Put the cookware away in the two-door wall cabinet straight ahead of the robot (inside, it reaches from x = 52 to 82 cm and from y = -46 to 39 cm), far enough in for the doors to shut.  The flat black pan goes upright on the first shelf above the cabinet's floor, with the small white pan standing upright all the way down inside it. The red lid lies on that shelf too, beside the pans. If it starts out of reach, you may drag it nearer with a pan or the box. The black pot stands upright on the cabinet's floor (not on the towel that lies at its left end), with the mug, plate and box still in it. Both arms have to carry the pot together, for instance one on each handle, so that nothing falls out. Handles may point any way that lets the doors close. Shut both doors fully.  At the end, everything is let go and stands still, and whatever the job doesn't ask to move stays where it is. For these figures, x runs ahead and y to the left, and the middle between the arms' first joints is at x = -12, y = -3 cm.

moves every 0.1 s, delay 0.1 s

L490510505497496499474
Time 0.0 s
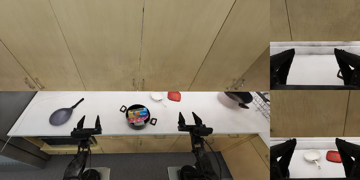C547 R587655352498493600600499502076 L439660348494496600600502506076

L480521510494493498474
L471528514491490497485
L478519509494492498500
L479518509494492498500
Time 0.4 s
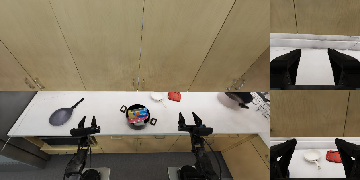C547 R587655352498493600600499502076 L433667350487504599599500513050

L477519511494492498500
L471525513492490497500
L478513509496492498500
L478510511497492498500
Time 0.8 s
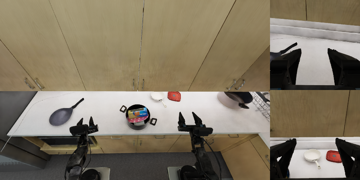C547 R587656352498493600600499502076 L426677353478515596597498523050

L475512514496491498500
L469518516494489498500
L478509511497492499500
L478508511497492499500
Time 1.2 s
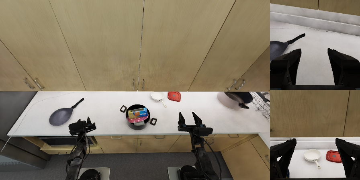C547 R587656352498493600600499502076 L418686356469524592595497532050

L475512513496491498500
L469518515494489498500
L478508511497493499500
L477508512498492499500
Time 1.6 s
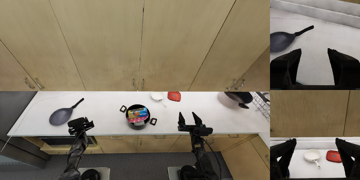C547 R587656352498493600600499502076 L410694359461533586591498542050

L473512514496491499500
L471515515495490498500
L477508511497492499500
L481505510498494499500
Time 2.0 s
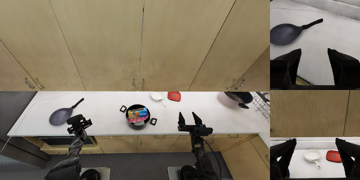C547 R587656352498493600600499502076 L403701362454541579586499550050

L482504509498494499500
L482503509498494500500
L485502508499495500500
L487499507500496500500
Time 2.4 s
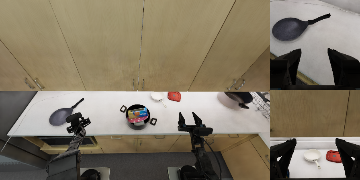C547 R587656352498493600600499502076 L398706364451546574583500556050

L488497506501496500500
L489495506501497500500
L490496506
L489495506501497501500
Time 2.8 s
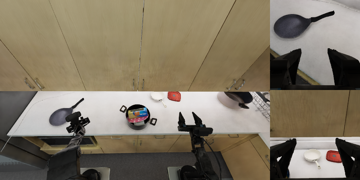C547 R587656352498493600600499502076 L395709365449549571581500558050

L489495506501497501500
L492492505
L494490504
L494489503502499502500
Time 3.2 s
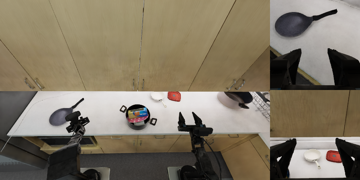C547 R587656352498493600600499502076 L394711366448550569580501560050

L495489503503499502500
L495489503503499501500
L496489503
L496490503
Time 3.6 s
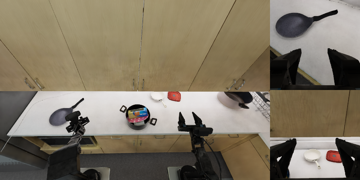C547 R587656352498493600600499502076 L393710366447550569580501560050

L498492502
L499494501
L500497500
hold
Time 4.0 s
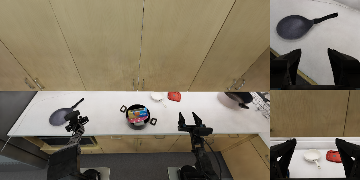C547 R587656352498493600600499502076 L392709367447548569579501561050

hold
hold
hold
L490507503496505505483
L481515505491510509483
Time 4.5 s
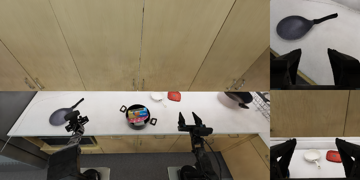C547 R587656352498493600600499502076 L392708367447548570580501560046

L474522507488513511490
L473525507487514512500
L475525508487515513500
L476526508487515513500
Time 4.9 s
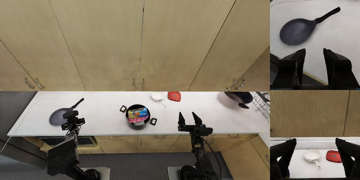C547 R587656352498493600600499502076 L383714369451550571587518547033

L475526508487515512500
L474526508487515512500
L474525507487515512500
L474525507488514512500
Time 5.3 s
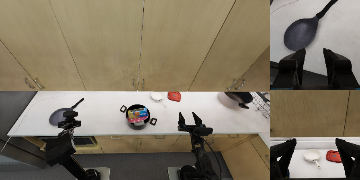C547 R587656352498493600600499502076 L374721371457554572589537526033

L475525507488514511500
L474524507488514512500
L474525507487514512500
L473523507488514512500
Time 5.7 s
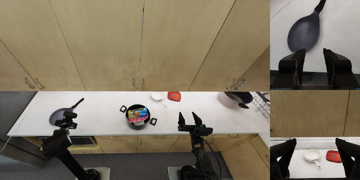C547 R587656352498493600600499502076 L365729374462559571585552503033

L473524507488513512500
L473523507488513511500
L474523507488513511500
L473523507488514512500
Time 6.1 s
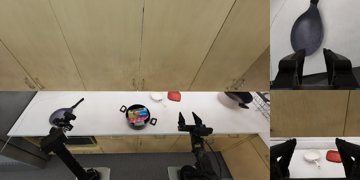C547 R587656352498493600600499502076 L356737376465564568576562480033

L473523506488514512500
L473523506488514512500
L473521507489513512500
L472521507489513512500
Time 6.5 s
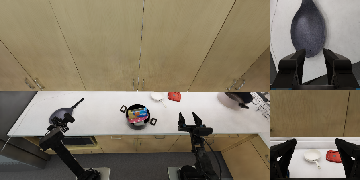C547 R587656352498493600600499502076 L347745379468569564561567458033

L472520507489513513500
L473521506488513513500
L481514504492508508500
L487513505496504505500
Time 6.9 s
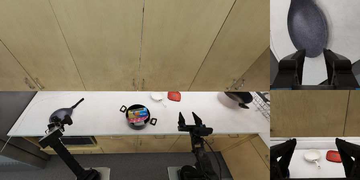C547 R587656352498493600600499502076 L338753380469574560543567440033

L492514506498502503500
L494515506
L495512506500501501500
L496509506
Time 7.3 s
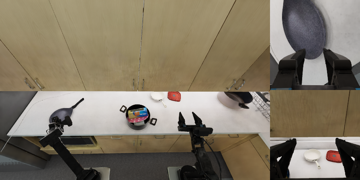C547 R587656352498493600600499502076 L335758382468575558539566436033

L497508505
L496507504500500500500
L497506505
L497506505
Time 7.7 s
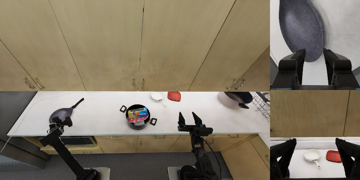C547 R587656352498493600600499502076 L334762383469575558537566435033

L497504504500499501500
L499502503
L499499502
L500498503
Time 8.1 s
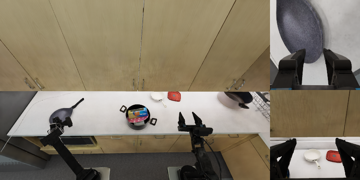C547 R587656352498493600600499502076 L333764383469576558536566434033

L500498503
L501499502
L500498503
L501498503
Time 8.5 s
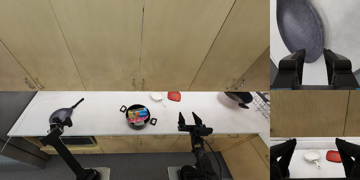C547 R587656352498493600600499502076 L333764383468575557537566434033

L502498502
L501499502
hold
hold
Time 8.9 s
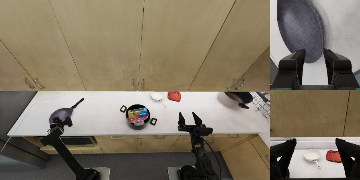C547 R587656352498493600600499502076 L333764383468575558537566435033

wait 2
L500501501501499500500
L500504502501498500500
L500507502
L501510502499498500500
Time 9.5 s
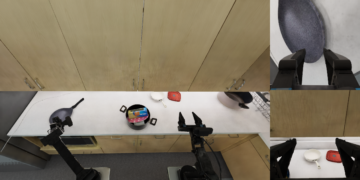C547 R587656352498493600600499502076 L333764384467575558539567436033

L501510502499497500500
L501509502
L501509502500498500500
L500510502500497500500
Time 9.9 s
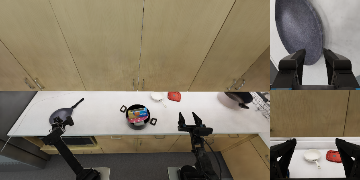C547 R587656352498493600600499502076 L333766385465575557541566437033

L500509502
L500509501
L500509500
L500509499
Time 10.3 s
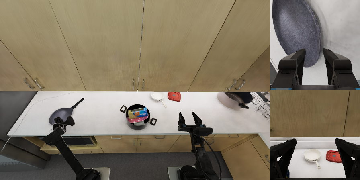C547 R587656352498493600600499502076 L333769386464575556542566438033

L500509499
L500509500
L500510499
L501509500
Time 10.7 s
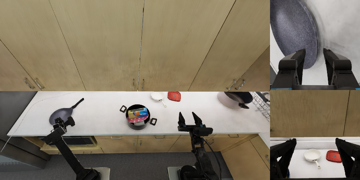C547 R587656352498493600600499502076 L333771386464575556542566438033

L500509499
L501509500
L501510500
L502513499
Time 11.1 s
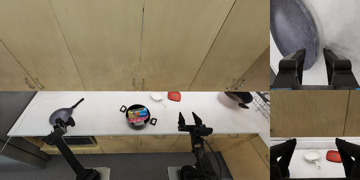C547 R587656352498493600600499502076 L332773386463574556542567439033

L500500500500500500500
L500500500
hold
hold
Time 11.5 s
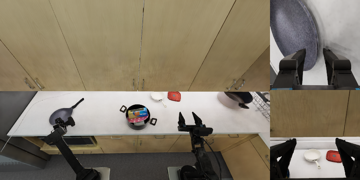C547 R587656352498493600600499502076 L332773387463574556542568439032

L501502499
L503503497
L504503495498500499500
L505504494
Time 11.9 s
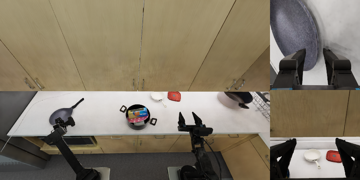C547 R587656352498493600600499502076 L332773387463574556542568439032

L505506494
L504508495
L500500500500500500500
L500500500
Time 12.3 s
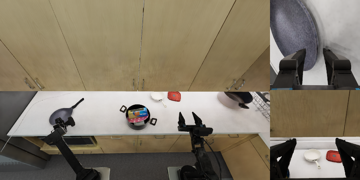C547 R587656352498493600600499502076 L332773386463574556542567439032

hold
hold
hold
hold
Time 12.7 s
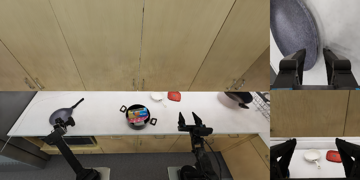C547 R587656352498493600600499502076 L332773386463574556542567439032

L498500505
L495500511498500499500
L494500513
L494501513498503502500
L497501508498504503500
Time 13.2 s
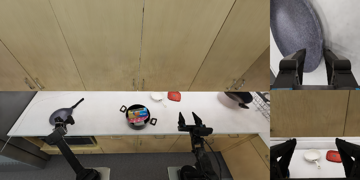C547 R587656352498493600600499502076 L330773389463575555545566440032

L500503502499502502500
L503505499500501501491
L504506498500501500491
L504507496500500499486
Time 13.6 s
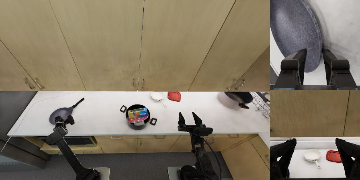C547 R587656352498493600600499502076 L329773390463575555541567438027

L504506495499500499490
L504506494499499499487
L503505496499500500491
L502503496499500500488
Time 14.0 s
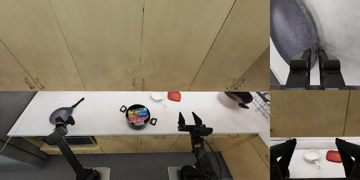C547 R587656352498493600600499502076 L330775390463575555542566438010

L502503497499500500491
L502502497500500500491
L502502497500500500491
L502502497
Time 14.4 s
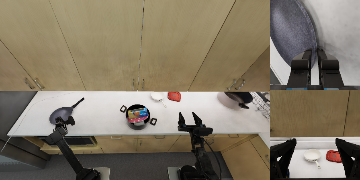C547 R587656352498493600600499502076 L330775390463574556541567438009

L506498493499507499491
L509495487499514499491
L511494484499518499491
L509493484500518498491
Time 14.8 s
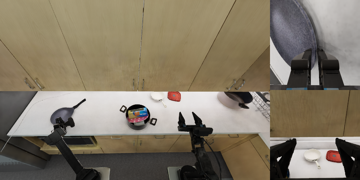C547 R587656352498493600600499502076 L332775387469575559534566433009

L508493485501518498491
L509494486501519499491
L509494487501519500491
L508493488501519500491
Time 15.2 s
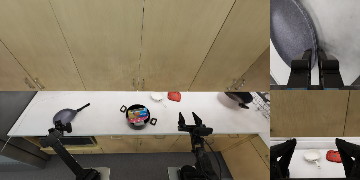C547 R587656352498493600600499502076 L336775383484575564520566428009

L508493489500519500491
L507493491500520500491
L503493495501514501491
L502495496501513501492
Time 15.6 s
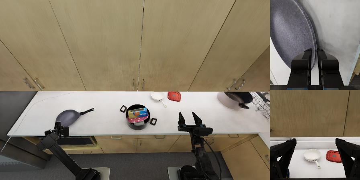C547 R587656352498493600600499502076 L340774379499575566504566425009

L503499495501514500492
L502499495501512500492
L502501495501512500492
L503503495500513500492
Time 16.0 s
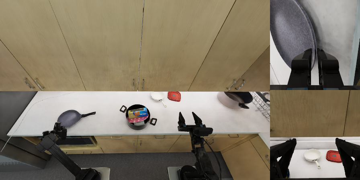C547 R587656352498493600600499502076 L341773378509574566493567426008

L503503495500513500492
L502503496500509500492
L500502497500504501492
L499502497
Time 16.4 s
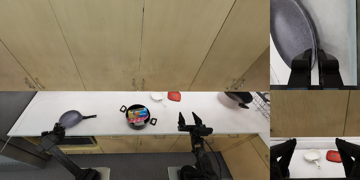C547 R587656352498493600600499502076 L343774377517574565485567427008

L499502497
L499501498
L499501498
L499501497
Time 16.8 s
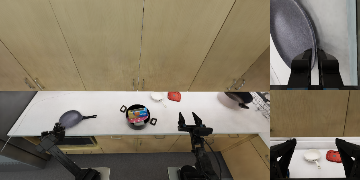C547 R587656352498493600600499502076 L343774377517574565484567428008

L500502498
L499501498
L500501498
L500502498
L499501498
L499501498
L500499501500500499528
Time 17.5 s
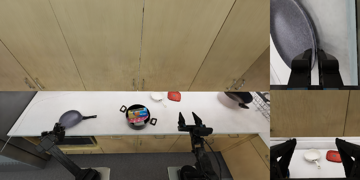C547 R587656352498493600600499502076 L342774377517574565483567428008

L502497504500500499528
L501493508501499500521
L501495507500499500505
L496494493
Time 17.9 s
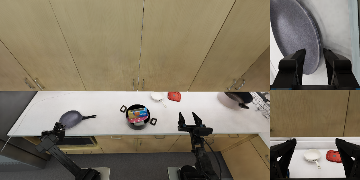C547 R587656352498493600600499502076 L343773378518574565482568429033

L493492480
L492476480
L492462485
L495450496
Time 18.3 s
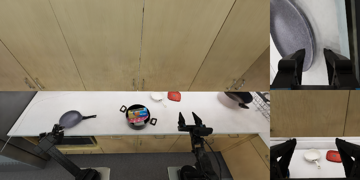C547 R587656352498493600600499502076 L342771372518575564482567428035

L499456505
L506457507501498499500
L512456506501498497500
L515448508501498496500
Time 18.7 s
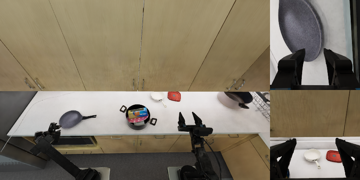C547 R587656352498493600600499502076 L342760370518575564484566427035

L512460509501499497500
L521466512501498496500
L532471513501497493500
L539467516501496492500
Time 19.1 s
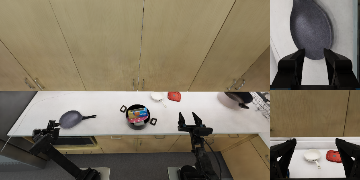C547 R587656352498493600600499502076 L346750371520574564489567426035

L530472514501497494500
L531473514501497494500
L534474513501496492500
L539471514501496491500
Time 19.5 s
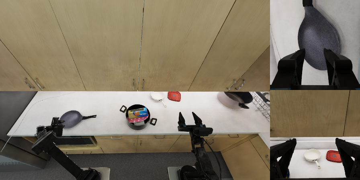C547 R587656352498493600600499502076 L357744374524573564497567425035

L532476513501497493500
L532476513501497493500
L536476513501496492500
L540472514501496491500
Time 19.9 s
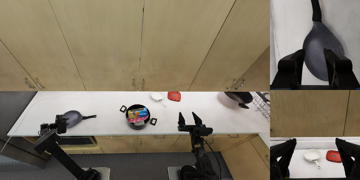C547 R587656352498493600600499502076 L367738377528571565506566425035

L533477513501497493500
L533477512501497493500
L535476511500496491500
L540474512500495490500
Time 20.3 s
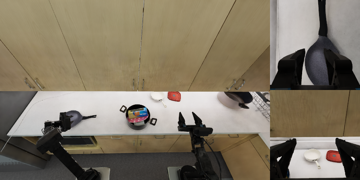C547 R587656352498493600600499502076 L377732380531569565514565425035

L533479511501497493500
L534479511501497493500
L537478511500496491500
L541474512500496490500
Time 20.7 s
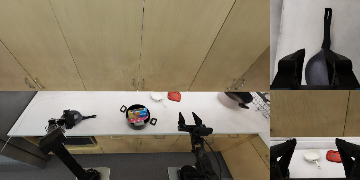C547 R587656352498493600600499502076 L387727383535566566523563425035

L534479511501497492500
R491502510499497500460 L534480510501497492500
R483504521497495499460 L535479510500496491500
R475503528497493499469 L541475511500496490500
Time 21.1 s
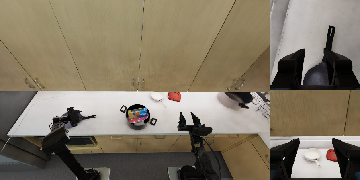C547 R586657354497495600600499503053 L398721386538563567531560426035

R479495521499494500488 L535480510501497493500
R480493521500494501500 L535480509501497493500
R479494524499494500500 L536479509500496491500
R474495529499492499500 L541476510500496489500
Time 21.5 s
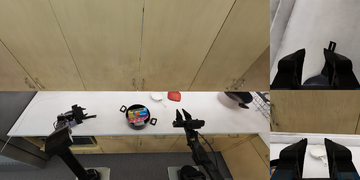C547 R579660362490500599599498510033 L408716389540560569539557427035

R479494521500494500500 L535480509500498492500
R480493521500494500500 L535481509500497492500
R477492524500493500500 L537480509500496491500
R473493528499492499500 L541476510500496489500
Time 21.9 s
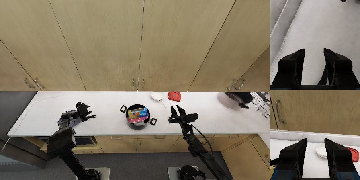C547 R572662370483505598598498517033 L418710392543557570547552428035

R479492521500494500500 L535481507500498492500
R479492521501494500500 L534482507500497492500
R476492524500493500500 L536480508500496491500
R473492527500492500500 L542477509500496489500
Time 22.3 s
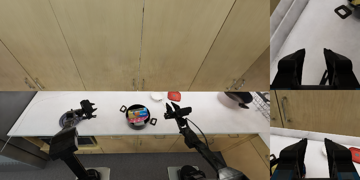C547 R565664378476509597597498524033 L428705395545554571554547430035

R478491520500493500500 L536482507500498491500
R479491520500493499500 L534481507500497491500
R476491524500493499500 L535479507500496491500
R473492527500492499500 L541477508500496490500
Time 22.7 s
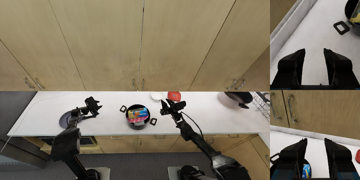C547 R558666386469513594595498532033 L439700398547550573561542432035

R478490520501494500500 L536482506500498492500
R478490520501494500500 L535481506500497491500
R476490523500493500500 L536479507500496490500
R472490526499492500500 L541475508500496489500
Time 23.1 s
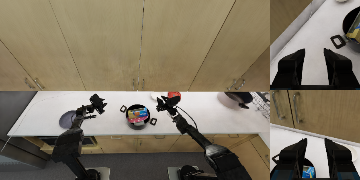C547 R551668394462517591592499538033 L449695401549546574567535434035

R479488519501494499500 L535479506500498492500
R478487519501493499500 L534477507501498492500
R476487523501493499500 L535473510501496491500
R472488527500492499500 L541470511501496489500
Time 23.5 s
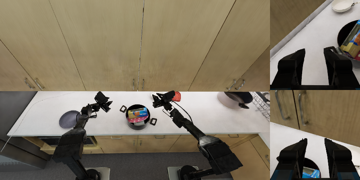C547 R543670402456521587589501545033 L460691403550544575572528436035

R478487519502494499500 L536474508502498492500
R478486519502493499500 L535474508502498492500
R476486522501493500500 L536472510502497490500
R472485525501492499500 L541469511502496489500
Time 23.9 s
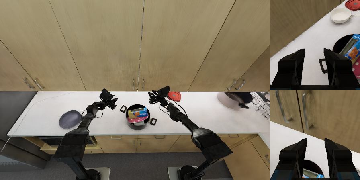C547 R536672410450525583586502551033 L470686406550540577577521439035

R478484518502493498500 L534476507501498491500
R486481508504495499500 L535477507501498491500
R493479501505498500500 L536476509500497490500
R496477499505499501500 L540476510500496490500
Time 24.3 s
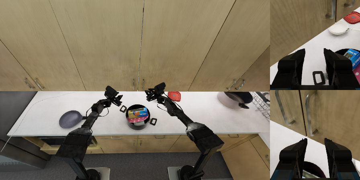C547 R531674415446528579583502556033 L480679409551534579581514443035

R496478499504500501500 L536482506500498492500
R496478499504500501500 L531484505500498493500
R496478499504499501500 L526485506500498493500
R497481498504499501500 L525486506500498493500
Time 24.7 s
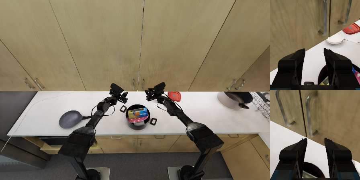C547 R530673416446528579583502556033 L490674411550530581583508446035

R498483498503500501500 L525488504500499494500
R499488498 L522489503500500495500
R500492499 L518490503500500496500
R500496499 L517490503500500496500
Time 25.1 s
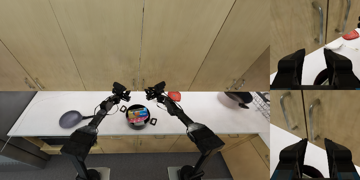C547 R529669415445525580582501557033 L495671413550528582585504447035

R501498500 L516491502500500496500
L517490502500500496500
L517491501500500496500
L514492501
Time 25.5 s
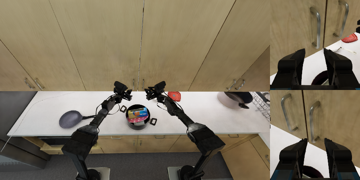C547 R529669415445525580582501557033 L497670414549527583586501448035

L511493501
L509494500
L509494500
L509494499
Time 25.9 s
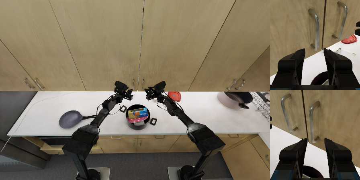C547 R529669415445525580583501556033 L498670414549527583586501449035

L509494499
L508496500
L505497500
hold
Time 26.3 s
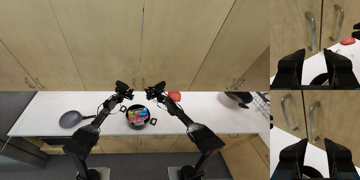C547 R529669415445525580583501556033 L500668414550526582585500448035

hold
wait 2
R494502507500500500495 L505502510501500500493
R489503513500500500495 L511506519500500500493
R483509517 L516507525500500500495
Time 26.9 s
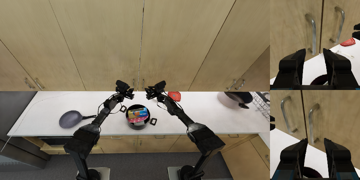C547 R529667416446524580583501556030 L501669417550526583586499448031

R479515518 L518506526
R478515518 L513504516501501501471
R478515518 L506501507501500501471
R484512512499499499472 L502499501501500501485
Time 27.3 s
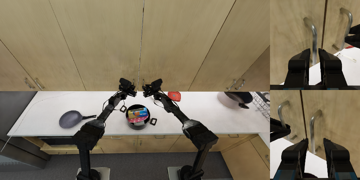C547 R524668422446524580583501556028 L506671424550526582585499448011

R490510506499499499472 L500498501501500500493
R496508502499499499485 L501498501500500500493
R497509502499499500493 L500498501500500500493
R498509502499500500493 L500498501
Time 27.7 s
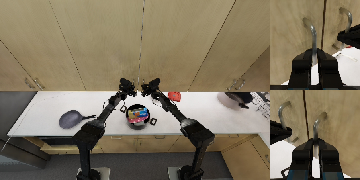C547 R521669423445524580582501557007 L506671424550526582585500448007

R497509502499500500493 L500498501
R498508502 L498499487
R497509502 L496498474501501499493
R499509488498499500493 L495498460500503499493
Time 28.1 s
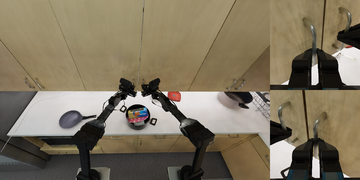C547 R521669424445523580582500557007 L506671423551526582585500448007

R501508475498498500493 L492497455500503500493
R501509477 L494497468
R502509475498498500493 L492497468500502499493
R504508471 L490498463500503499493
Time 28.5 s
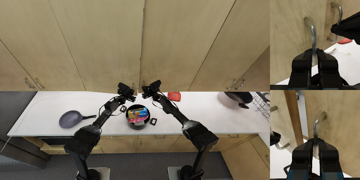C547 R522669418444523579581500558007 L505671411553526581584500445007

R504509471498498500493 L489497464
R505508470498498500493 L488497462500502500493
R507508468498497500493 L486498460500503500493
R508508465498497500493 L483498457500503500493
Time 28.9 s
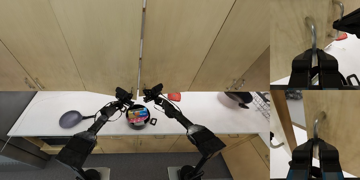C547 R524669408442523578580500560007 L502671400555526579582500443007

R506508475 L488497468
R508509473498498500493 L485497469500502500493
R511508467498498500493 L482497465499502500493
R513508461498497499493 L479498459499503501493
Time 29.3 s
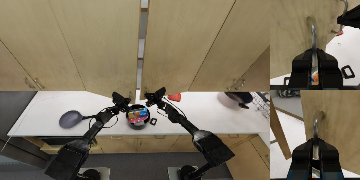C547 R527669399440524576578500562007 L498671388557527578581500441007

R510508471 L483497470
R512508471498498499493 L482498471499502500493
R515508467497497499493 L479497468499502500493
R518508462497497499493 L475498463499502501493
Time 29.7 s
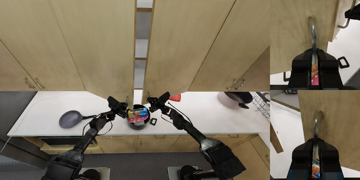C547 R531669388438525575577500564007 L493671378559529575579500439007

R514507473498498499493 L480497473
R516507474497498499493 L479497474499502500493
R519507470497498499493 L476497471499502501493
R523507465497498498493 L471497467498502501493
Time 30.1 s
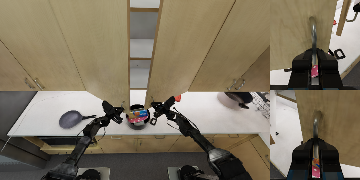C547 R537669378436526572575500566007 L486671367560532573577500436007

R517507475497498499493 L478497476
R519507477497498498493 L476498477499501500493
R522507474497498498493 L474497476
R527507469496498498493 L469496472499501500493
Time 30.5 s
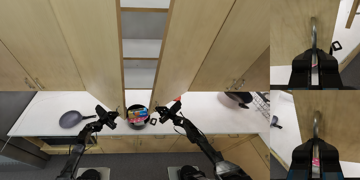C547 R544669368435529570573500568007 L479671358562534571575500434007

R520507478497499499493 L477497480
R521507479497499499493 L477497482499500500493
R525507477497498499493 L475496482
R530507473496498499493 L469496479499501499493
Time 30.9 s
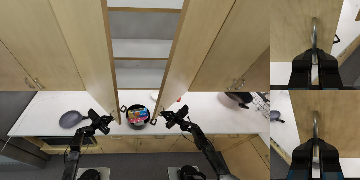C547 R552669359434531568572500570007 L471671350563537569574500433007

R532507474496498499493 L467496479499499499493
R533507475496499499493 L466496480
R531506478497499499493 L469496483500497499493
R533506480497500499493 L468496484500496498493
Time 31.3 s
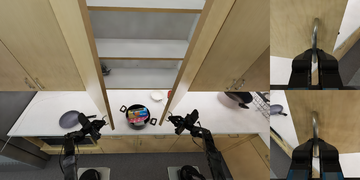C547 R564669350433535566570500571007 L460671342562540567573500432007

R534506480497500500493 L465496484500495498493
R530506484 L469496487500495499493
R531506485497501500493 L468495489500495499493
R533505485497503500493 L466495489500495499493
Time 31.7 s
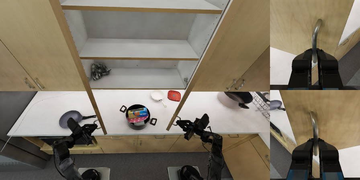C547 R575669343435537566571500570007 L448671336558541570577500436007

R531505486497503500493 L467495490500495498493
R532505488497503501493 L465495491500495498493
R534505488497503501493 L464495492501495498493
R533505489497503501493 L464495493501495498493
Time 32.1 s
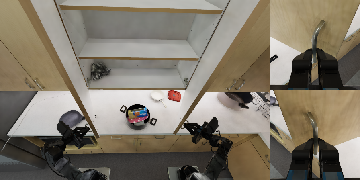C547 R586669338439540569575500566008 L437671331553543573581500441007

R535505489498504501493 L461495494501494498493
R536505490498504502493 L459495495502494498493
R538505490498504502493 L456495496502493498493
R528504494499503502493 L467495498502494497493
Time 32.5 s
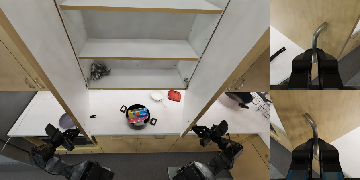C547 R597669334444542571578500562008 L424671328549544575584500445007

R530504494500503503493 L466495500503495498493
R536505494500503503493 L463495501503496498493
R544505493500505503493 L456496501503494498493
R535505495500505502493 L465495502503494498493
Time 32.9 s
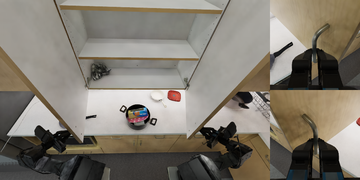C547 R607669332446543573581500559007 L413671326546544577586500449007

R535504497500505502493 L466496504503495498493
R539505497500504503493 L463496505503496498493
R546505497501504503493 L457496506503495498493
R537505499501504503493 L468496505503496498493
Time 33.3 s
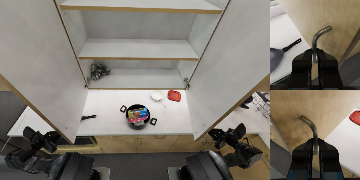C547 R618669331450543575583501555007 L400671326542544579588500453007

R536505500501504503493 L483496504503497498493
R539505502501504503493 L494496503503499498493
R544505502501504503493 L498496503503499498493
R536505502501504502493 L498496503503499498493
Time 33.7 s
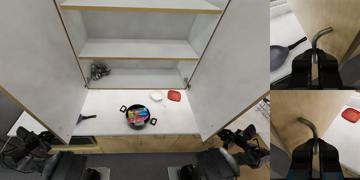C547 R631669332453543577585501552007 L394671326540544580589500455007

R530506503501503503493 L499496503503499498493
R527506503501503503493 L499496503503499498493
R526506504501503503493 L499497502503499498493
R523506503501502503493 L500497502
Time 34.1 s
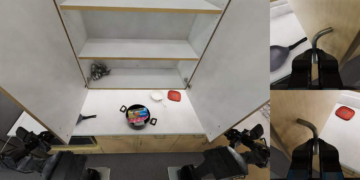C547 R640669333455543578587500549007 L394671326540543581590500456007

R519506503501502503493 L501497502
R516506502501502503493 L502497502
R514506502501502503493 L502497501
R514506502501502503493 L502498501
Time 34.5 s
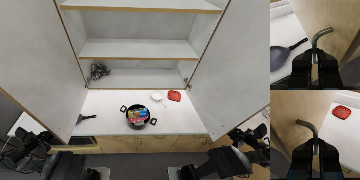C547 R645669334456544579588501548007 L393671326540543581590499456007

R514506502502501503493 L501498501
R513506502502501502493 L501498501
R510506501501501503493 L501498501
R508506501 L501498501
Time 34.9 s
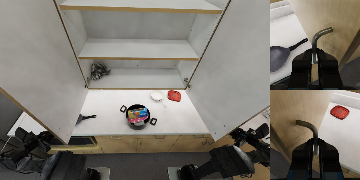C547 R648669334457543579588501547007 L393671326539542582590499457007

R506506500 L501498501
R505506500 L501498501
R505506500 L501498501
R505506500 L501498500
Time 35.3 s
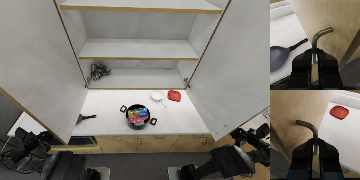C547 R648669335457543579588501547007 L393671327539542582590499457007

R503506500 L501498500
R502506500 L501498501
R501506500
R500506499
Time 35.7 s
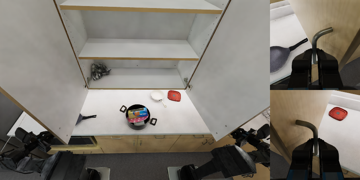C547 R649669335457541581589501546007 L393671326539542582590499457007

R500505499
R500506499
R500506499499500501517 L501498500500500500517
R500505499499500501517 L501498500500500500517
R499505499499500501514 L499504498498501502513
R498501500 L497514494494501504500
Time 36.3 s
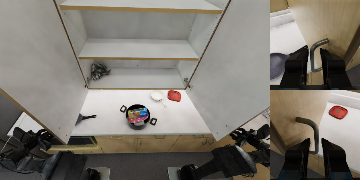C547 R650671335458542580589502546022 L394666328540535584590499457022

R498501500 L497514494493501503500
R498500500 L497512495495500502500
L498508497497500501500
L499505498
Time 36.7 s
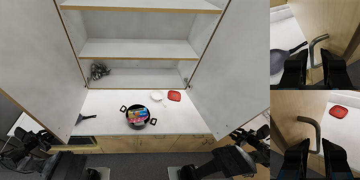C547 R650671334457542580589502546023 L394669327540540582590499457023

L499503499
R504498486499502499500 L495502485498496501500
R509497473498505499500 L492500471496492502500
R513497462497507499500 L488498460495488502500
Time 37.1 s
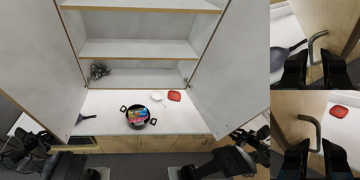C547 R650671332458542580589503545023 L393670325538543582591499458023

R510496471498505498500 L493497470496491501500
R498496473497509497500 L504499473496489501500
R487496471496513496500 L513501472495486501500
R487498476497512497500 L512501475495487500500
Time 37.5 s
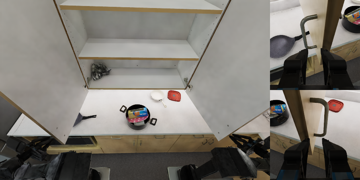C547 R652671322466545582593503537023 L391669314526548584595500470023

R480502485497512499500 L519503484496487500500
R470504492498513500500 L528505491496486499500
R465505494498514500500 L532506493496485500500
R468505501499515502500 L534509500498488501500
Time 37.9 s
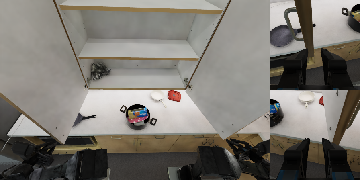C547 R643671316479548585597502523023 L399669309513553584599501485023

R471506508500515505500 L536511507500492502500
R472506512501514506500 L537512512501494502500
R476506517502513508500 L534513518503499503500
R480505522503512509500 L532513524505503503500
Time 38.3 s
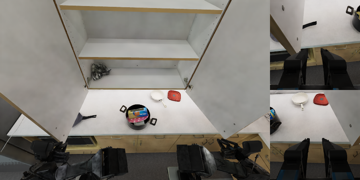C547 R632673318492548587600506506023 L411672311502555583600506494023

R482506526504511510500 L531514528506506503500
R488504518503507507500 L520510520504504501500
R492505520505505507521 L518512520503503497521
R494506524506506510521 L519516524503501494521
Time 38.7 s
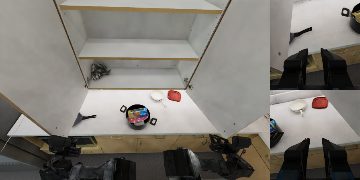C547 R625674325498545589599515495027 L420676320504552585599512488028

R492507531507507512513 L524520529503502493512
R495504522505505508500 L517515520502502495500
R497505523506504508500 L514517520501500491500
R500506527508505510500 L512522523501497486500
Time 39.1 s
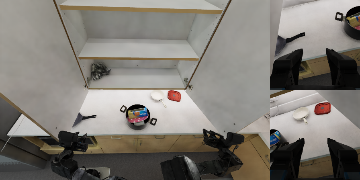C547 R622676333500539592596525490044 L427680328509550586598509485044

R498508533508504512500 L517526528500498484500
R496509535508505513500 L518528529499498483500
R494511536509506514500 L516530528499498482500
R493511534508505514500 L515530526498498482500
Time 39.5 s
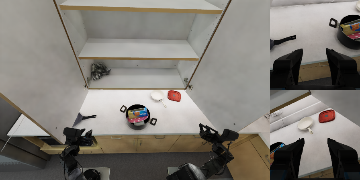C547 R620677344501530596592537488044 L433687338516546587599493486044

R491513534507506514500 L515530526498497482500
R488515535507506513500 L516529527498497483500
R485516536507506513500 L517529526498498483500
R482517534506506513500 L516529525498498483500
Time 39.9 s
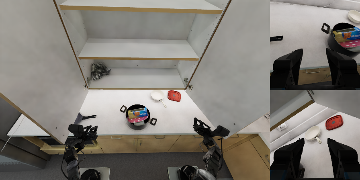C547 R615681356503520598585551487044 L438696348523542588596475487044

R480519532505506514500 L515528524498497483500
R478520532504506514500 L516528524498497483500
R485515521502504510500 L512518515498498488500
R484518518503504509500 L511517517499499489500
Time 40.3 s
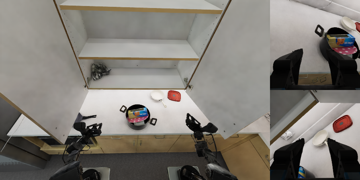C547 R607686367507514599576563486044 L442705356528538588590457490044

R482522518504505509500 L511518523500499488500
R473525521505505510500 L516520528501499485500
R480518514503503507500 L512512519501499490500
R482521509502503506500 L511513518501499490500
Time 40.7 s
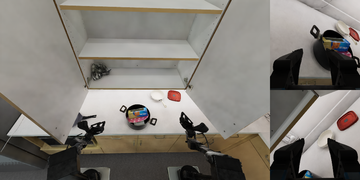C547 R600693373511511599568572485044 L446712364532535588583445491044

R482526507503504506500 L512516522501499488500
R472532507504503506500 L516520526501500486500
R479521504503502503500 L512512518501500491500
R480521502503502503500 L512512518501500491500
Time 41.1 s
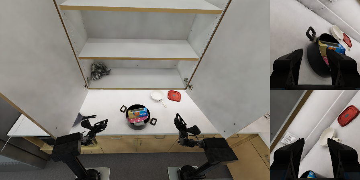C547 R594702374516509598562577483044 L450718371535530589574434493044

R481526501503503505500 L513515522501500489500
R473531501504503506500 L516518526501500486500
R479520501504501504500 L513511517501500490500
R480521500504502503500 L512511517501500490500
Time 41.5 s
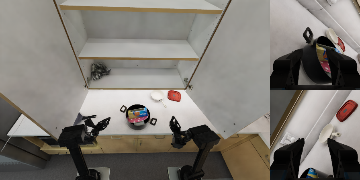C547 R588711374520507598556581483044 L454725379538525589565425493044

R480525500504503505500 L513515521501499488500
R471531499504502506500 L516518525501499486500
R478521500503501503500 L513510517502500490500
R478520499503502503500 L513510517502500490500
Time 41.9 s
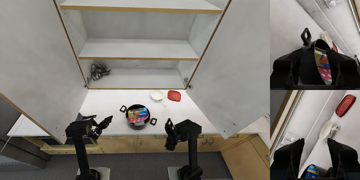C547 R581720373524505597550585484044 L458731386539519590554416494044

R476524498504503506500 L513513521501500488500
R468529497504503507500 L516516526501500486500
R476519498503502504500 L513509517502501491500
R476517498503503505500 L512509518502500491500
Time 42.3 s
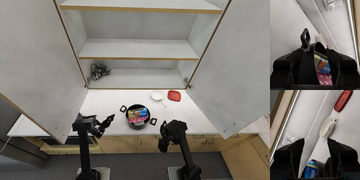C547 R574728372528503596543589485044 L461738394541513590542410494044

R474520498504504507500 L514511522502499488500
R466525496505504508500 L516514526502499486500
R473518497503502505500 L514508517502501491500
R474517497503503506500 L512510517502501493500
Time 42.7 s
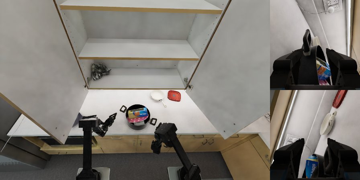C547 R566735371533501594536592487044 L465745401541507591530405494044

R473518498504504507500 L511514520502500494500
R468520496504504508500 L512517522502500494500
R471516497503502506500 L512512517502500495500
R480515500503501505500 L508503510501501497500
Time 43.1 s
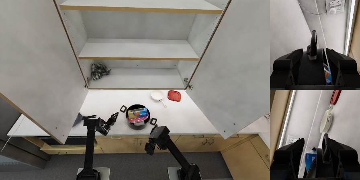C547 R558742369539500592528595488044 L468752408540503591523403494044

R487515504502501504500 L504496505
R490514505502501503500 L501493503
R491512504 L501492502
R491510503 L501492502
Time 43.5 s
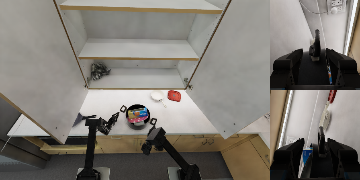C547 R554747370542500591523597490044 L470754409541503591521402494044

R491508503501499502500 L501492502
R491507503 L500493502
R491507503 L500493502
R491507503501499502500 L499492502
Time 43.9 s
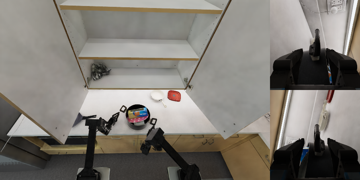C547 R553750371543500590522597490044 L470754409541503591521402494044

R492505502 L499493502
R494502501 L500494502
R494500501 L499497501
R494500500 L499497501
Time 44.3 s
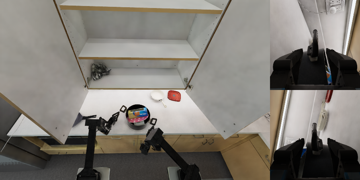C547 R553752372544500590521597490044 L470753409541502591521402493044

R494499500 L499498501
R494499500
R495499500
R497499500
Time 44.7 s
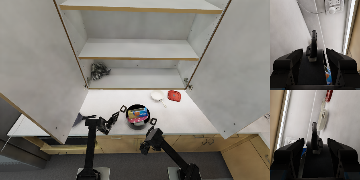C547 R552752371543500590520597491044 L470752410541502591521402493044

hold
hold
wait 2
R504498510 L503501509500499500500
R509498519 L505500519
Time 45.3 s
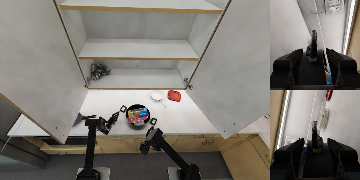C547 R551752372542500591520597491044 L470752410541502591521402493044

R511498518 L506502517
R513497519 L509506514
R510498517 L511508512
R508497517 L512509511
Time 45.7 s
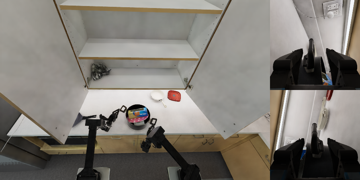C547 R553752377541500591520598491044 L470750417540500592521403491044

R508498512 L509510506
R506498511 L509510504
R506497511 L508510504
R507497511 L509510505
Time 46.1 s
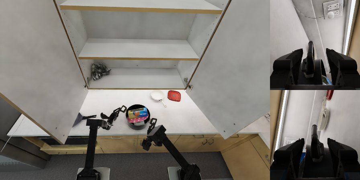C547 R555752380541500591520598491044 L472750420540500592521403491044

R508497511 L509510505
R507498510 L509510505
R506497511 L509510504
R506497508500501499460 L507511502499500500460
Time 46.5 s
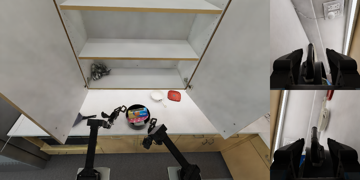C547 R556752383541500591520598491044 L473750423540500592521403491044

R505497505500501500460 L506510499499500500460
R503497504500501500469 L506510498498501501470
R503498503500501500488 L506507498499501501489
R503498503500501500488 L506506499499501500490
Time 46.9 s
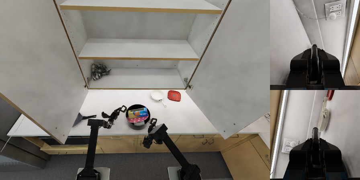C547 R556752384541500591520598491013 L473751423539501592521402493011

R503498503500501500488 L506505499500501500490
R503498503 L506505498
R503499502 L506503498
R503499502 L506502498
R503499502 L506501499
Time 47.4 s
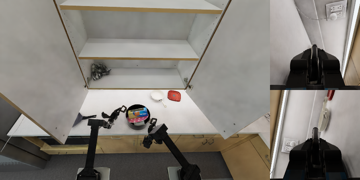C547 R556751384541500591521597491013 L473752423538501592520402493011

R503499501 L505502498
R502499501 L505501498
L504501498
L504501498
L504501498
L504501498
R501489501 L503490498
R501478500 L502479498
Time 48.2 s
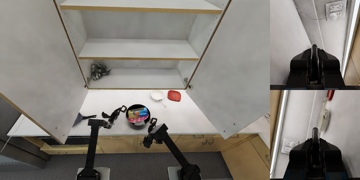C547 R557751385541500591521597490013 L473752424539501592520402492011

R501463501501497500490 L500464492500498500490
R500451503502494500490 L498449488501495500490
R498444505503491500490 L495434487503492500490
R495442505503489500490 L491429486504491499490
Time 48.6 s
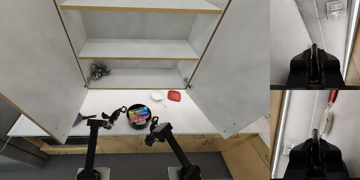C547 R560742385540502592521597489013 L474746419536506593522403497011

R493442504503488500490 L490430485504491499490
R493443503502488500490 L489431484503490498490
R492443504502488500490 L490431484504490498490
R492444504502488500490 L490432484504490498490
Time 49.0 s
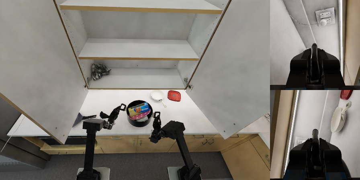C547 R562725388531502595521597491013 L472728412527506596523403499011

R490445504502489500490 L489433486503490498490
R490445504502489500490 L489433487503491498490
R489445505503489500490 L490433488504491499490
R488445505503489500490 L490434489504491498490
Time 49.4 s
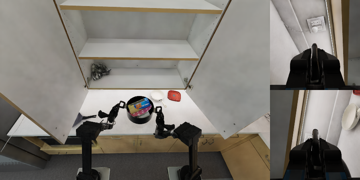C547 R563707391522502597521597493013 L472711407518505598524403501011

R488446505502490499490 L489434490504492498490
R487446506502490499490 L489435491503492498490
R486445507502490499490 L489435492503492498490
R485445508502490499490 L488436493503492498490
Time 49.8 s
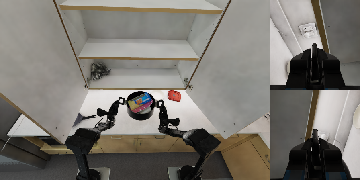C547 R564691393515503599521598494013 L472693403511506599525403503011

R483443509503490499490 L486434493504492497490
R483442510503490499490 L487433493504492497490
R484440514504490499490 L488432499505492497490
R485440519504490499490 L489431504505492497490
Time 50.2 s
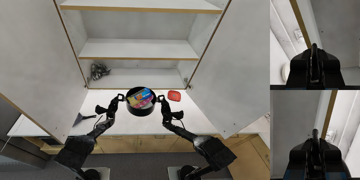C547 R563676396508504600521598494013 L471678400504507600525403506011

R485444532504491499490 L489436520505492497490
R484448544504491498490 L490441532505493497490
R484463547504493498490 L489456541505494497490
R484481547503495498490 L489474545503496497490
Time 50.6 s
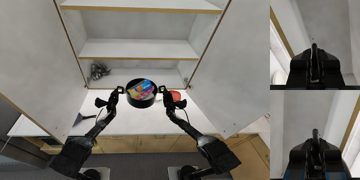C547 R563659408501502600520598497013 L471661406498505600525403505011

R483492545502496498490 L488483547503497497490
R483493530502496498490 L487485532503497497490
R483492530502496498490 L488485532503497497490
R483493536503496499490 L488484538503497498490
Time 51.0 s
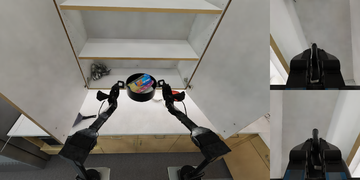C547 R563658421500503600520598497013 L471661418497505600525403506011

R482493542503497499490 L487483545504497498490
R482493543503497498490 L487484547504498497490
R482491543503497498490 L486484547504498497490
R483491544503497498490 L486482546504498498490
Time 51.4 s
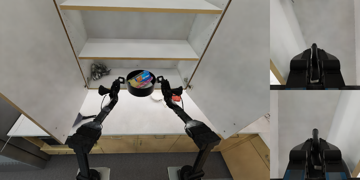C547 R563660435500503600520598497013 L471662432497506600524403506011

R482491543503496499490 L486480545504497498490
R482489543504497499490 L486480545504497498490
R482487542504497498490 L486479545504498497490
R481488542504497499490 L484479545504498497490
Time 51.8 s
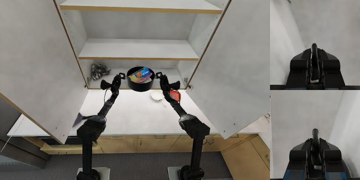C547 R563662450500504600521598496013 L471664447497506600525403507011

R481487539504497499490 L484479542504498496490
R480485534504497500490 L484477537505498495490
R480486525503497501490 L483478529505498495490
R479491517503496502490 L482483521504498495490
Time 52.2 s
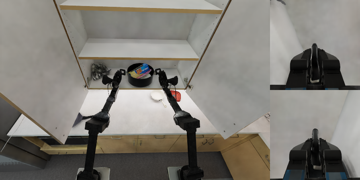C547 R563663464500504600523597496013 L471665461496506600527404507011

R479495513503496502490 L482486516504498495490
R479497510503497502490 L481490513504498495490
R479496505503497501490 L482490509503499495490
R479499502502497501490 L482492506503499496490
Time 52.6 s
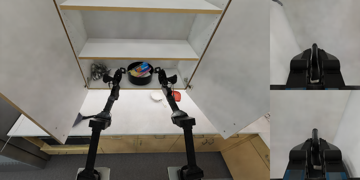C547 R563663469500502600522598498013 L470665466496505600526404506011

R479501501502497500490 L482495506503498496490
R480503502501497499490 L482496506503498497490
R480502501501497499490 L482497505502499497490
R479504500501496499490 L482499504501499497490
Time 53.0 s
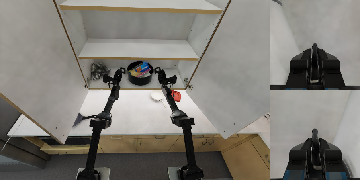C547 R563664470500501600521598499013 L470665467496504600525403505011

R479507499501496499490 L482503504501499497490
R480507499501497498490 L482503503501499497490
R479508499500497498490 L482503503
R479506499499497498490 L482502503
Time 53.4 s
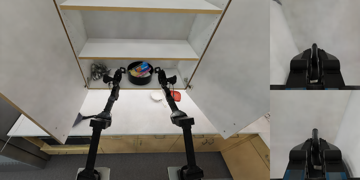C547 R563665470500499600520598501013 L470665467496502600523403503011

R479507499499497498490 L482503503
R479507499499497498490 L482503503
R479507499499497498490 L482502503
R480508499499497499490 L481503503
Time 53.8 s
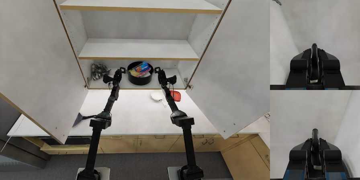C547 R563665470500499600521598501013 L470665467496501600523403502011

R481506499499497499490 L481503503
R482507499499497500490 L483502503
R482507499499497500490 L483503503
R483507499499497500490 L481502503
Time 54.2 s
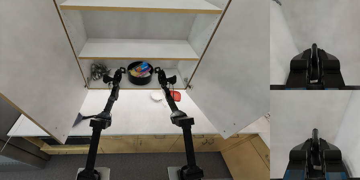C547 R563664470501499600521598501013 L470665467496501600523403502011

R482506499499497500490 L481503503
R482506499499497500490 L483503503
R482506499499497500490 L483503503
R482507499499497500540 L483503503499498499540
R482506499499497500540 L481503503499498499540
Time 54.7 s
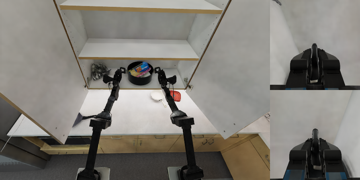C547 R562665470500499600522598501016 L470666467496502600523403503015

R485504498499497501536 L482501503500498499536
R504496499500501501516 L484497503501499499516
R519494501501503500500 L486496502501499499505
R519492501501503500500 L489497501
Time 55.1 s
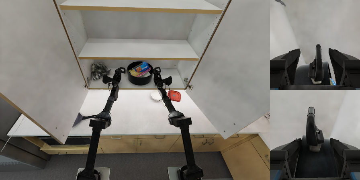C547 R553669469495501600522598500055 L468667468496503600523403504054

R515491501 L495496500
R508492500 L500496500
R502492499 L502494499
R498492499 L502494499
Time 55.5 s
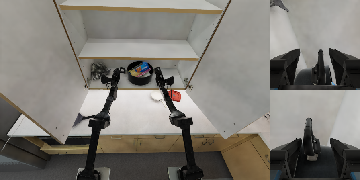C547 R558669470497502600522598499055 L466668468495503600522403504055

R498491489 L501495491
R498492487 L502495487
R498492479 L501490477
R498497473 L501487469501500503500
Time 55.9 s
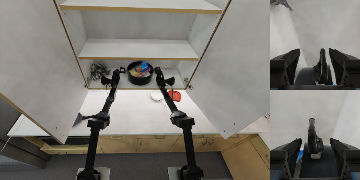C547 R558667467498501600519598500055 L466669466495504600519402505055

R497496467500500497500 L503486463501500504500
R495497462501499497500 L504488459502500504500
R494499459 L504491456502500503500
R493500457 L502493456501500503500
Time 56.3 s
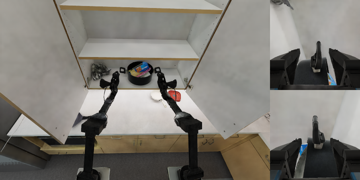C547 R560665456498500600520598500055 L466667453495503600520402504055

R494501469 L502495468
R493504470 L501495468
R495506466 L501498463
R495505460 L501497458
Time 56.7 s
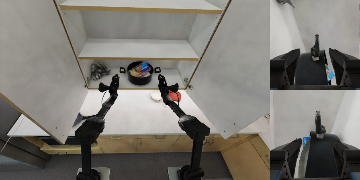C547 R560663444498499600521598501055 L467665441495503600522403504055

R494505470 L502498469
R499516473497499500500 L498507471501497499494
R503527473496498500500 L492517469500493497494
R507531470496498501500 L488522467499491496500
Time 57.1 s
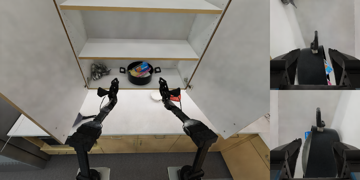C547 R560664432497500600520598501055 L466665429492502600522403504052

R511538480495497500487 L486526475498489495500
R515545491494497500487 L484530484498487495500
R520550497493498500492 L482534489498486495500
R515541500494499500500 L487529493498490497500
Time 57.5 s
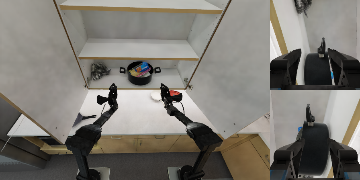C547 R563672426493503600518598499043 L461671421479503598515401506050

R514548501493498500500 L488535494497490497500
R513553501492497501500 L486540493496488496500
R518560500491497501500 L483544492496486496500
R514549500493498500500 L488536494496490497500
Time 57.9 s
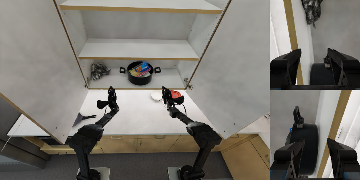C547 R568681425489507599516599495043 L456678418466505594509401509050

R515549500493498500500 L488536493496490497500
R514554499492497501500 L486539492496489496500
R517560498491497501500 L484544491496487496500
R515548498493499501500 L489536493496490498500
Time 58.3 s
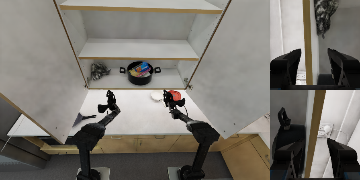C547 R572692426486511598515598491043 L450687416455509589502401511050

R515548498493498501500 L488535492496490498500
R514552497493497502500 L485538491496488496500
R518559497491497502500 L483542490496486495500
R516547497493499501500 L488532494497490497500
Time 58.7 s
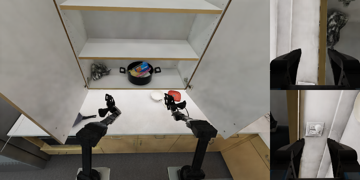C547 R577704426482516597514598487043 L445697413444514582495401514050

R515546497493499501500 L488529494498490497500
R514549498493498502500 L486532493498489496500
R517555498493497503500 L483537492498487496500
R515542499495498502500 L488529494498490497500
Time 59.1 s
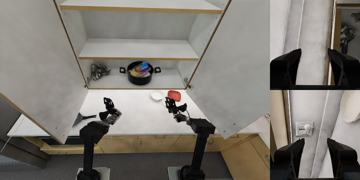C547 R581716425479522595514597481043 L441705410435519574488402514050

R515542498494498502500 L487529494498489497500
R514545498494498503500 L484532493498487496500
R518552497493498503500 L480537491497486496500
R515540498495499502500 L483529492497489497500
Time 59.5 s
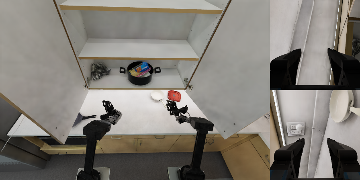C547 R586727425475526593513596477043 L437714407427523565481403514050

R515540498495498502500 L482528492498489497500
R515545498494498503500 L481532492498487497500
R518552496493498503500 L478537490497485496500
R515541496494499503500 L483529491497489497500
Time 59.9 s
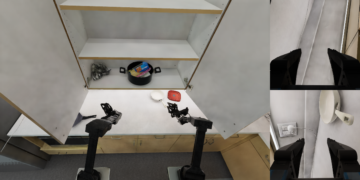C547 R591737425472530591512595473043 L432722405421528554475404513050

R510542500495499502500 L482530491497488497500
R505546505496499502500 L481533490497487496500
R504554507496499502500 L477538488497485496500
R503540504497500502500 L475541487497483495500
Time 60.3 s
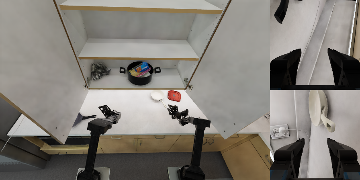C547 R594749427469533589512595470043 L427731402416534543468406511050

R503525500497501502500 L475541487497482495500
R504515497498502502500 L477539487497484495500
R503515496498501502500 L480535490497488497500
R503515495498501501500 L483530492498492499500
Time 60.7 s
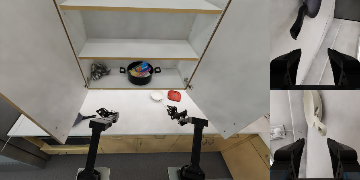C547 R594753429469533589511594469043 L420742398412540527460408506050

R502514496 L486526494499495500500
R503511497 L489522495499496500500
R502506498 L490519496498497500500
R501502499 L492517496498497500500
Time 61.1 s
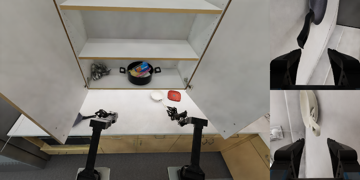C547 R594756428469534589510594467043 L417748398412541522459409504050

L491516495498497500500
L492516495498497500500
L492515496499497500500
L492515495499497500500
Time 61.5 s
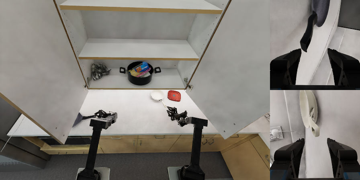C547 R595757428469534589510594467043 L415751397412542521458409504050

L493512495
L495510495
L496509495
L496508495
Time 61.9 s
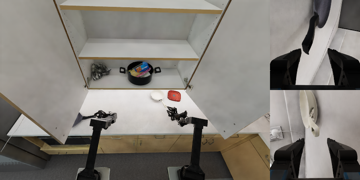C547 R595757428469534589510594467043 L414753397412542520457410504050

L496508495
L496508495
L497506496
L498503497
L498501499
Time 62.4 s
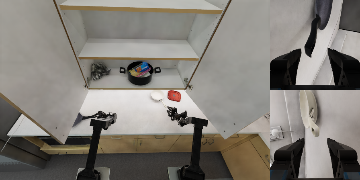C547 R595757428469534589510594467043 L414755396411542519458410504050

hold
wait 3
R497502514 L490507505
R496504527499501501500 L480515510
R492507533 L471518511
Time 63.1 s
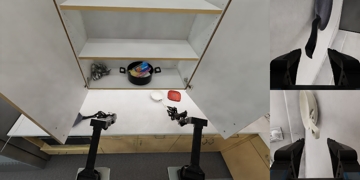C547 R596757430470534589510594467043 L412756397411542518458409504050

R486508533 L468516510
R483509532 L469514509
R484510531 L471513509
R489505521500499500460 L471513510
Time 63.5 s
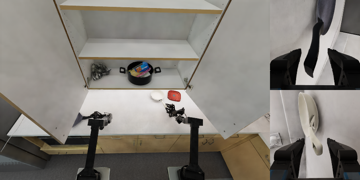C547 R593761441470535589509594466043 L401762400411542517457410503050

R493501511500499500460 L470513510
R496498505501499500471 L480509506499501500460
R496501501500499500477 L491503503499500500460
R497501501500500500477 L498500502499501500464
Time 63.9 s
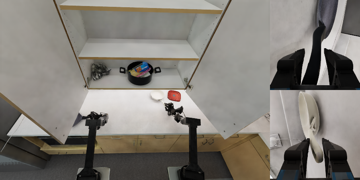C547 R591761445470534589509594467023 L392766402411542517458409503032

R497502500499500500477 L501502501499501499472
R496502500 L501503501499501499472
R496501500 L501503501499500499472
R497501500 L501503500
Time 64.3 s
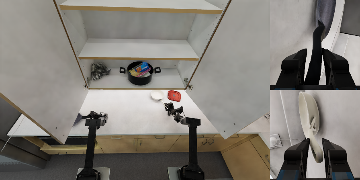C547 R591761445470534589509594467023 L392765402411541517459409503028

R497501500 L502503500
R498487499505499501490 L502504499
R497471500511499503490 L501503499
R500450499517501505490 L504489499500500503490
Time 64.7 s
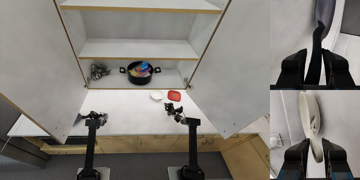C547 R591760445470532590508595469022 L391765402411541517459409504028

R504431500520502505480 L507475498501500507490
R511439499515508503484 L513462498502500509490
R517455498508512501488 L519453500503500509475
R521458499506515501488 L523448502504501509478
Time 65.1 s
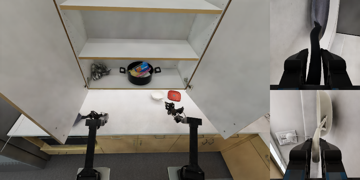C547 R590750442472519594502598481013 L392760401408536516464407505021

R524457499505518500488 L531453499504509508481
R527458497504522500490 L534450498505516508481
R529461495503523500490 L533455497506521507481
R528462494503524500490 L532463497506523505490
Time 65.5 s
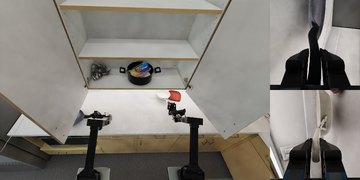C547 R597746440494521597499598478013 L402753398409533526468406508020

R529463494503524500490 L531470495505524505490
R529463493503524500490 L531473494505524504490
R529463493503524500490 L532473494505525504490
R529464492503524500490 L533473495505525504490
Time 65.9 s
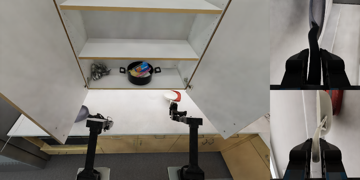C547 R606743436521525595493597476013 L412750394419532549471405514020

R530464494504523502490 L534474494505525504490
R532466496504523505490 L534475494505525503490
R533468503507520509490 L534476493506525503490
R533468511510517513490 L534476493506525503490
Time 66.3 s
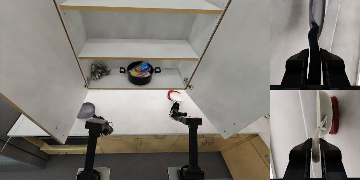C547 R615741433544530585483595475013 L423749391435532569476405522020

R532468518513512515490 L534475492507525502490
R532471521515509517490 L535475492507524502490
R534477522515507518490 L535476491507524502490
R534483521514505517490 L535476491507525501490
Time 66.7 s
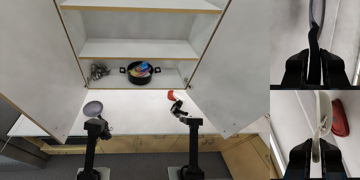C547 R620737438547532582459590488013 L433747387457532584482405527020

R532486521514504517490 L535476490507525501490
R531487521514504516490 L534477490507524500490
R530486521514504516490 L532477490507523500490
R531485521514504516490 L531478489507523499490
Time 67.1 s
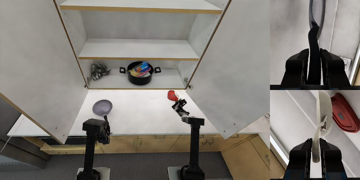C547 R627738445543534584437578501013 L446746383483532593491405531020

R525483515510503509490 L521479494507515499490
R518483508506502502490 L519479495507514499490
R512483504504501498490 L519479495507514499490
R510482504504501498490 L519479494507514498490
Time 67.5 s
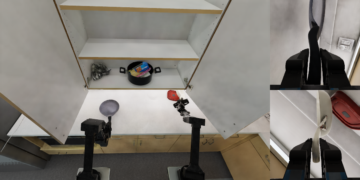C547 R632739448540534585428569507013 L454745380502532595496405532020

R510481504504501498490 L513479497507509498490
R510482504504502498490 L512479498507508498490
R510483503504502498490 L511480498507508498490
R509486501503502499490 L511480498507508498490
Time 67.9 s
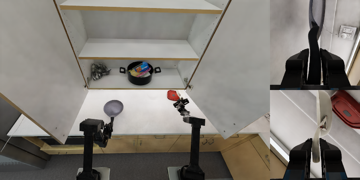C547 R632738449540533585428569508013 L459745378513532594500405532020

R507489501 L510480498506507498490
R504491501 L510480498506507498490
R501491502 L510480499506507498490
R499492502 L509482499506506498490
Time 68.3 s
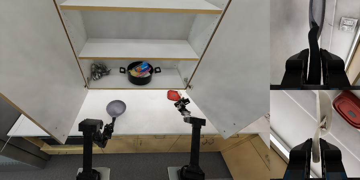C547 R634737449542532585428569510013 L462744377521531593501405531020

R499493502 L507482500506504498490
R499493502 L504483500506502499490
R498494501 L502482502506501499490
R498496501 L502482502506501498490
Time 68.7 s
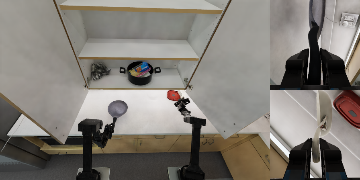C547 R634736449542531585429569510013 L463744376524531592502405531020

R498498501 L503482502506501498490
L502482502506501498490
L502485502505501499490
L501491501503501499490
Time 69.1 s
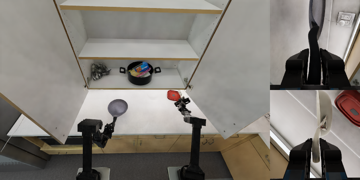C547 R634735449542531585429569510013 L464741377525528593502404528020

L501497500
hold
hold
hold
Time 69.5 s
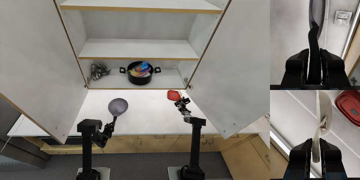C547 R634735449542531585429569510013 L464739377525526593502404526020

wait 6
R503516498501500500490
R505529497502500500490
R504538496
R505542494
R506535495
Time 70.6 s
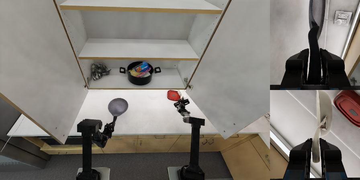C547 R634739450541527587429569512013 L464739377525526593502404526020

R502525496
R499520497
R487515500498499503490
R476513502498497505490
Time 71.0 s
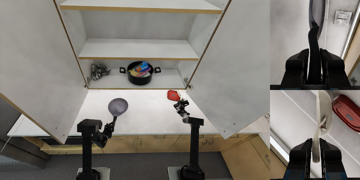C547 R635743449542527587429569513013 L464739377525526593501404526020

R466510506496495505490
R459507509494494504490
R457501512492493503490
R457499513490492503490
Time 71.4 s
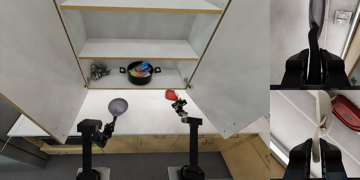C547 R628742451538531587427567508013 L464739377525526593501404526020

R456498512489491503490
R457498510489491503490
R456499508490491503490
R456498507490491503490
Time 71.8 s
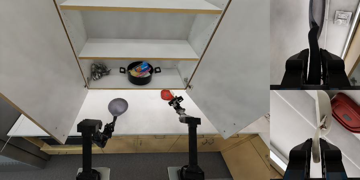C547 R616739455531540586427568494013 L464739377525526593501404526020

R454499506490491503490
R453498504491492503490
R452498502492492504490
R451499501492492504490
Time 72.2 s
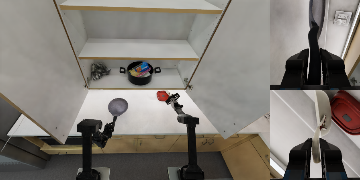C547 R606736457526549583431569480013 L464739377525526593501404526020

R450498500492492503490
R451499499492492503490
R451499497492492502490
R451499495493492502490
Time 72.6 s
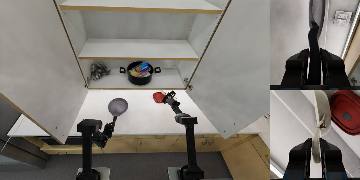C547 R594733456520557580435569467013 L464739377525526593501404526020

R451500493493492501490
R452501491493492499490
R465504494496494500490
R467504493497494500490
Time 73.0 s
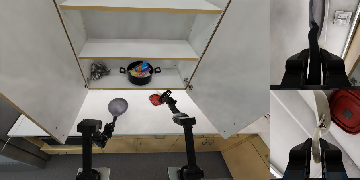C547 R582730453516563576439567458013 L464739377525526593501404526020

R469505492496493499490
R471504491496493498490
R477505493497495499490
R478508493498496499490
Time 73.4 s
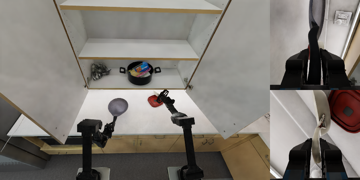C547 R575729451514565574443567452013 L464739377525526593501404526020

R480507493499496498490
R481508492499496498490
R481508492499496499490
R482508493499496499490
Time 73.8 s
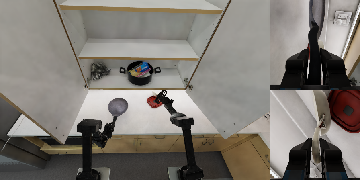C547 R572729450515566574445568451013 L464739377525526593501404526020

R482508494499496499490
R482508493499496499490
R484508494499496499490
R487508495499496500490
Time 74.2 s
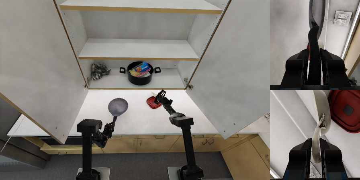C547 R569729448515566574447569450013 L464739377525526593501404526020

R489508496
R490508497
R491509497
R491509497
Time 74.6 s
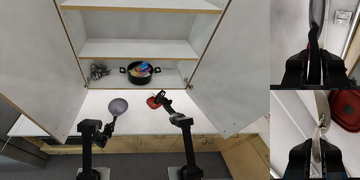C547 R569729448515566574448569449013 L464739377525526593501404526020

R491508497
R492506497
R494507497
R496506498
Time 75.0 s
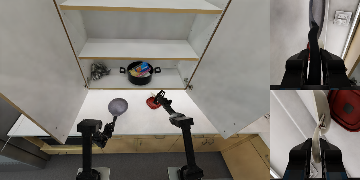C547 R567730448513566574449569448013 L464739377525526593501404526020

R497506498
R499505499
R499504499
R499505499
R499505499
R501505499
R500504499
R500504499
R500504499
R500503499
R500503500
R500503500
R500503499
R500503499
R501502500
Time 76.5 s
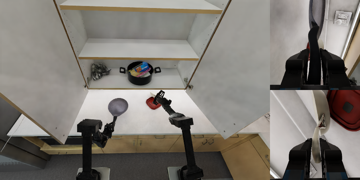C547 R566730448512566574449569448014 L464739377525526593501404526020

R501502500
R497501489499499500490
R493499478498497499490
R487494472496495498490
R483489471494494498490
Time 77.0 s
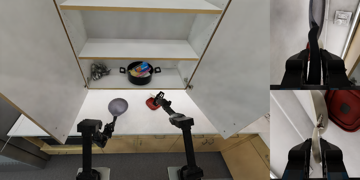C547 R564731443511567573451568445015 L464739377525526593501404526020

R481489472494494497490
R480490472495495496490
R480490472496495495490
R481491472497495494490
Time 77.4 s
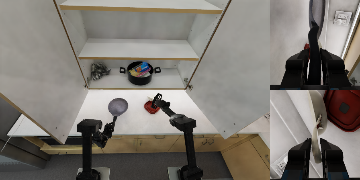C547 R557730433508572569459566437016 L464739377525526593501404526020

R483490473498494493490
R484491472498494493490
R487491471498495495490
R489491471499496496490
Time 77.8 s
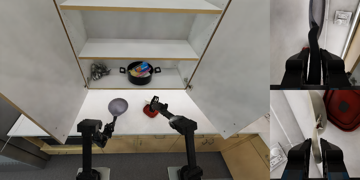C547 R550729423509574567470566431016 L464739377525526593501404526020

R493492469500497498490
R497493468
R499493468502498501490
R500494468502498502490
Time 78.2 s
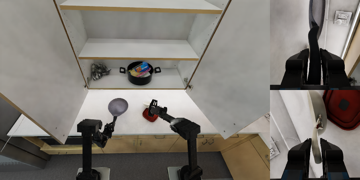C547 R547729411507574567474566429016 L464739377525526593501404526020

R501493469502498502490
R500494468502498501490
R499495468502498501490
R498495468502497501490
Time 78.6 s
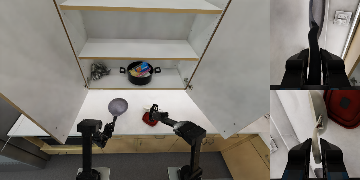C547 R546729400504574567473566430015 L464739377525526593501404526020

R497496468501497501490
R498497468501497501490
R498498470502497501490
R498498474502498501490
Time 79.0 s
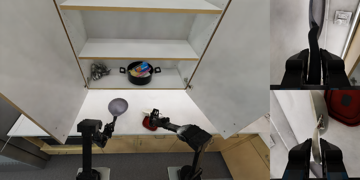C547 R545728388501573568473566430014 L464739377525526593501404526020

R499498479501498501490
R501497488
R502498490
R502498491501499500490
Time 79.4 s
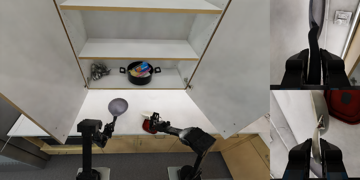C547 R544728381498573569474566430014 L464739377525526593501404526020

R501499491
R501498492
R501498492
R501498492
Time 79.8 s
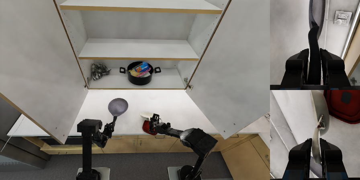C547 R543728378497572569475566430014 L464739377525526593501404526020

R501499492501500501490
R502499495
R503499498
R503498500
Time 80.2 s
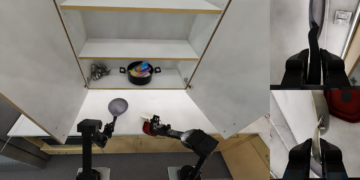C547 R543728375496572569474566430014 L464739377525526593501404526020

R503498501
R503498501
R503498501
R503498501
R503499501
R503499501
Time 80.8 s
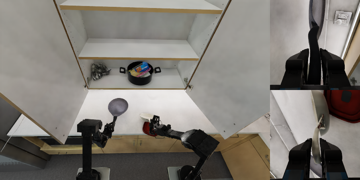C547 R543728375496572569474566430014 L464739377525526593501404526020

R502500501
R503500501
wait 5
R504487507500499500490
R507473514501499500490
R508462520503499501490
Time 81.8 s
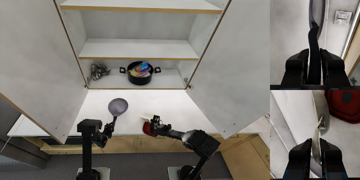C547 R544727375496573568476566429014 L464739377525526593501404526020

R503468518504500502490
R499474511510494502490
R499481506512491501490
R499485500512487499490
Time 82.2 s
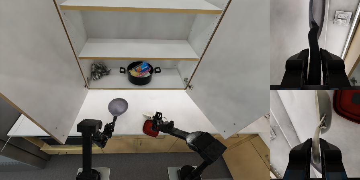C547 R547721378494570571476568431013 L464739377525526593501404526020

R501487498512486497490
R500489499511487497490
R501488498514485497490
R503487497517483497490
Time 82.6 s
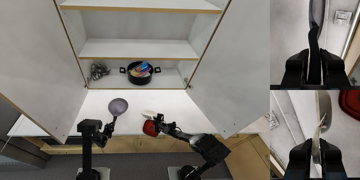C547 R548719377484563576483574435013 L464739377525526593501404526020

R504485497520480497490
R503484496521479497490 L502500503500508500490
R502485495520479497490 L502500507500515500490
R501487493519479498490 L502499512501520500490
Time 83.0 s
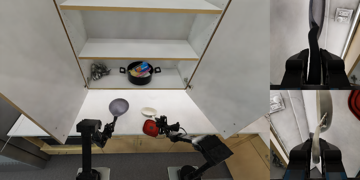C547 R551717374469548582496585448013 L465740377531526592503404527020

R501490493518480499490 L501498515502522500490
R502492494518480499490 L502498514502523501490
R502493495517480500490 L503501513501523501490
R501495503515480502490 L504503512500523502490
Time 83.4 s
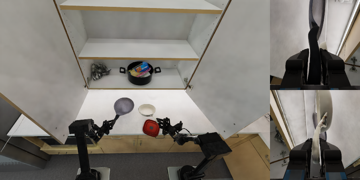C547 R553715372450532580507594466013 L466738381553524581508403524020

R500498510514479503490 L503503512501523502490
R497499524513478504490 L502503512501522502490
R496500533511477506490 L500503513501522501490
R495501538509477506490 L500503514501522501490
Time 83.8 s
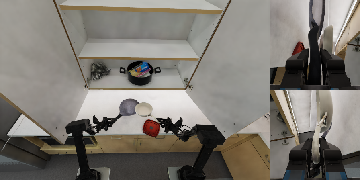C547 R553717375430521569510597480013 L468738384574524563514403521020

R496502541508477506490 L500502513502522501490
R496502539508479506490 L500500513502520501490
R497500535507481505490 L499500512502517501490
R497498529507485505490 L499500512502513500490
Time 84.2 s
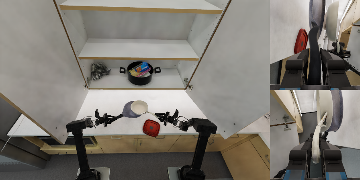C547 R551720387414513549507599486013 L469739386588524541519403516020

R498494520506490503490 L498499510502507500490
R499493517505493503490 L497498510502506500490
R500492517505493503490 L498498510501505500490
R500493517505493504490 L498497510501505499490
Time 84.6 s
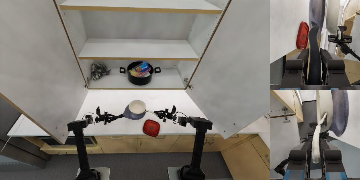C547 R550723393408510537506599489013 L469740387592524529522403513020

R500492516505494503490 L498497510501504499490
R500491515505495503490 L499497510502503499490
R500491514505496503490 L499497510502503499490
R500490514505496503490 L500498510502503499490
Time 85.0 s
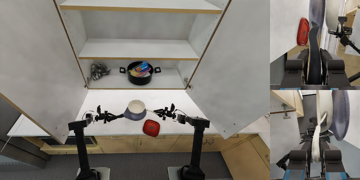C547 R550724396405508531505599490013 L469740388594524522522403511020

R500490514505496503490 L500497509502503499490
R500489511505497503490 L501497509
R499487508505498503490 L501497508
R499487506504500503490 L501497508
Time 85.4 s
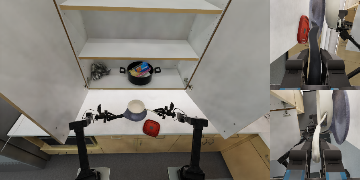C547 R550725399404507527504600491013 L469740389595524518523403510020

R500487506504500502490 L501497508
R500487506504500502490 L501496508
R500487506504500502490 L501497506
R500489505503500502490 L501498504
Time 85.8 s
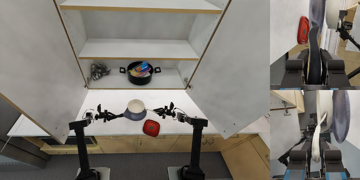C547 R550724399404506526504600492013 L468739390595524519522403509020

R499492504 L500498503
R499494503
R499497501
R500498500
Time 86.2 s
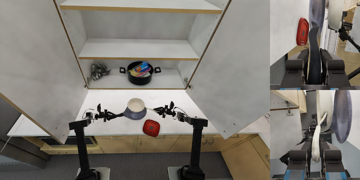C547 R550722400404504527502600494013 L468739391595523520522403509020

R500498500
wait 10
R502508499501498500490
R503516498501496501490
R504524496501494501490
R506531494500494500490
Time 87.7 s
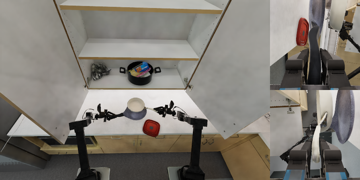C547 R550722400403502523501600497013 L468739391595523520522403509020

R506527495499496500490
R506523496499497500490
R505522496499497501490
R504521495
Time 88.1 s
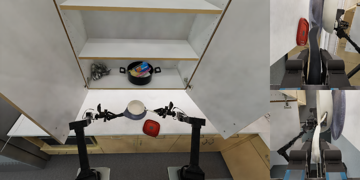C547 R551728400402502518501600498013 L468739391595523520522403509020

R504520495499498500490
R504519496499498500490
R503518497
R502516496
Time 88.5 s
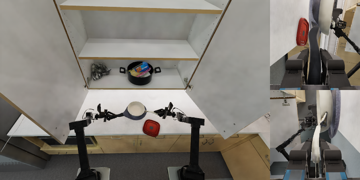C547 R552731399401501515501600498013 L468739391595523520522403509020

R502514497499500500514
R502514497499500500514
R502514497499500500527
R502518496497501500518 L501498501500500500479
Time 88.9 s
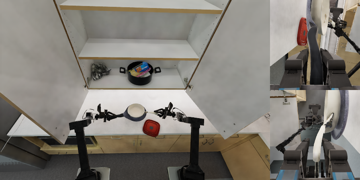C547 R552731399401500514500600499028 L468740390595524520522403509021

R501517496497501499510 L501497501500500499479
R501516496 L500497501500500500479
R501516496 L500497501
R501516496 L500498501
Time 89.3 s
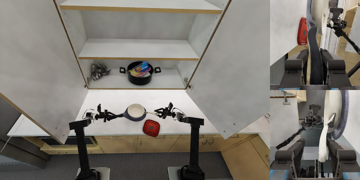C547 R552731399401500515500600499041 L468740390595524520522403510021

R501516496 L500498501
R501513496 L500498501
R500509497 L500498500
R500506497 L500498500
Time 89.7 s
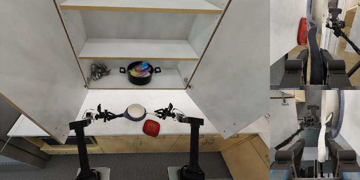C547 R553734399401501515501600498041 L468740390595524520522403510021

R500504498 L500498500
R500502499 L500498500
L500498500
hold
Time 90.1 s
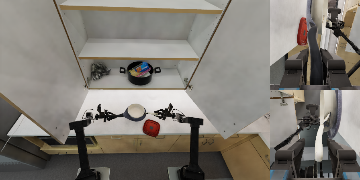C547 R552735399401501515501600497041 L468740390595524520522403510021

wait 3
R515500497
R530500494 L500498501
R541499492
R532499495
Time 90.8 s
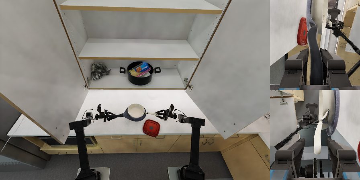C547 R558736397401502515501600497041 L468740390595524520522403510021

R522504488498504497500
R514509481495508493500
R506510477493511490500 L508491492501494499490
R504506479494513489500 L516483481502488499490
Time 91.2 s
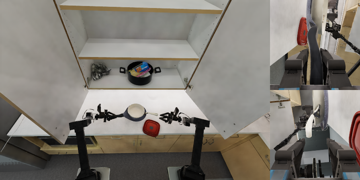C547 R566740392403507521505599491041 L469740390595524520522403510021

R500503485496510491500 L517483481501488499490
R498504484495511491500 L519483478500487499490
R497506482494512490500 L520483474499485499490
R498504485495510491500 L516487477499488499490
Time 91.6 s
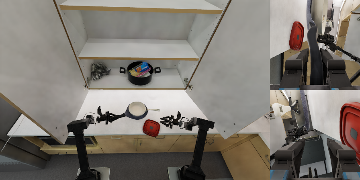C547 R567744385408521534515597482041 L474733385591522535519403511021

R498506484495510491500 L517486476499488499490
R497508481494511490500 L519487472499486499490
R497506484495510492500 L516489475499488500490
R495507483494510492500 L518488474499488499490
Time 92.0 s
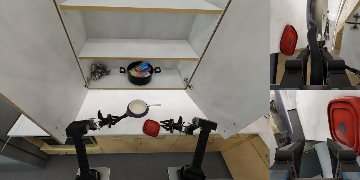C547 R568748379417534544523593472041 L480726378584520550516402513021

R494509479493511491500 L520488470499487499490
R493508482494508492500 L517491474498489500490
R494508481494509492500 L518489472498489500490
R494511479493511491500 L519488469498488500490
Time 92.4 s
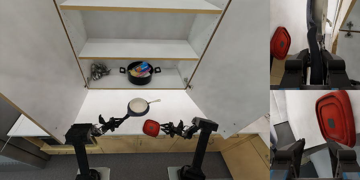C547 R568751372427546551529588462041 L487719372575519563512402515021

R494509481494509492500 L516491473499490500490
R493509481494509492500 L516488473499491500490
R494510480494510492500 L517484472498490501490
R494510480493509492500 L516483473498490501490
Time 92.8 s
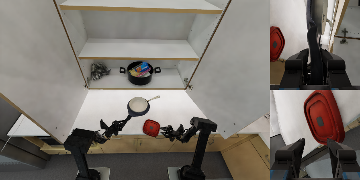C547 R567755366440556557532582453041 L492712365564518574509402516021

R493511478493509493500 L515479476499492501490
R495511478493510492500 L513476478499494502490
R495511478493510492500 L511475481499495502490
R494512478495510493500 L508472485499497502490
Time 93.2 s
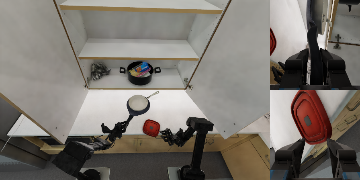C547 R567759360454566559534575442041 L497701359554517582505402516021

R494514477496511494500 L507471488498499502490
R494516477497511495500 L506472491499500503490
R494515482502507499500 L507469495500502504490
R495513489508503503500 L509463499501503504490
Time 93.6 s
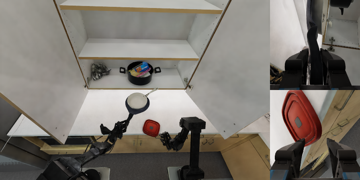C547 R566763355467570563531571437041 L497690355550518585503402519021

R497511495511501505500 L509461501502504504490
R498509496512501506500 L508459502502504503490
R498509498513501507500 L509459502503504504490
R498508501513500507500 L509460502503504504490
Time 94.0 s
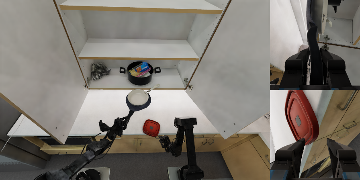C547 R565766353465559573526581447041 L498677355551519584503402520021

R496507502513499507500 L509459502503504504490
R496507501513499507500 L509458502503504504490
R496507500513499507500 L508459503503504505490
R498505499508500505500 L507458504503503505490
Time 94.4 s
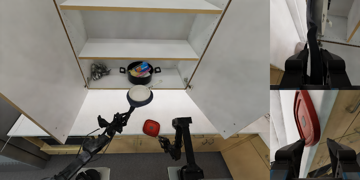C547 R564769355461543581518590461041 L499663354553519583503402521021

R498503498503500503500 L507457505503502505490
R498502497 L506458505503502505490
R497502496 L502457507503501504490
R498502496 L497456508503500504490
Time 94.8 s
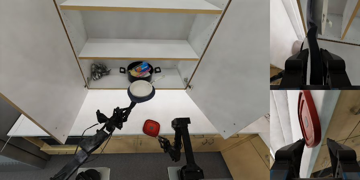C547 R564769355460537584516593466041 L500649354554519582504402521021

R497502496 L494457510503499503490
R498502496 L487458512503497503490
R498501497 L482459514503496504490
R498500499 L480459513503495504490
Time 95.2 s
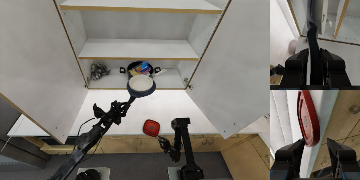C547 R564770355460537583515593466041 L498635354554519582503402521021

R499500499 L479459511503497504490
L479460509503499505490
L481464508502501504490
L480465509501500503490
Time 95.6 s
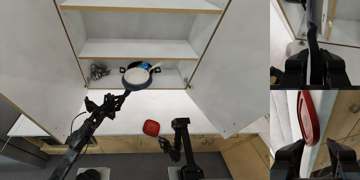C547 R564770354459537583515593466041 L491622354553518583504402519021

L478465509
L478467510
L477470515500499503490
L476473519500499503490
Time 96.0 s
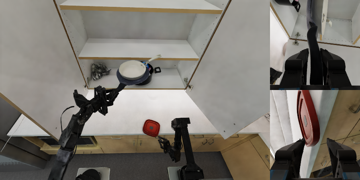C547 R564770354459537583515593466041 L483608353553516583504401517021

L476476523
L482487522
L485491523
L487494524498500502490
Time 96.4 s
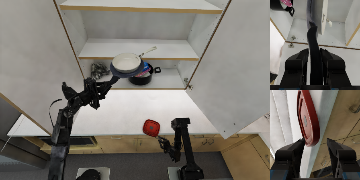C547 R564770354459537583515593466041 L476598354552515584504401515021

L487495524
L486496524499500501490
L487498524
L490500523
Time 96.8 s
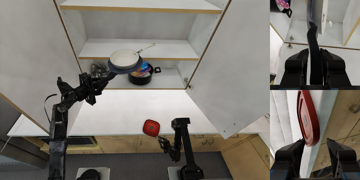C547 R564770354459537583515593466041 L472593356553514584504401513021

L491501521
L491502520
L490502521
L490503522498499501490
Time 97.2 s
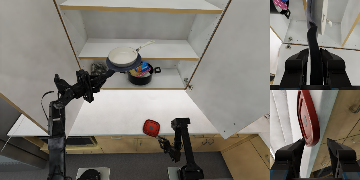C547 R564770354459537583515593466041 L470591357554513583504401513021

L491504520
L493507519
L495508519
L496508518
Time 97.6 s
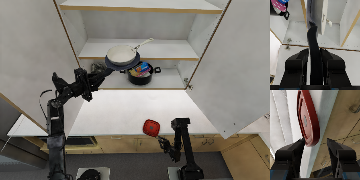C547 R564770354459537583515593466041 L469589358553513584504401512021

L496508518
L496508518
L496507514
L497504508
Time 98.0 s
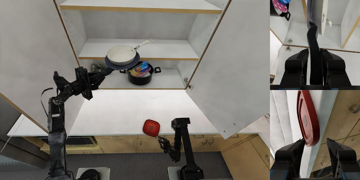C547 R564770354459537583515593466041 L468591361553514584504401514021

L498501503
hold
hold
hold
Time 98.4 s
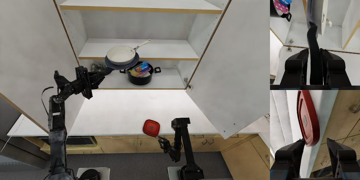C547 R564770354459537583515593466041 L468591362553515584505401515021

hold
R496502508 L504503515500499500490
R492506515 L508503529500498500490
R491505518 L510503534500497499490
R492504520 L513501534
R493502523 L514500535501497499490
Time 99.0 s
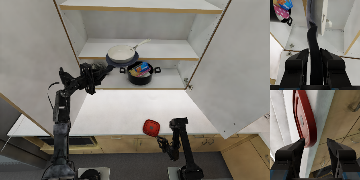C547 R561773357459539582515592464041 L469593372551516585505401516021

R493501522 L512499533501497499490
R496498516503500499460 L512499534502497499490
R498495511503500499460 L512498535502497500490
R500495508502500500472 L511496531502497500490
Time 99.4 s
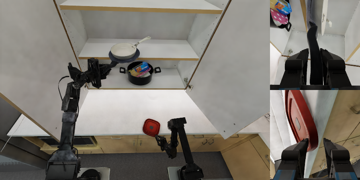C547 R559774361458539582516592464019 L472596385548517586504401517021

R502496508502501500490 L512496531502497500490
R502495508 L513495532503496500490
R502495508 L512494529503496499490
R502495507 L512493530503497499490
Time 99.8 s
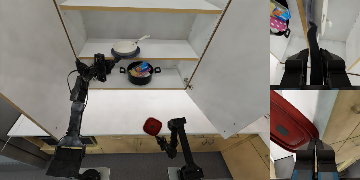C547 R559775361458539582516592464000 L475598399545517588504402518021

R502495507 L511492531503497500490
R501495506 L511491528504497500490
R500485507503501501500 L511492528503497501490
R500474508505501501500 L512493529503497500490
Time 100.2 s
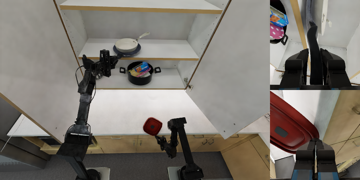C547 R559774362458538582516592465000 L478600412542517589503402518021

R499472507505500501500 L510492524503497500490
R502470505505501502500 L507495515502498501490
R505467506505502503500 L504496508
R506471505505503503500 L502496503502499501490
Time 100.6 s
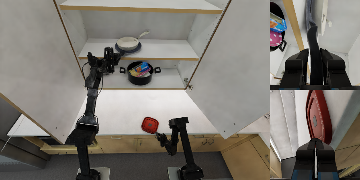C547 R559764367459530586513595472000 L481602423540517590503402518021

R511472508505504503500 L501499500500499501490
R514472510506505503500 L501502499
R515471513506506503500 L501504498498499501490
R512480508504504502500 L501504498
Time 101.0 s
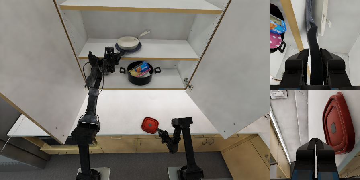C547 R562753372462521590508598480000 L481602424540517590503401517021

R509483505503503501500 L501504498
R508485504502503501500 L501504498
R508486504502503501500 L501503497
R507488503502502501500 L501503497
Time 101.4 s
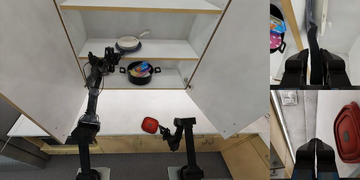C547 R564746376465515593505599486000 L481602425540517590503401517021

R506491502501502501500 L501503497
R506494501501502501500 L501503498
R504495500 L501503497
R505494500501502501500 L501503498
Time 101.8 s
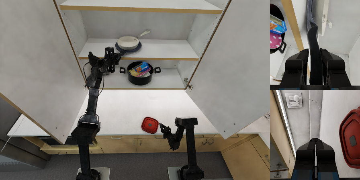C547 R566743378467512594504599488000 L481603424539517590503402517021

R506494501 L501502499
R505495500501502501500 L501502499
R504497499 L501501499500500500514
R502499498 L501501500500500500506
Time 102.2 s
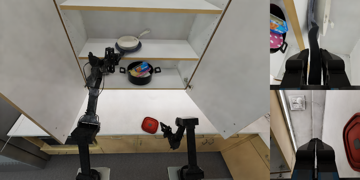C547 R567740379469510595502599490000 L481603424539518590503402518020

R501500498
R501500497 L499502501
R500501497 L499502501
R500501497 L499502501
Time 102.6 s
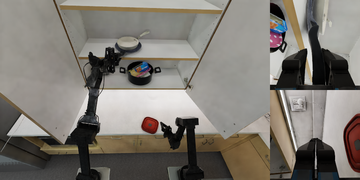C547 R567740379470510595502600490000 L481603424539518590503402518027

R500501497 L499502501
R501501498 L499502501500500500521
L499502502500500500521
L500501501500500500512
hold
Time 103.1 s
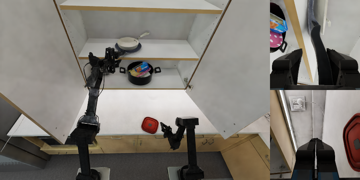C547 R568740378470510595502599490000 L482603424539518590503402518046

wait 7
R498505508494504500500 L512495491
R496510516488507500500 L523491482
R492508514490505500500 L522491482
R490508517489506500500 L526487478
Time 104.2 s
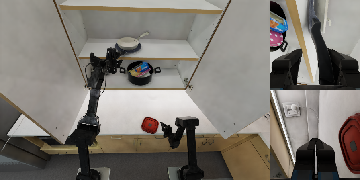C547 R568743381475519595502598480000 L485603422539519590504402519047

R493510521487509501500 L525486477
R492505518491506501500 L517489482
R491507519490506501500 L509491484503497503461
R492508523488509501500 L498494488505493505461
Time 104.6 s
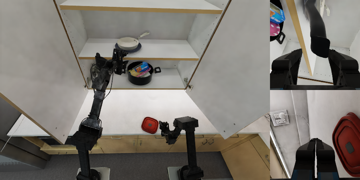C547 R567746385484533593500594466000 L494600416539518590504402518040

R489510527485510501500 L494492488508490506474
R487510528484510501500 L495492487508490506494
R488510528484511501500 L485495493507492505500
R488510528484511502500 L471498501505493505500
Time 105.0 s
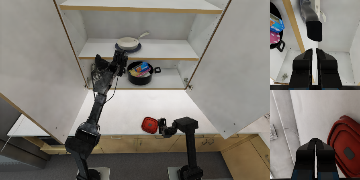C547 R565752392496551586495586449000 L492598412529514595510401511006

R486509528484510502500 L459499507505493505500
R485508529484510502500 L454499509505492505500
R485509529484511503500 L455499511505491505500
R486511524486511504500 L457500513505491506500
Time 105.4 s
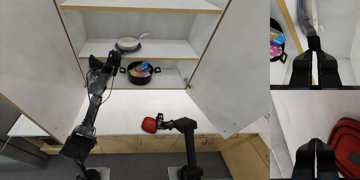C547 R564755401509568573488573433000 L481597413521509597515401506006

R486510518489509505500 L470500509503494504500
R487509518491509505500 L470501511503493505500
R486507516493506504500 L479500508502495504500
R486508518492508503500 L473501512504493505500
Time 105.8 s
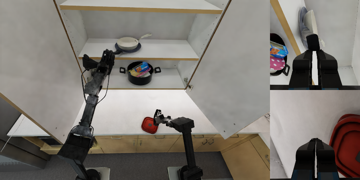C547 R563759406515578561481562424000 L471597416514506599520402503006

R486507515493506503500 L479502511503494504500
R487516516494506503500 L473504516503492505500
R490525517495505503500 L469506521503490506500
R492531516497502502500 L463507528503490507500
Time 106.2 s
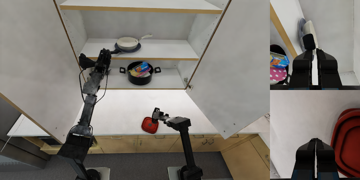C547 R561764410519584551474554420000 L464596418507502600526403500006

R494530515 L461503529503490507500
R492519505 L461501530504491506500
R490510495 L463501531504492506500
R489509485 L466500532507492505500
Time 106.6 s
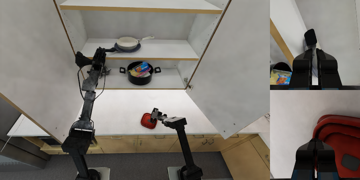C547 R560770413518584550472553420000 L453597427497499600533406500006

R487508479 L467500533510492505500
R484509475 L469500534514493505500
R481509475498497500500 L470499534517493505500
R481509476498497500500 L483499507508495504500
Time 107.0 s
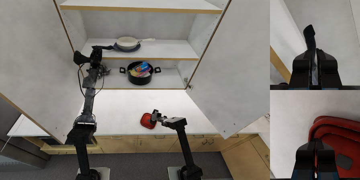C547 R559770408519584551470554422000 L443597438490486598539408491006

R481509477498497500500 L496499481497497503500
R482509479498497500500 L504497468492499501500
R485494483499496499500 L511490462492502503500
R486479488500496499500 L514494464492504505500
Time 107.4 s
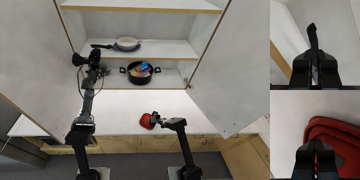C547 R557770403519584551470554421000 L441598434487488598543410494006

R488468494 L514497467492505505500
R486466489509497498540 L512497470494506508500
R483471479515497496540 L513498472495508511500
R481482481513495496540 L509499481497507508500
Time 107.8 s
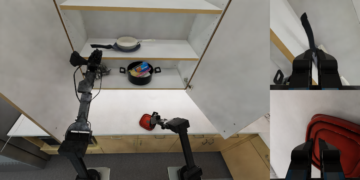C547 R556763397521582553470557423019 L446597424494496600552415499006

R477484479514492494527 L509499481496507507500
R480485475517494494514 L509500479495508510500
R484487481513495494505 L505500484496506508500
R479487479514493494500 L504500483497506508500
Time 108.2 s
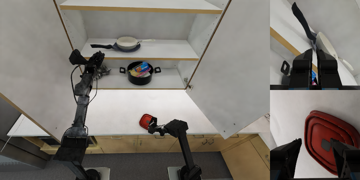C547 R552759387524571566476571433055 L451596417505500600563422497006

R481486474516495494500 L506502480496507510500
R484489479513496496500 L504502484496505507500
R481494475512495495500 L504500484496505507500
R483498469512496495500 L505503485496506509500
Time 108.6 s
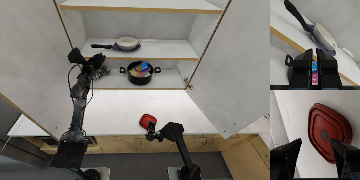C547 R548755380524557578482582446055 L455595411512505599571430495006

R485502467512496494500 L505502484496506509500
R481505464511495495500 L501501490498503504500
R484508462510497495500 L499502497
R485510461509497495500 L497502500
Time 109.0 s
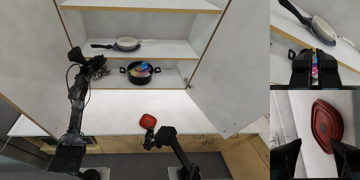C547 R544754369524544586486590458055 L457595406518509598577436492006

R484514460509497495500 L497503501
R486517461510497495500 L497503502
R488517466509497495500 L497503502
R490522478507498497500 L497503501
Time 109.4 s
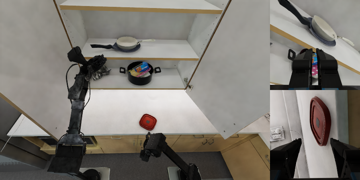C547 R540758356524532592491595469055 L457595406518509598577436492006

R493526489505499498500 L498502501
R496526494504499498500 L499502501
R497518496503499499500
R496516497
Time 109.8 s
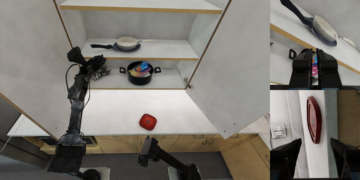C547 R539764352524526594493597475055 L456596406517510598576436493006

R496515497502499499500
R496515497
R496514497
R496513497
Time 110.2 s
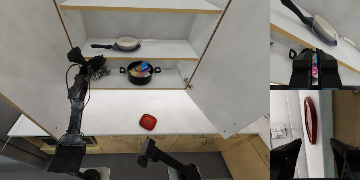C547 R539768352524524594493597477055 L456596407517510598576436493006

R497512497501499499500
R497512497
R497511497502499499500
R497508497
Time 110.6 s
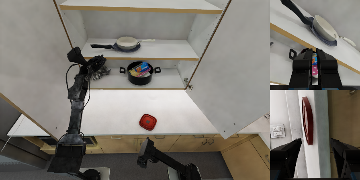C547 R539771352525523594494597478055 L456596407517510598576436493006

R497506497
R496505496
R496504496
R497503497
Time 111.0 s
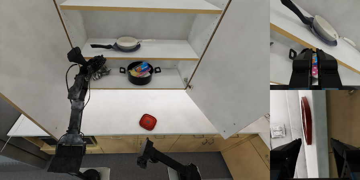C547 R539773352524522594494598479055 L456596407517510598576436493006

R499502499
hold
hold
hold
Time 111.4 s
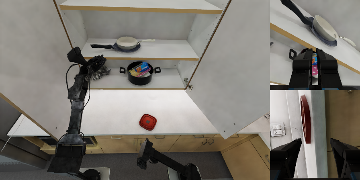C547 R538773351524522595495598479055 L456596407517510598576436493006

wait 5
R500478503495500501460
R501455505490501503460
R503453518488502504460
R510466530488504504476
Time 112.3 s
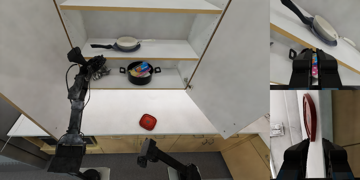C547 R537765352523529593493596472016 L456596407517510598576436493006

R515478535488504503492
R515484538489504503500
R512488539490503504500
R511491541490503504500
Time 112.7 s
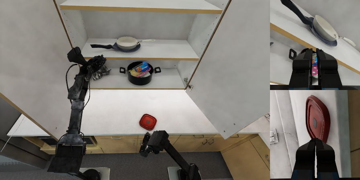C547 R540759364526542587489591459000 L456596407517510598576436493006

R506492530494502504500
R504491532495502504500
R503490537493502504500
R506489544492503505500
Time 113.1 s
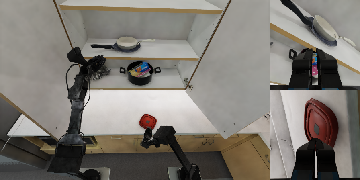C547 R543758374527552581486585450000 L456596407517510598576436493006

R507489534495503505500
R507490533495503505500
R506492538494502505500
R509491545493503507500
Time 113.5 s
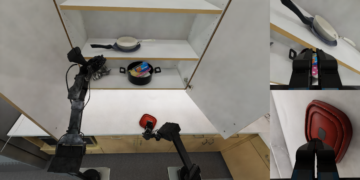C547 R545759384528561574483579442000 L456596407517510598576436493006

R510491534496503505500
R510493534496503506500
R509496537494502506500
R513501543492503506500
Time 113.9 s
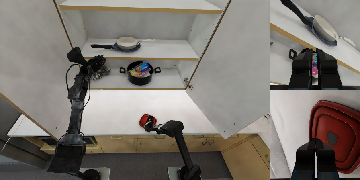C547 R548759395527569568478573435000 L456596407517510598576436493006

R514500532495504505500
R514501532495504505500
R512502536494503506500
R514503542493503507500
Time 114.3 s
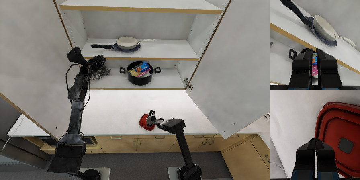C547 R551761405526576559474565428000 L456596407517510598576436493006

R514499533496504506500
R514505530497504505500
R511512532497503505500
R508509526499502504500
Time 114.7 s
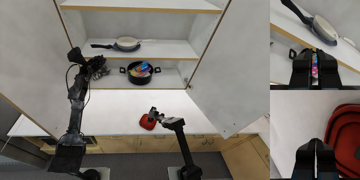C547 R555766415524582551469557424000 L456596407517510598576436493006

R509511520501502503500
R508516517
R500511507
R494499498
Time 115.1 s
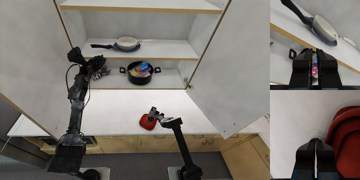C547 R557774418524584548467554423000 L456596407517510598576436493006

R490494490
R487494484
R484494481
R481494480
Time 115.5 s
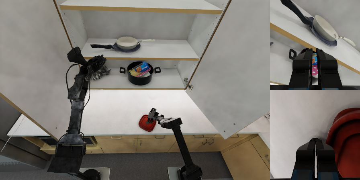C547 R556774415524583550465555424000 L456596407517510598576436493006

R480494481
R480494481
R484493488
R485494489
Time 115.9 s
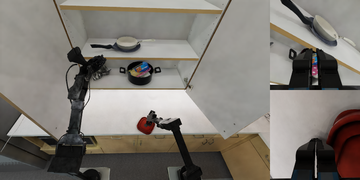C547 R552774408525583550465555424000 L456596407517510598576436493006

R486494489
R486493489
R488493492
R489494493
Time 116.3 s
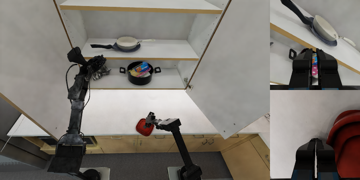C547 R550774404524583550465555424000 L456596407517510598576436493006

R490494494
R488493494
R488493493
R489494493
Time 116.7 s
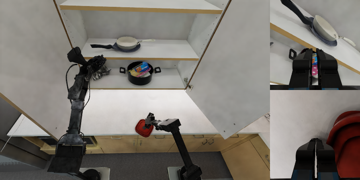C547 R549774402525583550466555424000 L456596407517510598576436493006

R489493495
R491493497
R493493499
R493493501
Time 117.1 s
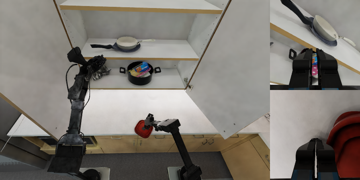C547 R547774400525583550466555424000 L456596407517510598576436493006

R494494501
R494493501
R494494501
R495494502
R496494503
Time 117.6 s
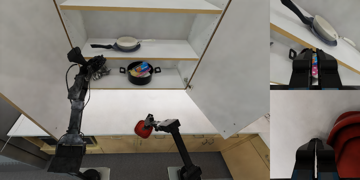C547 R546774399524583550467555424000 L456596407517510598576436493006

R499495503
R500495504
R501496503
R502498502
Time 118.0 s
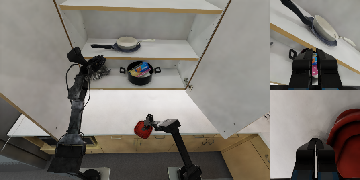C547 R545773399523583550467555424000 L456596407517510598576436493006

R502498502
R502499501
R502499501
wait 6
R500479500501500499500
R500458499502500499500
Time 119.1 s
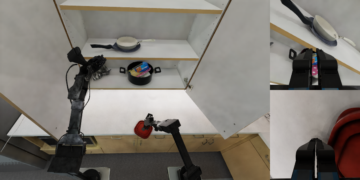C547 R545772399523583551467556424000 L456596407517510598576436493006

R493460488508498497540
R485473475512496495540
R481490473510494495540
R478493471511491494527
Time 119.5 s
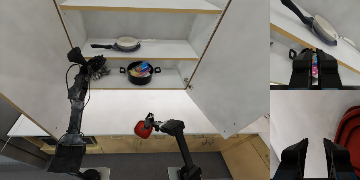C547 R545760395525577559468564430036 L456596407517510598576436493006

R481493469513492493513
R486496475510493493505
R481495473511493493500
R482494469513494494500
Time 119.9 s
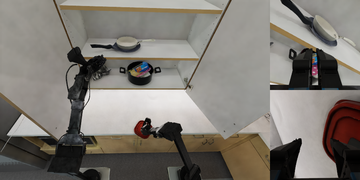C547 R539757386525566571477575438055 L456596407517510598576436493006

R484496472511494494500
R484500469510494494500
R486504465511495494500
R487508462510495493500
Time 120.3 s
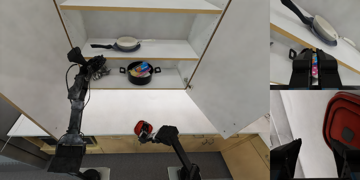C547 R533753377523553582482585450055 L456596407517510598576436493006

R486512458509494493500
R489515457508495494500
R491516458508496494500
R492520458508497494500
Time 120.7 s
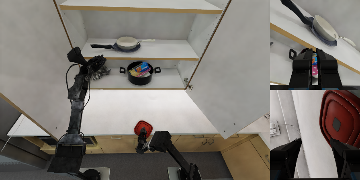C547 R528753364520540589487591462055 L456596407517510598576436493006

R494523458509497493500
R496523463508497494500
R497527476506498495500
R501530487505499496500
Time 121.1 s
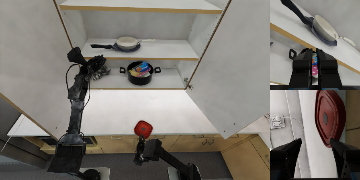C547 R524758352518530594492595471055 L456596407517510598576436493006

R504531493503500496500
R505523494502500497500
R504520494501500497500
R503519495
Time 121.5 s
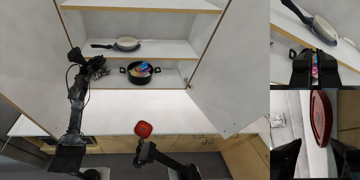C547 R524765351518525595494597475055 L456596407517510598576436493006

R504520495501500497500
R504518495501500497500
R504518495
R504517495501500498500
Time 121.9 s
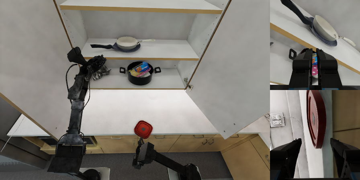C547 R524768351518524595494597477055 L456596407517510598576436493006

R504517495
R505515495
R504512494
R505510495
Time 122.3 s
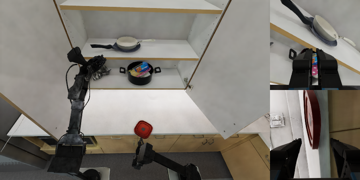C547 R524771351519523596494597478055 L456596407517510598576436493006

R504509495
R505509495
R505508495
R503506496
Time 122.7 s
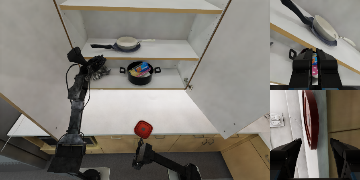C547 R525772350519523596495597478055 L456596407517510598576436493006

R502504497
R501503499
hold
hold
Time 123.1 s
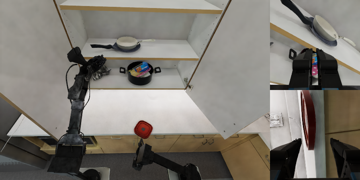C547 R525773349519523596496597478055 L456596407517510598576436493006

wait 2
R503500508
R505499517
R509499523
R511498526
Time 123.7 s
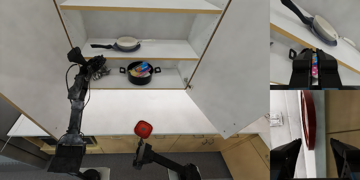C547 R525773352518522596496597478055 L456596407517510598576436493006

R510498526501500500500
R507498526
R505498518
R503499509
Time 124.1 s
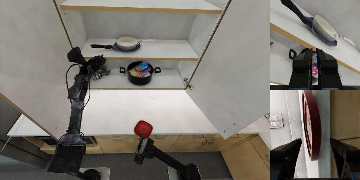C547 R528773360518522596496598479055 L456596407517510598576436493006

R500499503500500499460
R499499502500500499460
R500499502500500499460
R501500501499500499476
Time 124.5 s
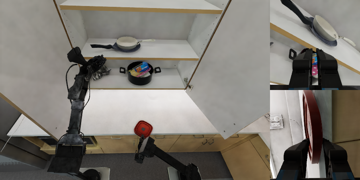C547 R528773361518521596496598479022 L456596407517510598576436493006

R501500501499500500479
R501500501499501500479
R500500501499500500479
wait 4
R500485503503500499490
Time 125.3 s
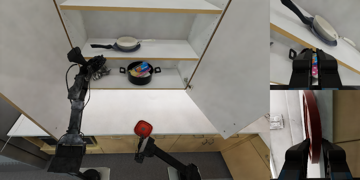C547 R528773362518522596496598479021 L456596407517510598576436493006

R501470505505500499490
R509456510507499499490
R516450513508498499482
R529448518507496499484
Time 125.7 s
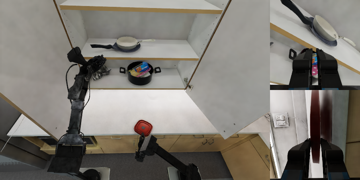C547 R529764364517518597498598482016 L456596407517510598576436493006

R535447520507495500484
R539447521507494500484
R540447521507494500490
R525464513505496501490
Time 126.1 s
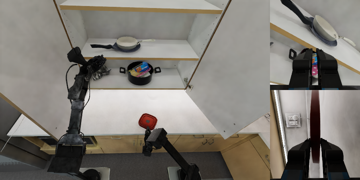C547 R540747372511512599500599488016 L456596407517510598576436493006

R511481505503498502490
R500493498
R498495498
R499495498
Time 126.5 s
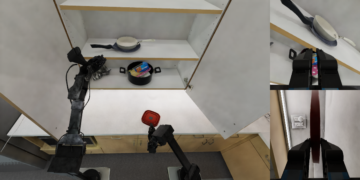C547 R545741374509510599500599490016 L456596407517510598576436493006

R499495499
R498496499
R498498499
hold
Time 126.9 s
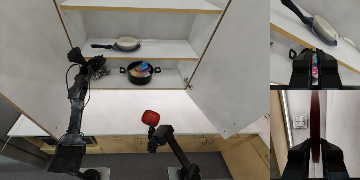C547 R545740374509509599499600491016 L456596407517510598576436493006

hold
hold
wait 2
R514482503502498500490
R528463507504496500490
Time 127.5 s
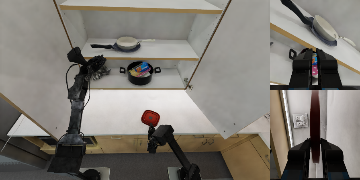C547 R545739374507508599499600492016 L456596407517510598576436493006

R541449511506496500490
R546447512506497500490
R543447510506496500490
R541448509505495499490
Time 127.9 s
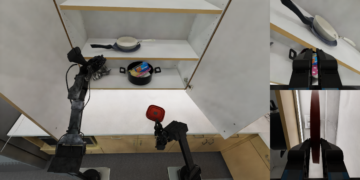C547 R557723378502502600498600498016 L456596407517510598576436493006

R540448509505495499490
R538447509505495499490
R533446508504495498490
R529444507503496498490
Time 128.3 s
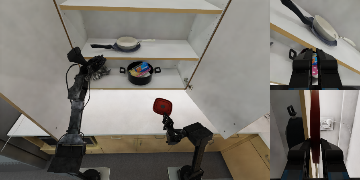C547 R570703381496495600496600505016 L456596407517510598576436493006

R523442507502497498490
R519440506502497499490
R514438506
R511433508
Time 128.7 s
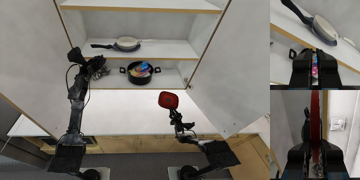C547 R578682382491492599496600507016 L456596407517510598576436493006

R507431508
R505431508
R505430508
R505429508
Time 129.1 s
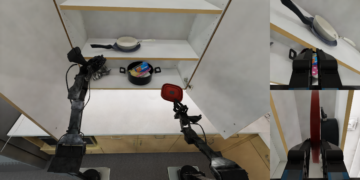C547 R578660383490492599496600507016 L456596407517510598576436493006

R506428508
R506428507
R509426507501503498490
R512427507501504498490
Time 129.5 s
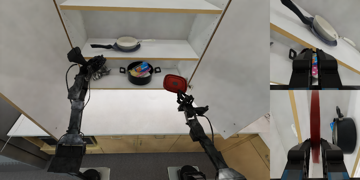C547 R578637384490493599496600507016 L456596407517510598576436493006

R512427512501504498490
R510428518501504498490
R507432528
R502437535500499499490
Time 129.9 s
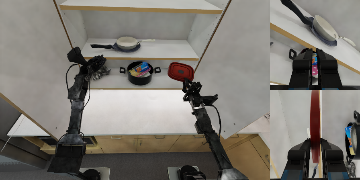C547 R581613387494491599497600508016 L456596407517510598576436493006

R500459527
R501478516500498503490
R505491510
R505494508
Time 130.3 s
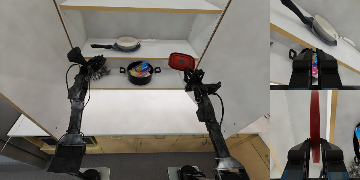C547 R579601393492492599496600508016 L456596407517510598576436493006

R506495507
R506496507
R506496507
R505496505
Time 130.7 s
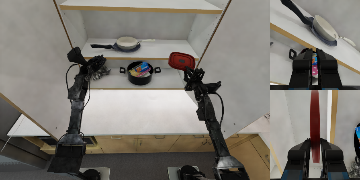C547 R580601394492492599496600508016 L456596407517510598576436493006

R503498503
hold
hold
hold
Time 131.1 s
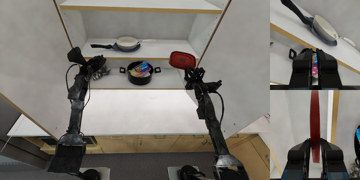C547 R581600395493492599497600508016 L456596407517510598576436493006

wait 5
R498501515
R496502529
R496502532
R494503534
R492502537501498500490
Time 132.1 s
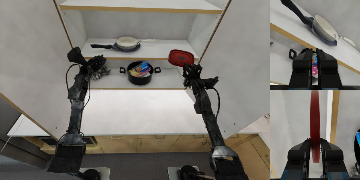C547 R581602404494492600498600507016 L456596407517510598576436493006

R491501533
R490500533
R491498535
R491499532
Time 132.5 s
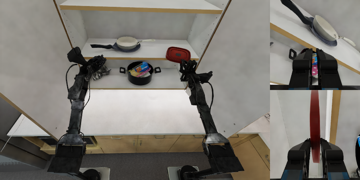C547 R580603417493492599498600508016 L456596407517510598576436493006

R491504527499498501490
R492507523497498501490
R492512517496498501490
R493513511495498500490
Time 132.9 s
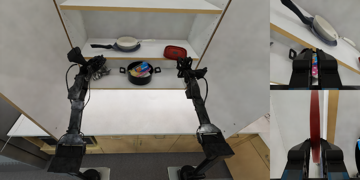C547 R578607428493495600498600505016 L456596407517510598576436493006

R494507504497499501526
R495500499499499501526
R495497497500499501521
R494495496500499501505
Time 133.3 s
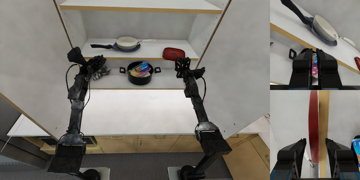C547 R578610430492498600498600501038 L456596407517510598576436493006

R494495496
R494496496
R495495496
R497496486
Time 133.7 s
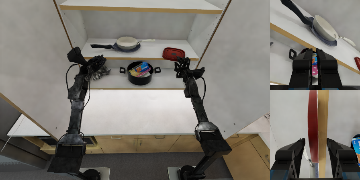C547 R577610430492499600498600501041 L456596407517510598576436493006

R500497476
R501497472
R501499480
R501501484
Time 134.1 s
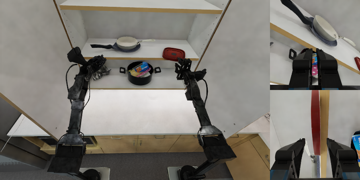C547 R577609424491498600497600501041 L456596407517510598576436493006

R501503486
R501501485
R501502487
R501503489
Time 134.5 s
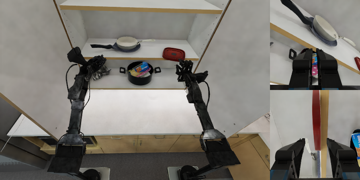C547 R577609420491498600497600502041 L456596407517510598576436493006

R501504490
R501503490
R501504490
R501504493
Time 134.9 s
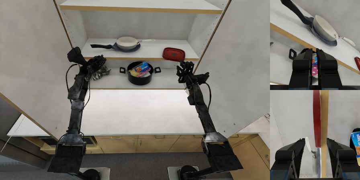C547 R577609416491498600497600502041 L456596407517510598576436493006

R501504497
R501504499
R501504499
R501504499
R501504499
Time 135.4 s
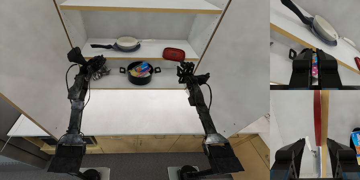C547 R578609415491498600497600502041 L456596407517510598576436493006

R501503499
hold
hold
hold
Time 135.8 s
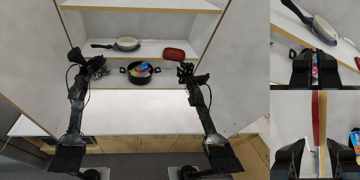C547 R578609415491498600497600501041 L456596407517510598576436493006

hold
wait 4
R501498500495500499460
R501498501490500499460
R501494501488500498472
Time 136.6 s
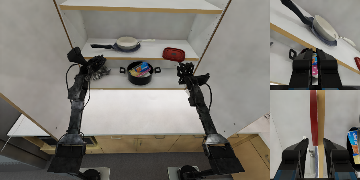C547 R577610415491502600498600498018 L456596407517510598576436493006

R502495503486500498492
R502499504490500499500
R503501504495500500500
R503501515
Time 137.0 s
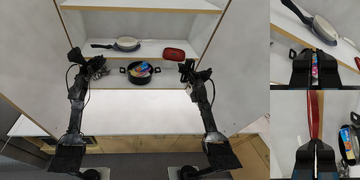C547 R577608414490515598501599485000 L456596407517510598576436493006

R502500525
R501501532
R501502534
R501502534
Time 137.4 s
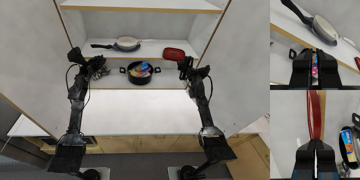C547 R577608421490516598501599484000 L456596407517510598576436493006

R500501533
R500500529
R500499525
R499500523
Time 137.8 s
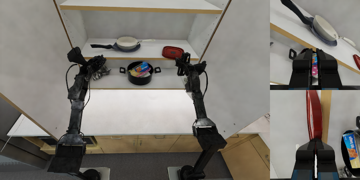C547 R576609432490516598501599484000 L456596407517510598576436493006

R499500523
R500499515
R500499507
R501496492503500494500
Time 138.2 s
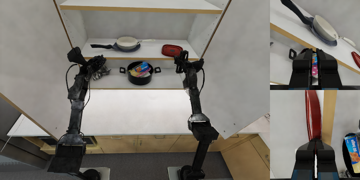C547 R576609438490517598501599483000 L456596407517510598576436493006

R502495481506499488500
R501490470508499484500
R501488467508499483500
R500488466508498482500
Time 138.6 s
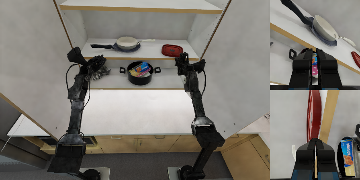C547 R577609432492512599516598489000 L456596407517510598576436493006

R500490467508498482500
R499492468507498483500
R500492468507498484500
R501493471507498485500
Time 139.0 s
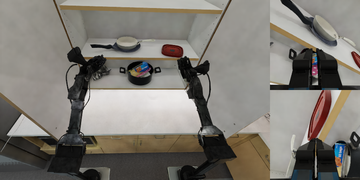C547 R577606421491505599539592499000 L456596407517510598576436493006

R501495476506498488500
R502496481505499491500
R503499489503500496500
R503499491502500496500
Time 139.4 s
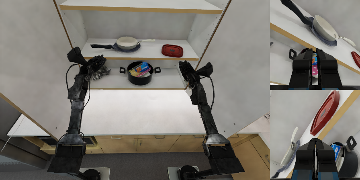C547 R577604413488498599553584508000 L456596407517510598576436493006

R503500492501500496500
R503499491502500496500
R503499491502500496500
R503500492502500496500
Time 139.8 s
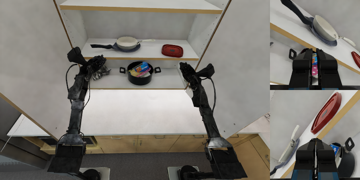C547 R577603410487496599559580510000 L456596407517510598576436493006

R503501493501500496500
R503501495
R504501498
R503502500
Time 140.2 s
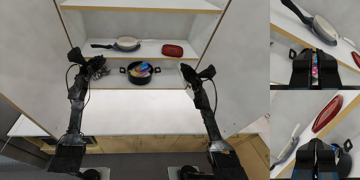C547 R577603407487495599563577512000 L456596407517510598576436493006

R503503501
R502503502
R502503502
R502502502
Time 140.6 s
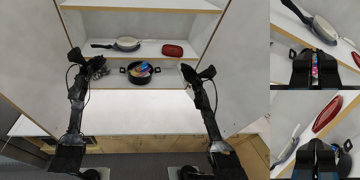C547 R578603407487495599563577513000 L456596407517510598576436493006

R502502502
R501502502
R500503502
R500503502
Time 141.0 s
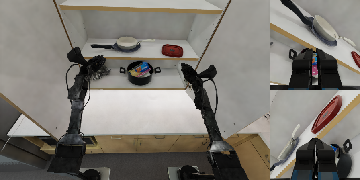C547 R578603407487495599562577512000 L456596407517510598576436493006

R500502501
R500502502
R500502501
hold
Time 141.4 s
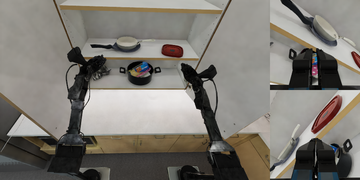C547 R578603407487495599562578512000 L456596407517510598576436493006

hold
hold
R504511491500500498500 L496511491500500502494
R509521481499500497500 L493521482501501504494
R513525473498501498500 L490528476501501505500
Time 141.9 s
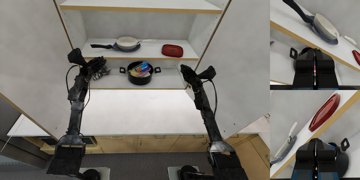C547 R579607406487497599565575511000 L456598405518511598577437493000

R510516475 L490522481501500504500
R508518476499501500500 L491524482501500504500
R509523474499501499500 L492529479501501505500
R511526471499501499500 L490533477501501505500
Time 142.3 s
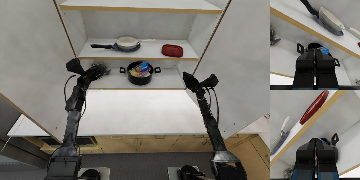C547 R583615398488499599568573509000 L453606397518510598582443491000

R509519477499500501500 L491526482
R509520478498500501500 L492526483500500502500
R508525476498500499500 L492530481500500503500
R510528472498500498500 L490534478500501504500
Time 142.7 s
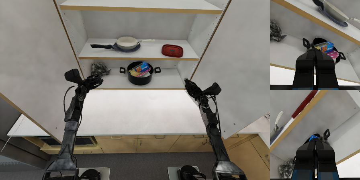C547 R587623390489502599570571507000 L451615389519510598585449489000

R507522479 L492528484
R507523479498500500500 L491528484499500502500
R507526477497500499500 L492532482499501504500
R509529474497500497500 L491536478500501505500
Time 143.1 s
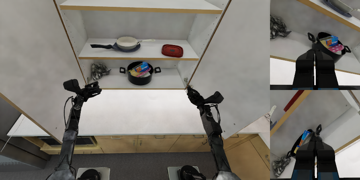C547 R591632382490504599572569504000 L448624382519510598588454488000

R507524480498500498500 L493529483
R508525480498499498500 L493529484499501501500
R509527477497499498500 L493533482499501503500
R511530474497499497500 L491538479499501504500
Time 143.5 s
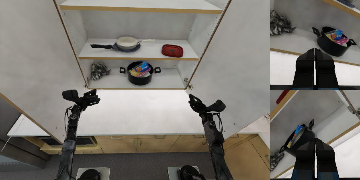C547 R595640374491507599575566502000 L446633374519510598591461487000

R508523480498499498500 L493529484
R509522479497499497500 L493529484498501501500
R511523475496498496500 L492533481498502503500
R516525471496498494500 L490535477498502504500
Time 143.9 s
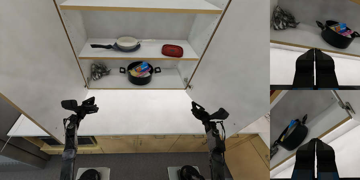C547 R600648365492510599578562500000 L443642367519510598593466486000

R513520478496498496500 L492529483498501502500
R514517478496497496500 L491526482498501502500
R515517475495496494500 L489528478497501503500
R521517471495496493500 L484529473496500504500
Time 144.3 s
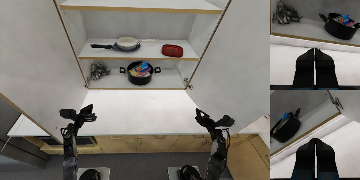C547 R606654357491515598583556499000 L440650359519512598595472485000

R516514478496497495500 L488523479496500503500
R517511477495496495500 L487521479495501503500
R519510475494494494500 L486521475494501504500
R527508471494495493500 L481522470494500504500
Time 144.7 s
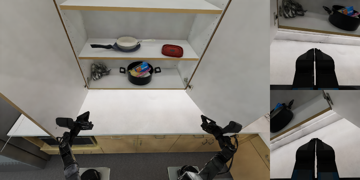C547 R613658347489521597588547499000 L435656349517516597597478486000

R521503478496496495500 L485518477495500502500
R520502479497495494500 L485515477494500502500
R523502476496494492500 L484514473494500502500
R528502471496494491500 L478514469493499503500
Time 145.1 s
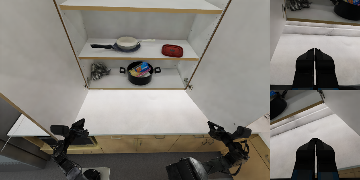C547 R621661339487529595593538501000 L430660339515522596598485489000

R523501478497496494500 L482511476495499501500
R523500480497495495500 L483509476494500501500
R527499480496494493500 L481507474494501501500
R533499476496494492500 L474506469493499502500
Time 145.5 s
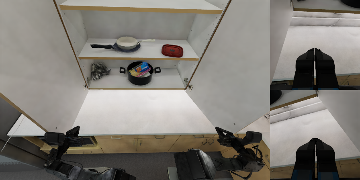C547 R630663330485535592596528504000 L424664329511530595599490491000

R526498481498496494500 L478502476495499501500
R527497483498496495500 L478500478494500501500
R531496484498495494500 L475499476493501502500
R537496483497494493500 L469499472492501502500
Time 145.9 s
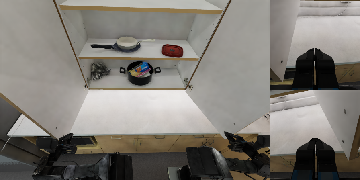C547 R641663323484541590598520508000 L417665320508539592600495494000

R529496487498496494500 L475499478494500501500
R530494491499495495500 L472496483494502500500
R535492494500494494500 L468493485494503501500
R540491494500494494500 L462492484494504501500
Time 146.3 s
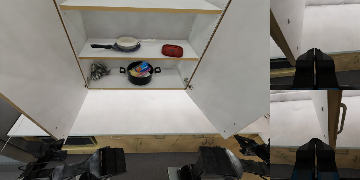C547 R652663319483545588598512513000 L409665312506549587600499493000

R530492496500495495500 L470494487496503501500
R529489504501494496500 L469491495499504499500
R531486510502493496500 L465488502501506498500
R535483515502492496500 L461486506501508498500
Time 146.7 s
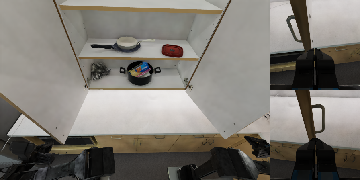C547 R665661318481547586598506519000 L398662308508554584600501490000

R524486514502493497500 L471489506501507498500
R508483523503493499500 L479487515503508497500
R497479532504493500500 L483482524506509497500
R492474540505492500500 L485478532507510496500
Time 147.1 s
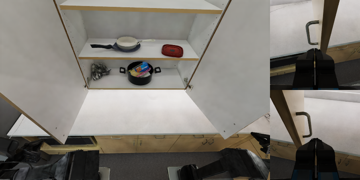C547 R673657323476547585597502525000 L388658310515553584598501482000

R493480531504494499500 L490483524506507497500
R483483524503495500500 L502485525506507497500
R473483520503496501500 L512484528507507496500
R467482520503496501500 L517484531507507496500
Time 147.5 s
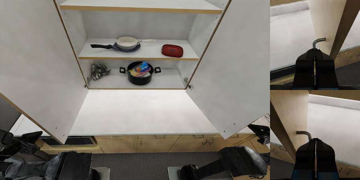C547 R669653332471544585595502532000 L386653319523548585596501474000

R459485514503496500500 L526487523505506497500
R455489505503496500500 L534491513504504498500
R464492500502497500500 L529495506502503498500
R461493499502497500500 L534498504502503497500
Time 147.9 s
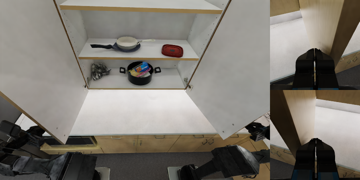C547 R658650335469543585594501534000 L394649325527544586595502469000

R457495497502497501500 L538500502501503496500
R464496497502497501500 L533500502501503497500
R462496498501497501500 L534500504501505497500
R459497499501497501500 L537501504501505496500
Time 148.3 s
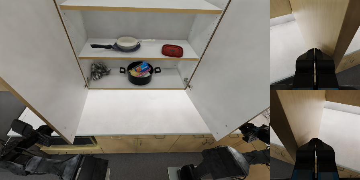C547 R647649333467543584593501536000 L405648326528544585594503467000

R458497499501497501500 L539501505501506496500
R456497500501496501500 L541501507501507496500
R454498502502495501500 L541502508501508496500
R452498504501495502500 L542502509501509496500
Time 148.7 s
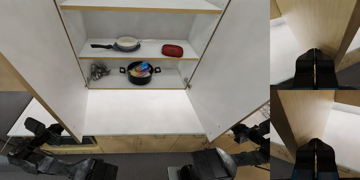C547 R634648331466543584593500537000 L418648328533544584593503462000

R462499504501495502500 L532501508501508495500
R463498506501494502500 L531501509501507495500
R461499508501494503500 L533502512500507495500
R455499509501493503500 L538502514500508495500
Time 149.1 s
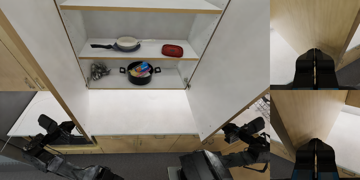C547 R621648332463544582591499541000 L430648331539543581589503455000

R463499508502493503500 L531502511500507495500
R463499509502492504500 L531502513501507495500
R462499511501492504500 L531502515500506495500
R458500513501491504500 L537502519500507495500
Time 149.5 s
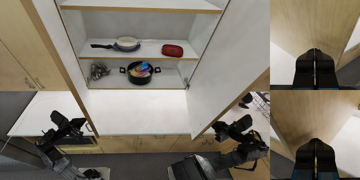C547 R608648334458544579588498548000 L441647335545542579586503449000

R466500511501493503500 L529503515500505495500
R466499512501493504500 L528504516500505495500
R464500515501493504500 L529504519499504495500
R460500518502492505500 L534505523499504495500
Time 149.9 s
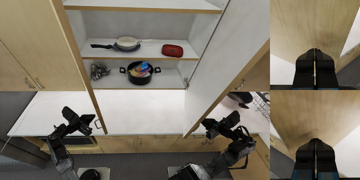C547 R596648337452543576584498554000 L452647341550539577583503444000

R468500514501493504500 L527505519498504496500
R468499515501494505500 L527506521498502496500
R467500518501495505500 L527506525498500496500
R462501521501495505500 L533504528500500496500
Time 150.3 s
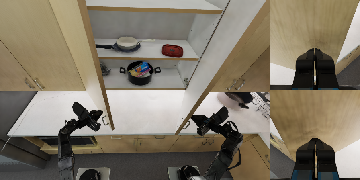C547 R585648342446541574580498560000 L462647347553537576581502442000

R470501517501496504500 L526504523499501497500
R470501518500497504500 L524504525499499497500
R469501522500499504500 L524502529499497498500
R464502526500498504500 L530501532500498498500
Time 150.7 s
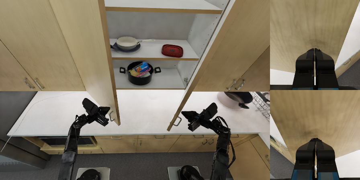C547 R574647348443538573578498562000 L470649355553536577582500443000

R472503520500499504500 L525500525
R474503522500500503500 L523500527501498498500
R473503527500501503500 L524500532501497498500
R467502531500501504500 L528501535501497498500
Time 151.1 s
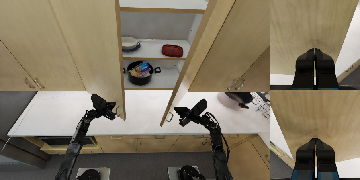C547 R565648355443536574579498562000 L478649364551534579584501445000

R473499524500500503500 L523500527
R475496525501501503500 L521500529500498498500
R474497529501502503500 L520500533501497498500
R471497533501503503500 L524501538501497498500
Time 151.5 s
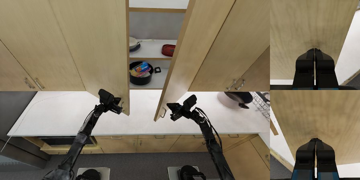C547 R556649364444535575580499560000 L484649374549532581585500448000

R476495525501501503500 L521500529
R478495527502502502500 L519499530501498499500
R477496532502502502500 L518500534501498499500
R473495536502502503500 L521500538501498498500
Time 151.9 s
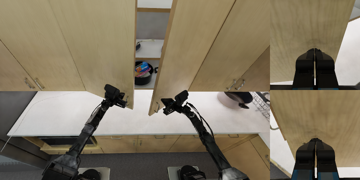C547 R548650374446533577582499558000 L489649385547531583587500451000

R478495527501501503500 L517500529
R481495528502502503500 L515499530501498498500
R481494532502503503500 L514497535502497499500
R477494537502503503500 L515498540502497499500
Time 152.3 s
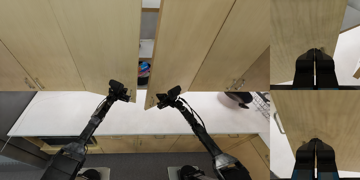C547 R542650384448531580584499555000 L493650396544529585589500454000

R481494528502501503500 L513498531
R483494529502501502500 L499497508501499499540
R485493534502502503500 L487495490501499499540
R482492538502503503500 L478495480502499498540
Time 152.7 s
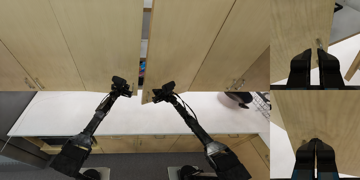C547 R537650396451530582585499552000 L495650404543528586590500455020

R485492528502502503500 L478495483501499498540
R498491508503501502540 L477497479500499497532
R510490492503500502540 L476498473500499498517
R518489485502501503540 L475498469
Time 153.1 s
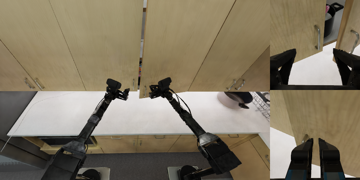C547 R534651404452528583586499550019 L487648397542526587590501456072

R518488486501502504540 L482499477
R516489483501501503533 L491501488
R512493480501500502519 L498503496
R512492480501499502506 L501504498
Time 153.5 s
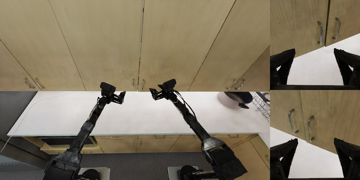C547 R541649400453527584587499549072 L482647390541525588590501457074

R510493483 L501504499
R508494486 L501503499
R506494487 L501502499
R505495488 L501502499
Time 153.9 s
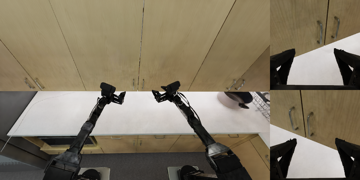C547 R545649395453526584587499549074 L482647390542525587590500457074

R505495490
R504495491
R505496491
R503495492
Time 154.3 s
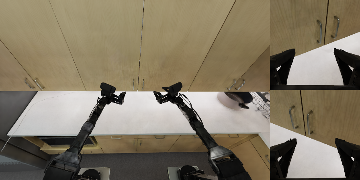C547 R547648393453526584587499549074 L482648390542525587590500457074

R501495494
R499496496
R499497497
R499497497
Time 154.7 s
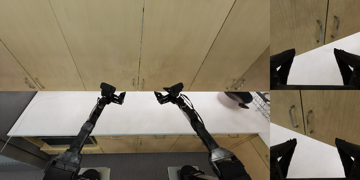C547 R548648391453526584587499549074 L482648390542526587590500457074

R499496497
R499498498
R499498499
hold
hold
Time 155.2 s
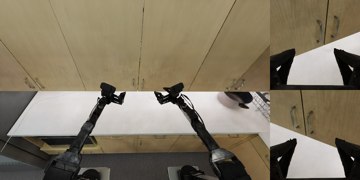C547 R548647391452525584587500549074 L482648390542526587590500457074

hold
hold
hold
hold
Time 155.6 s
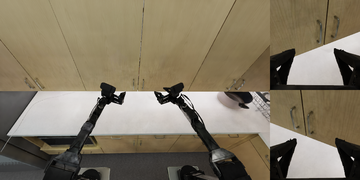C547 R548647391452525584587500549074 L482648390542526587590500457074

hold
hold
hold
hold
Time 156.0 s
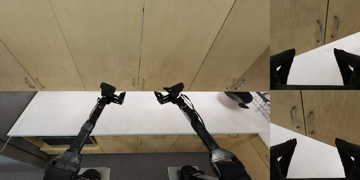C547 R548647391452525584587500549074 L482648390542526587590500457074

hold
hold
hold
hold
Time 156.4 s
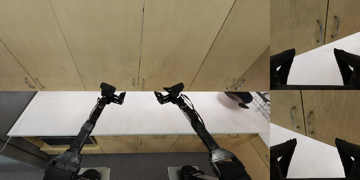C547 R548647391452525584587500549074 L482648390542526587590500457074

done
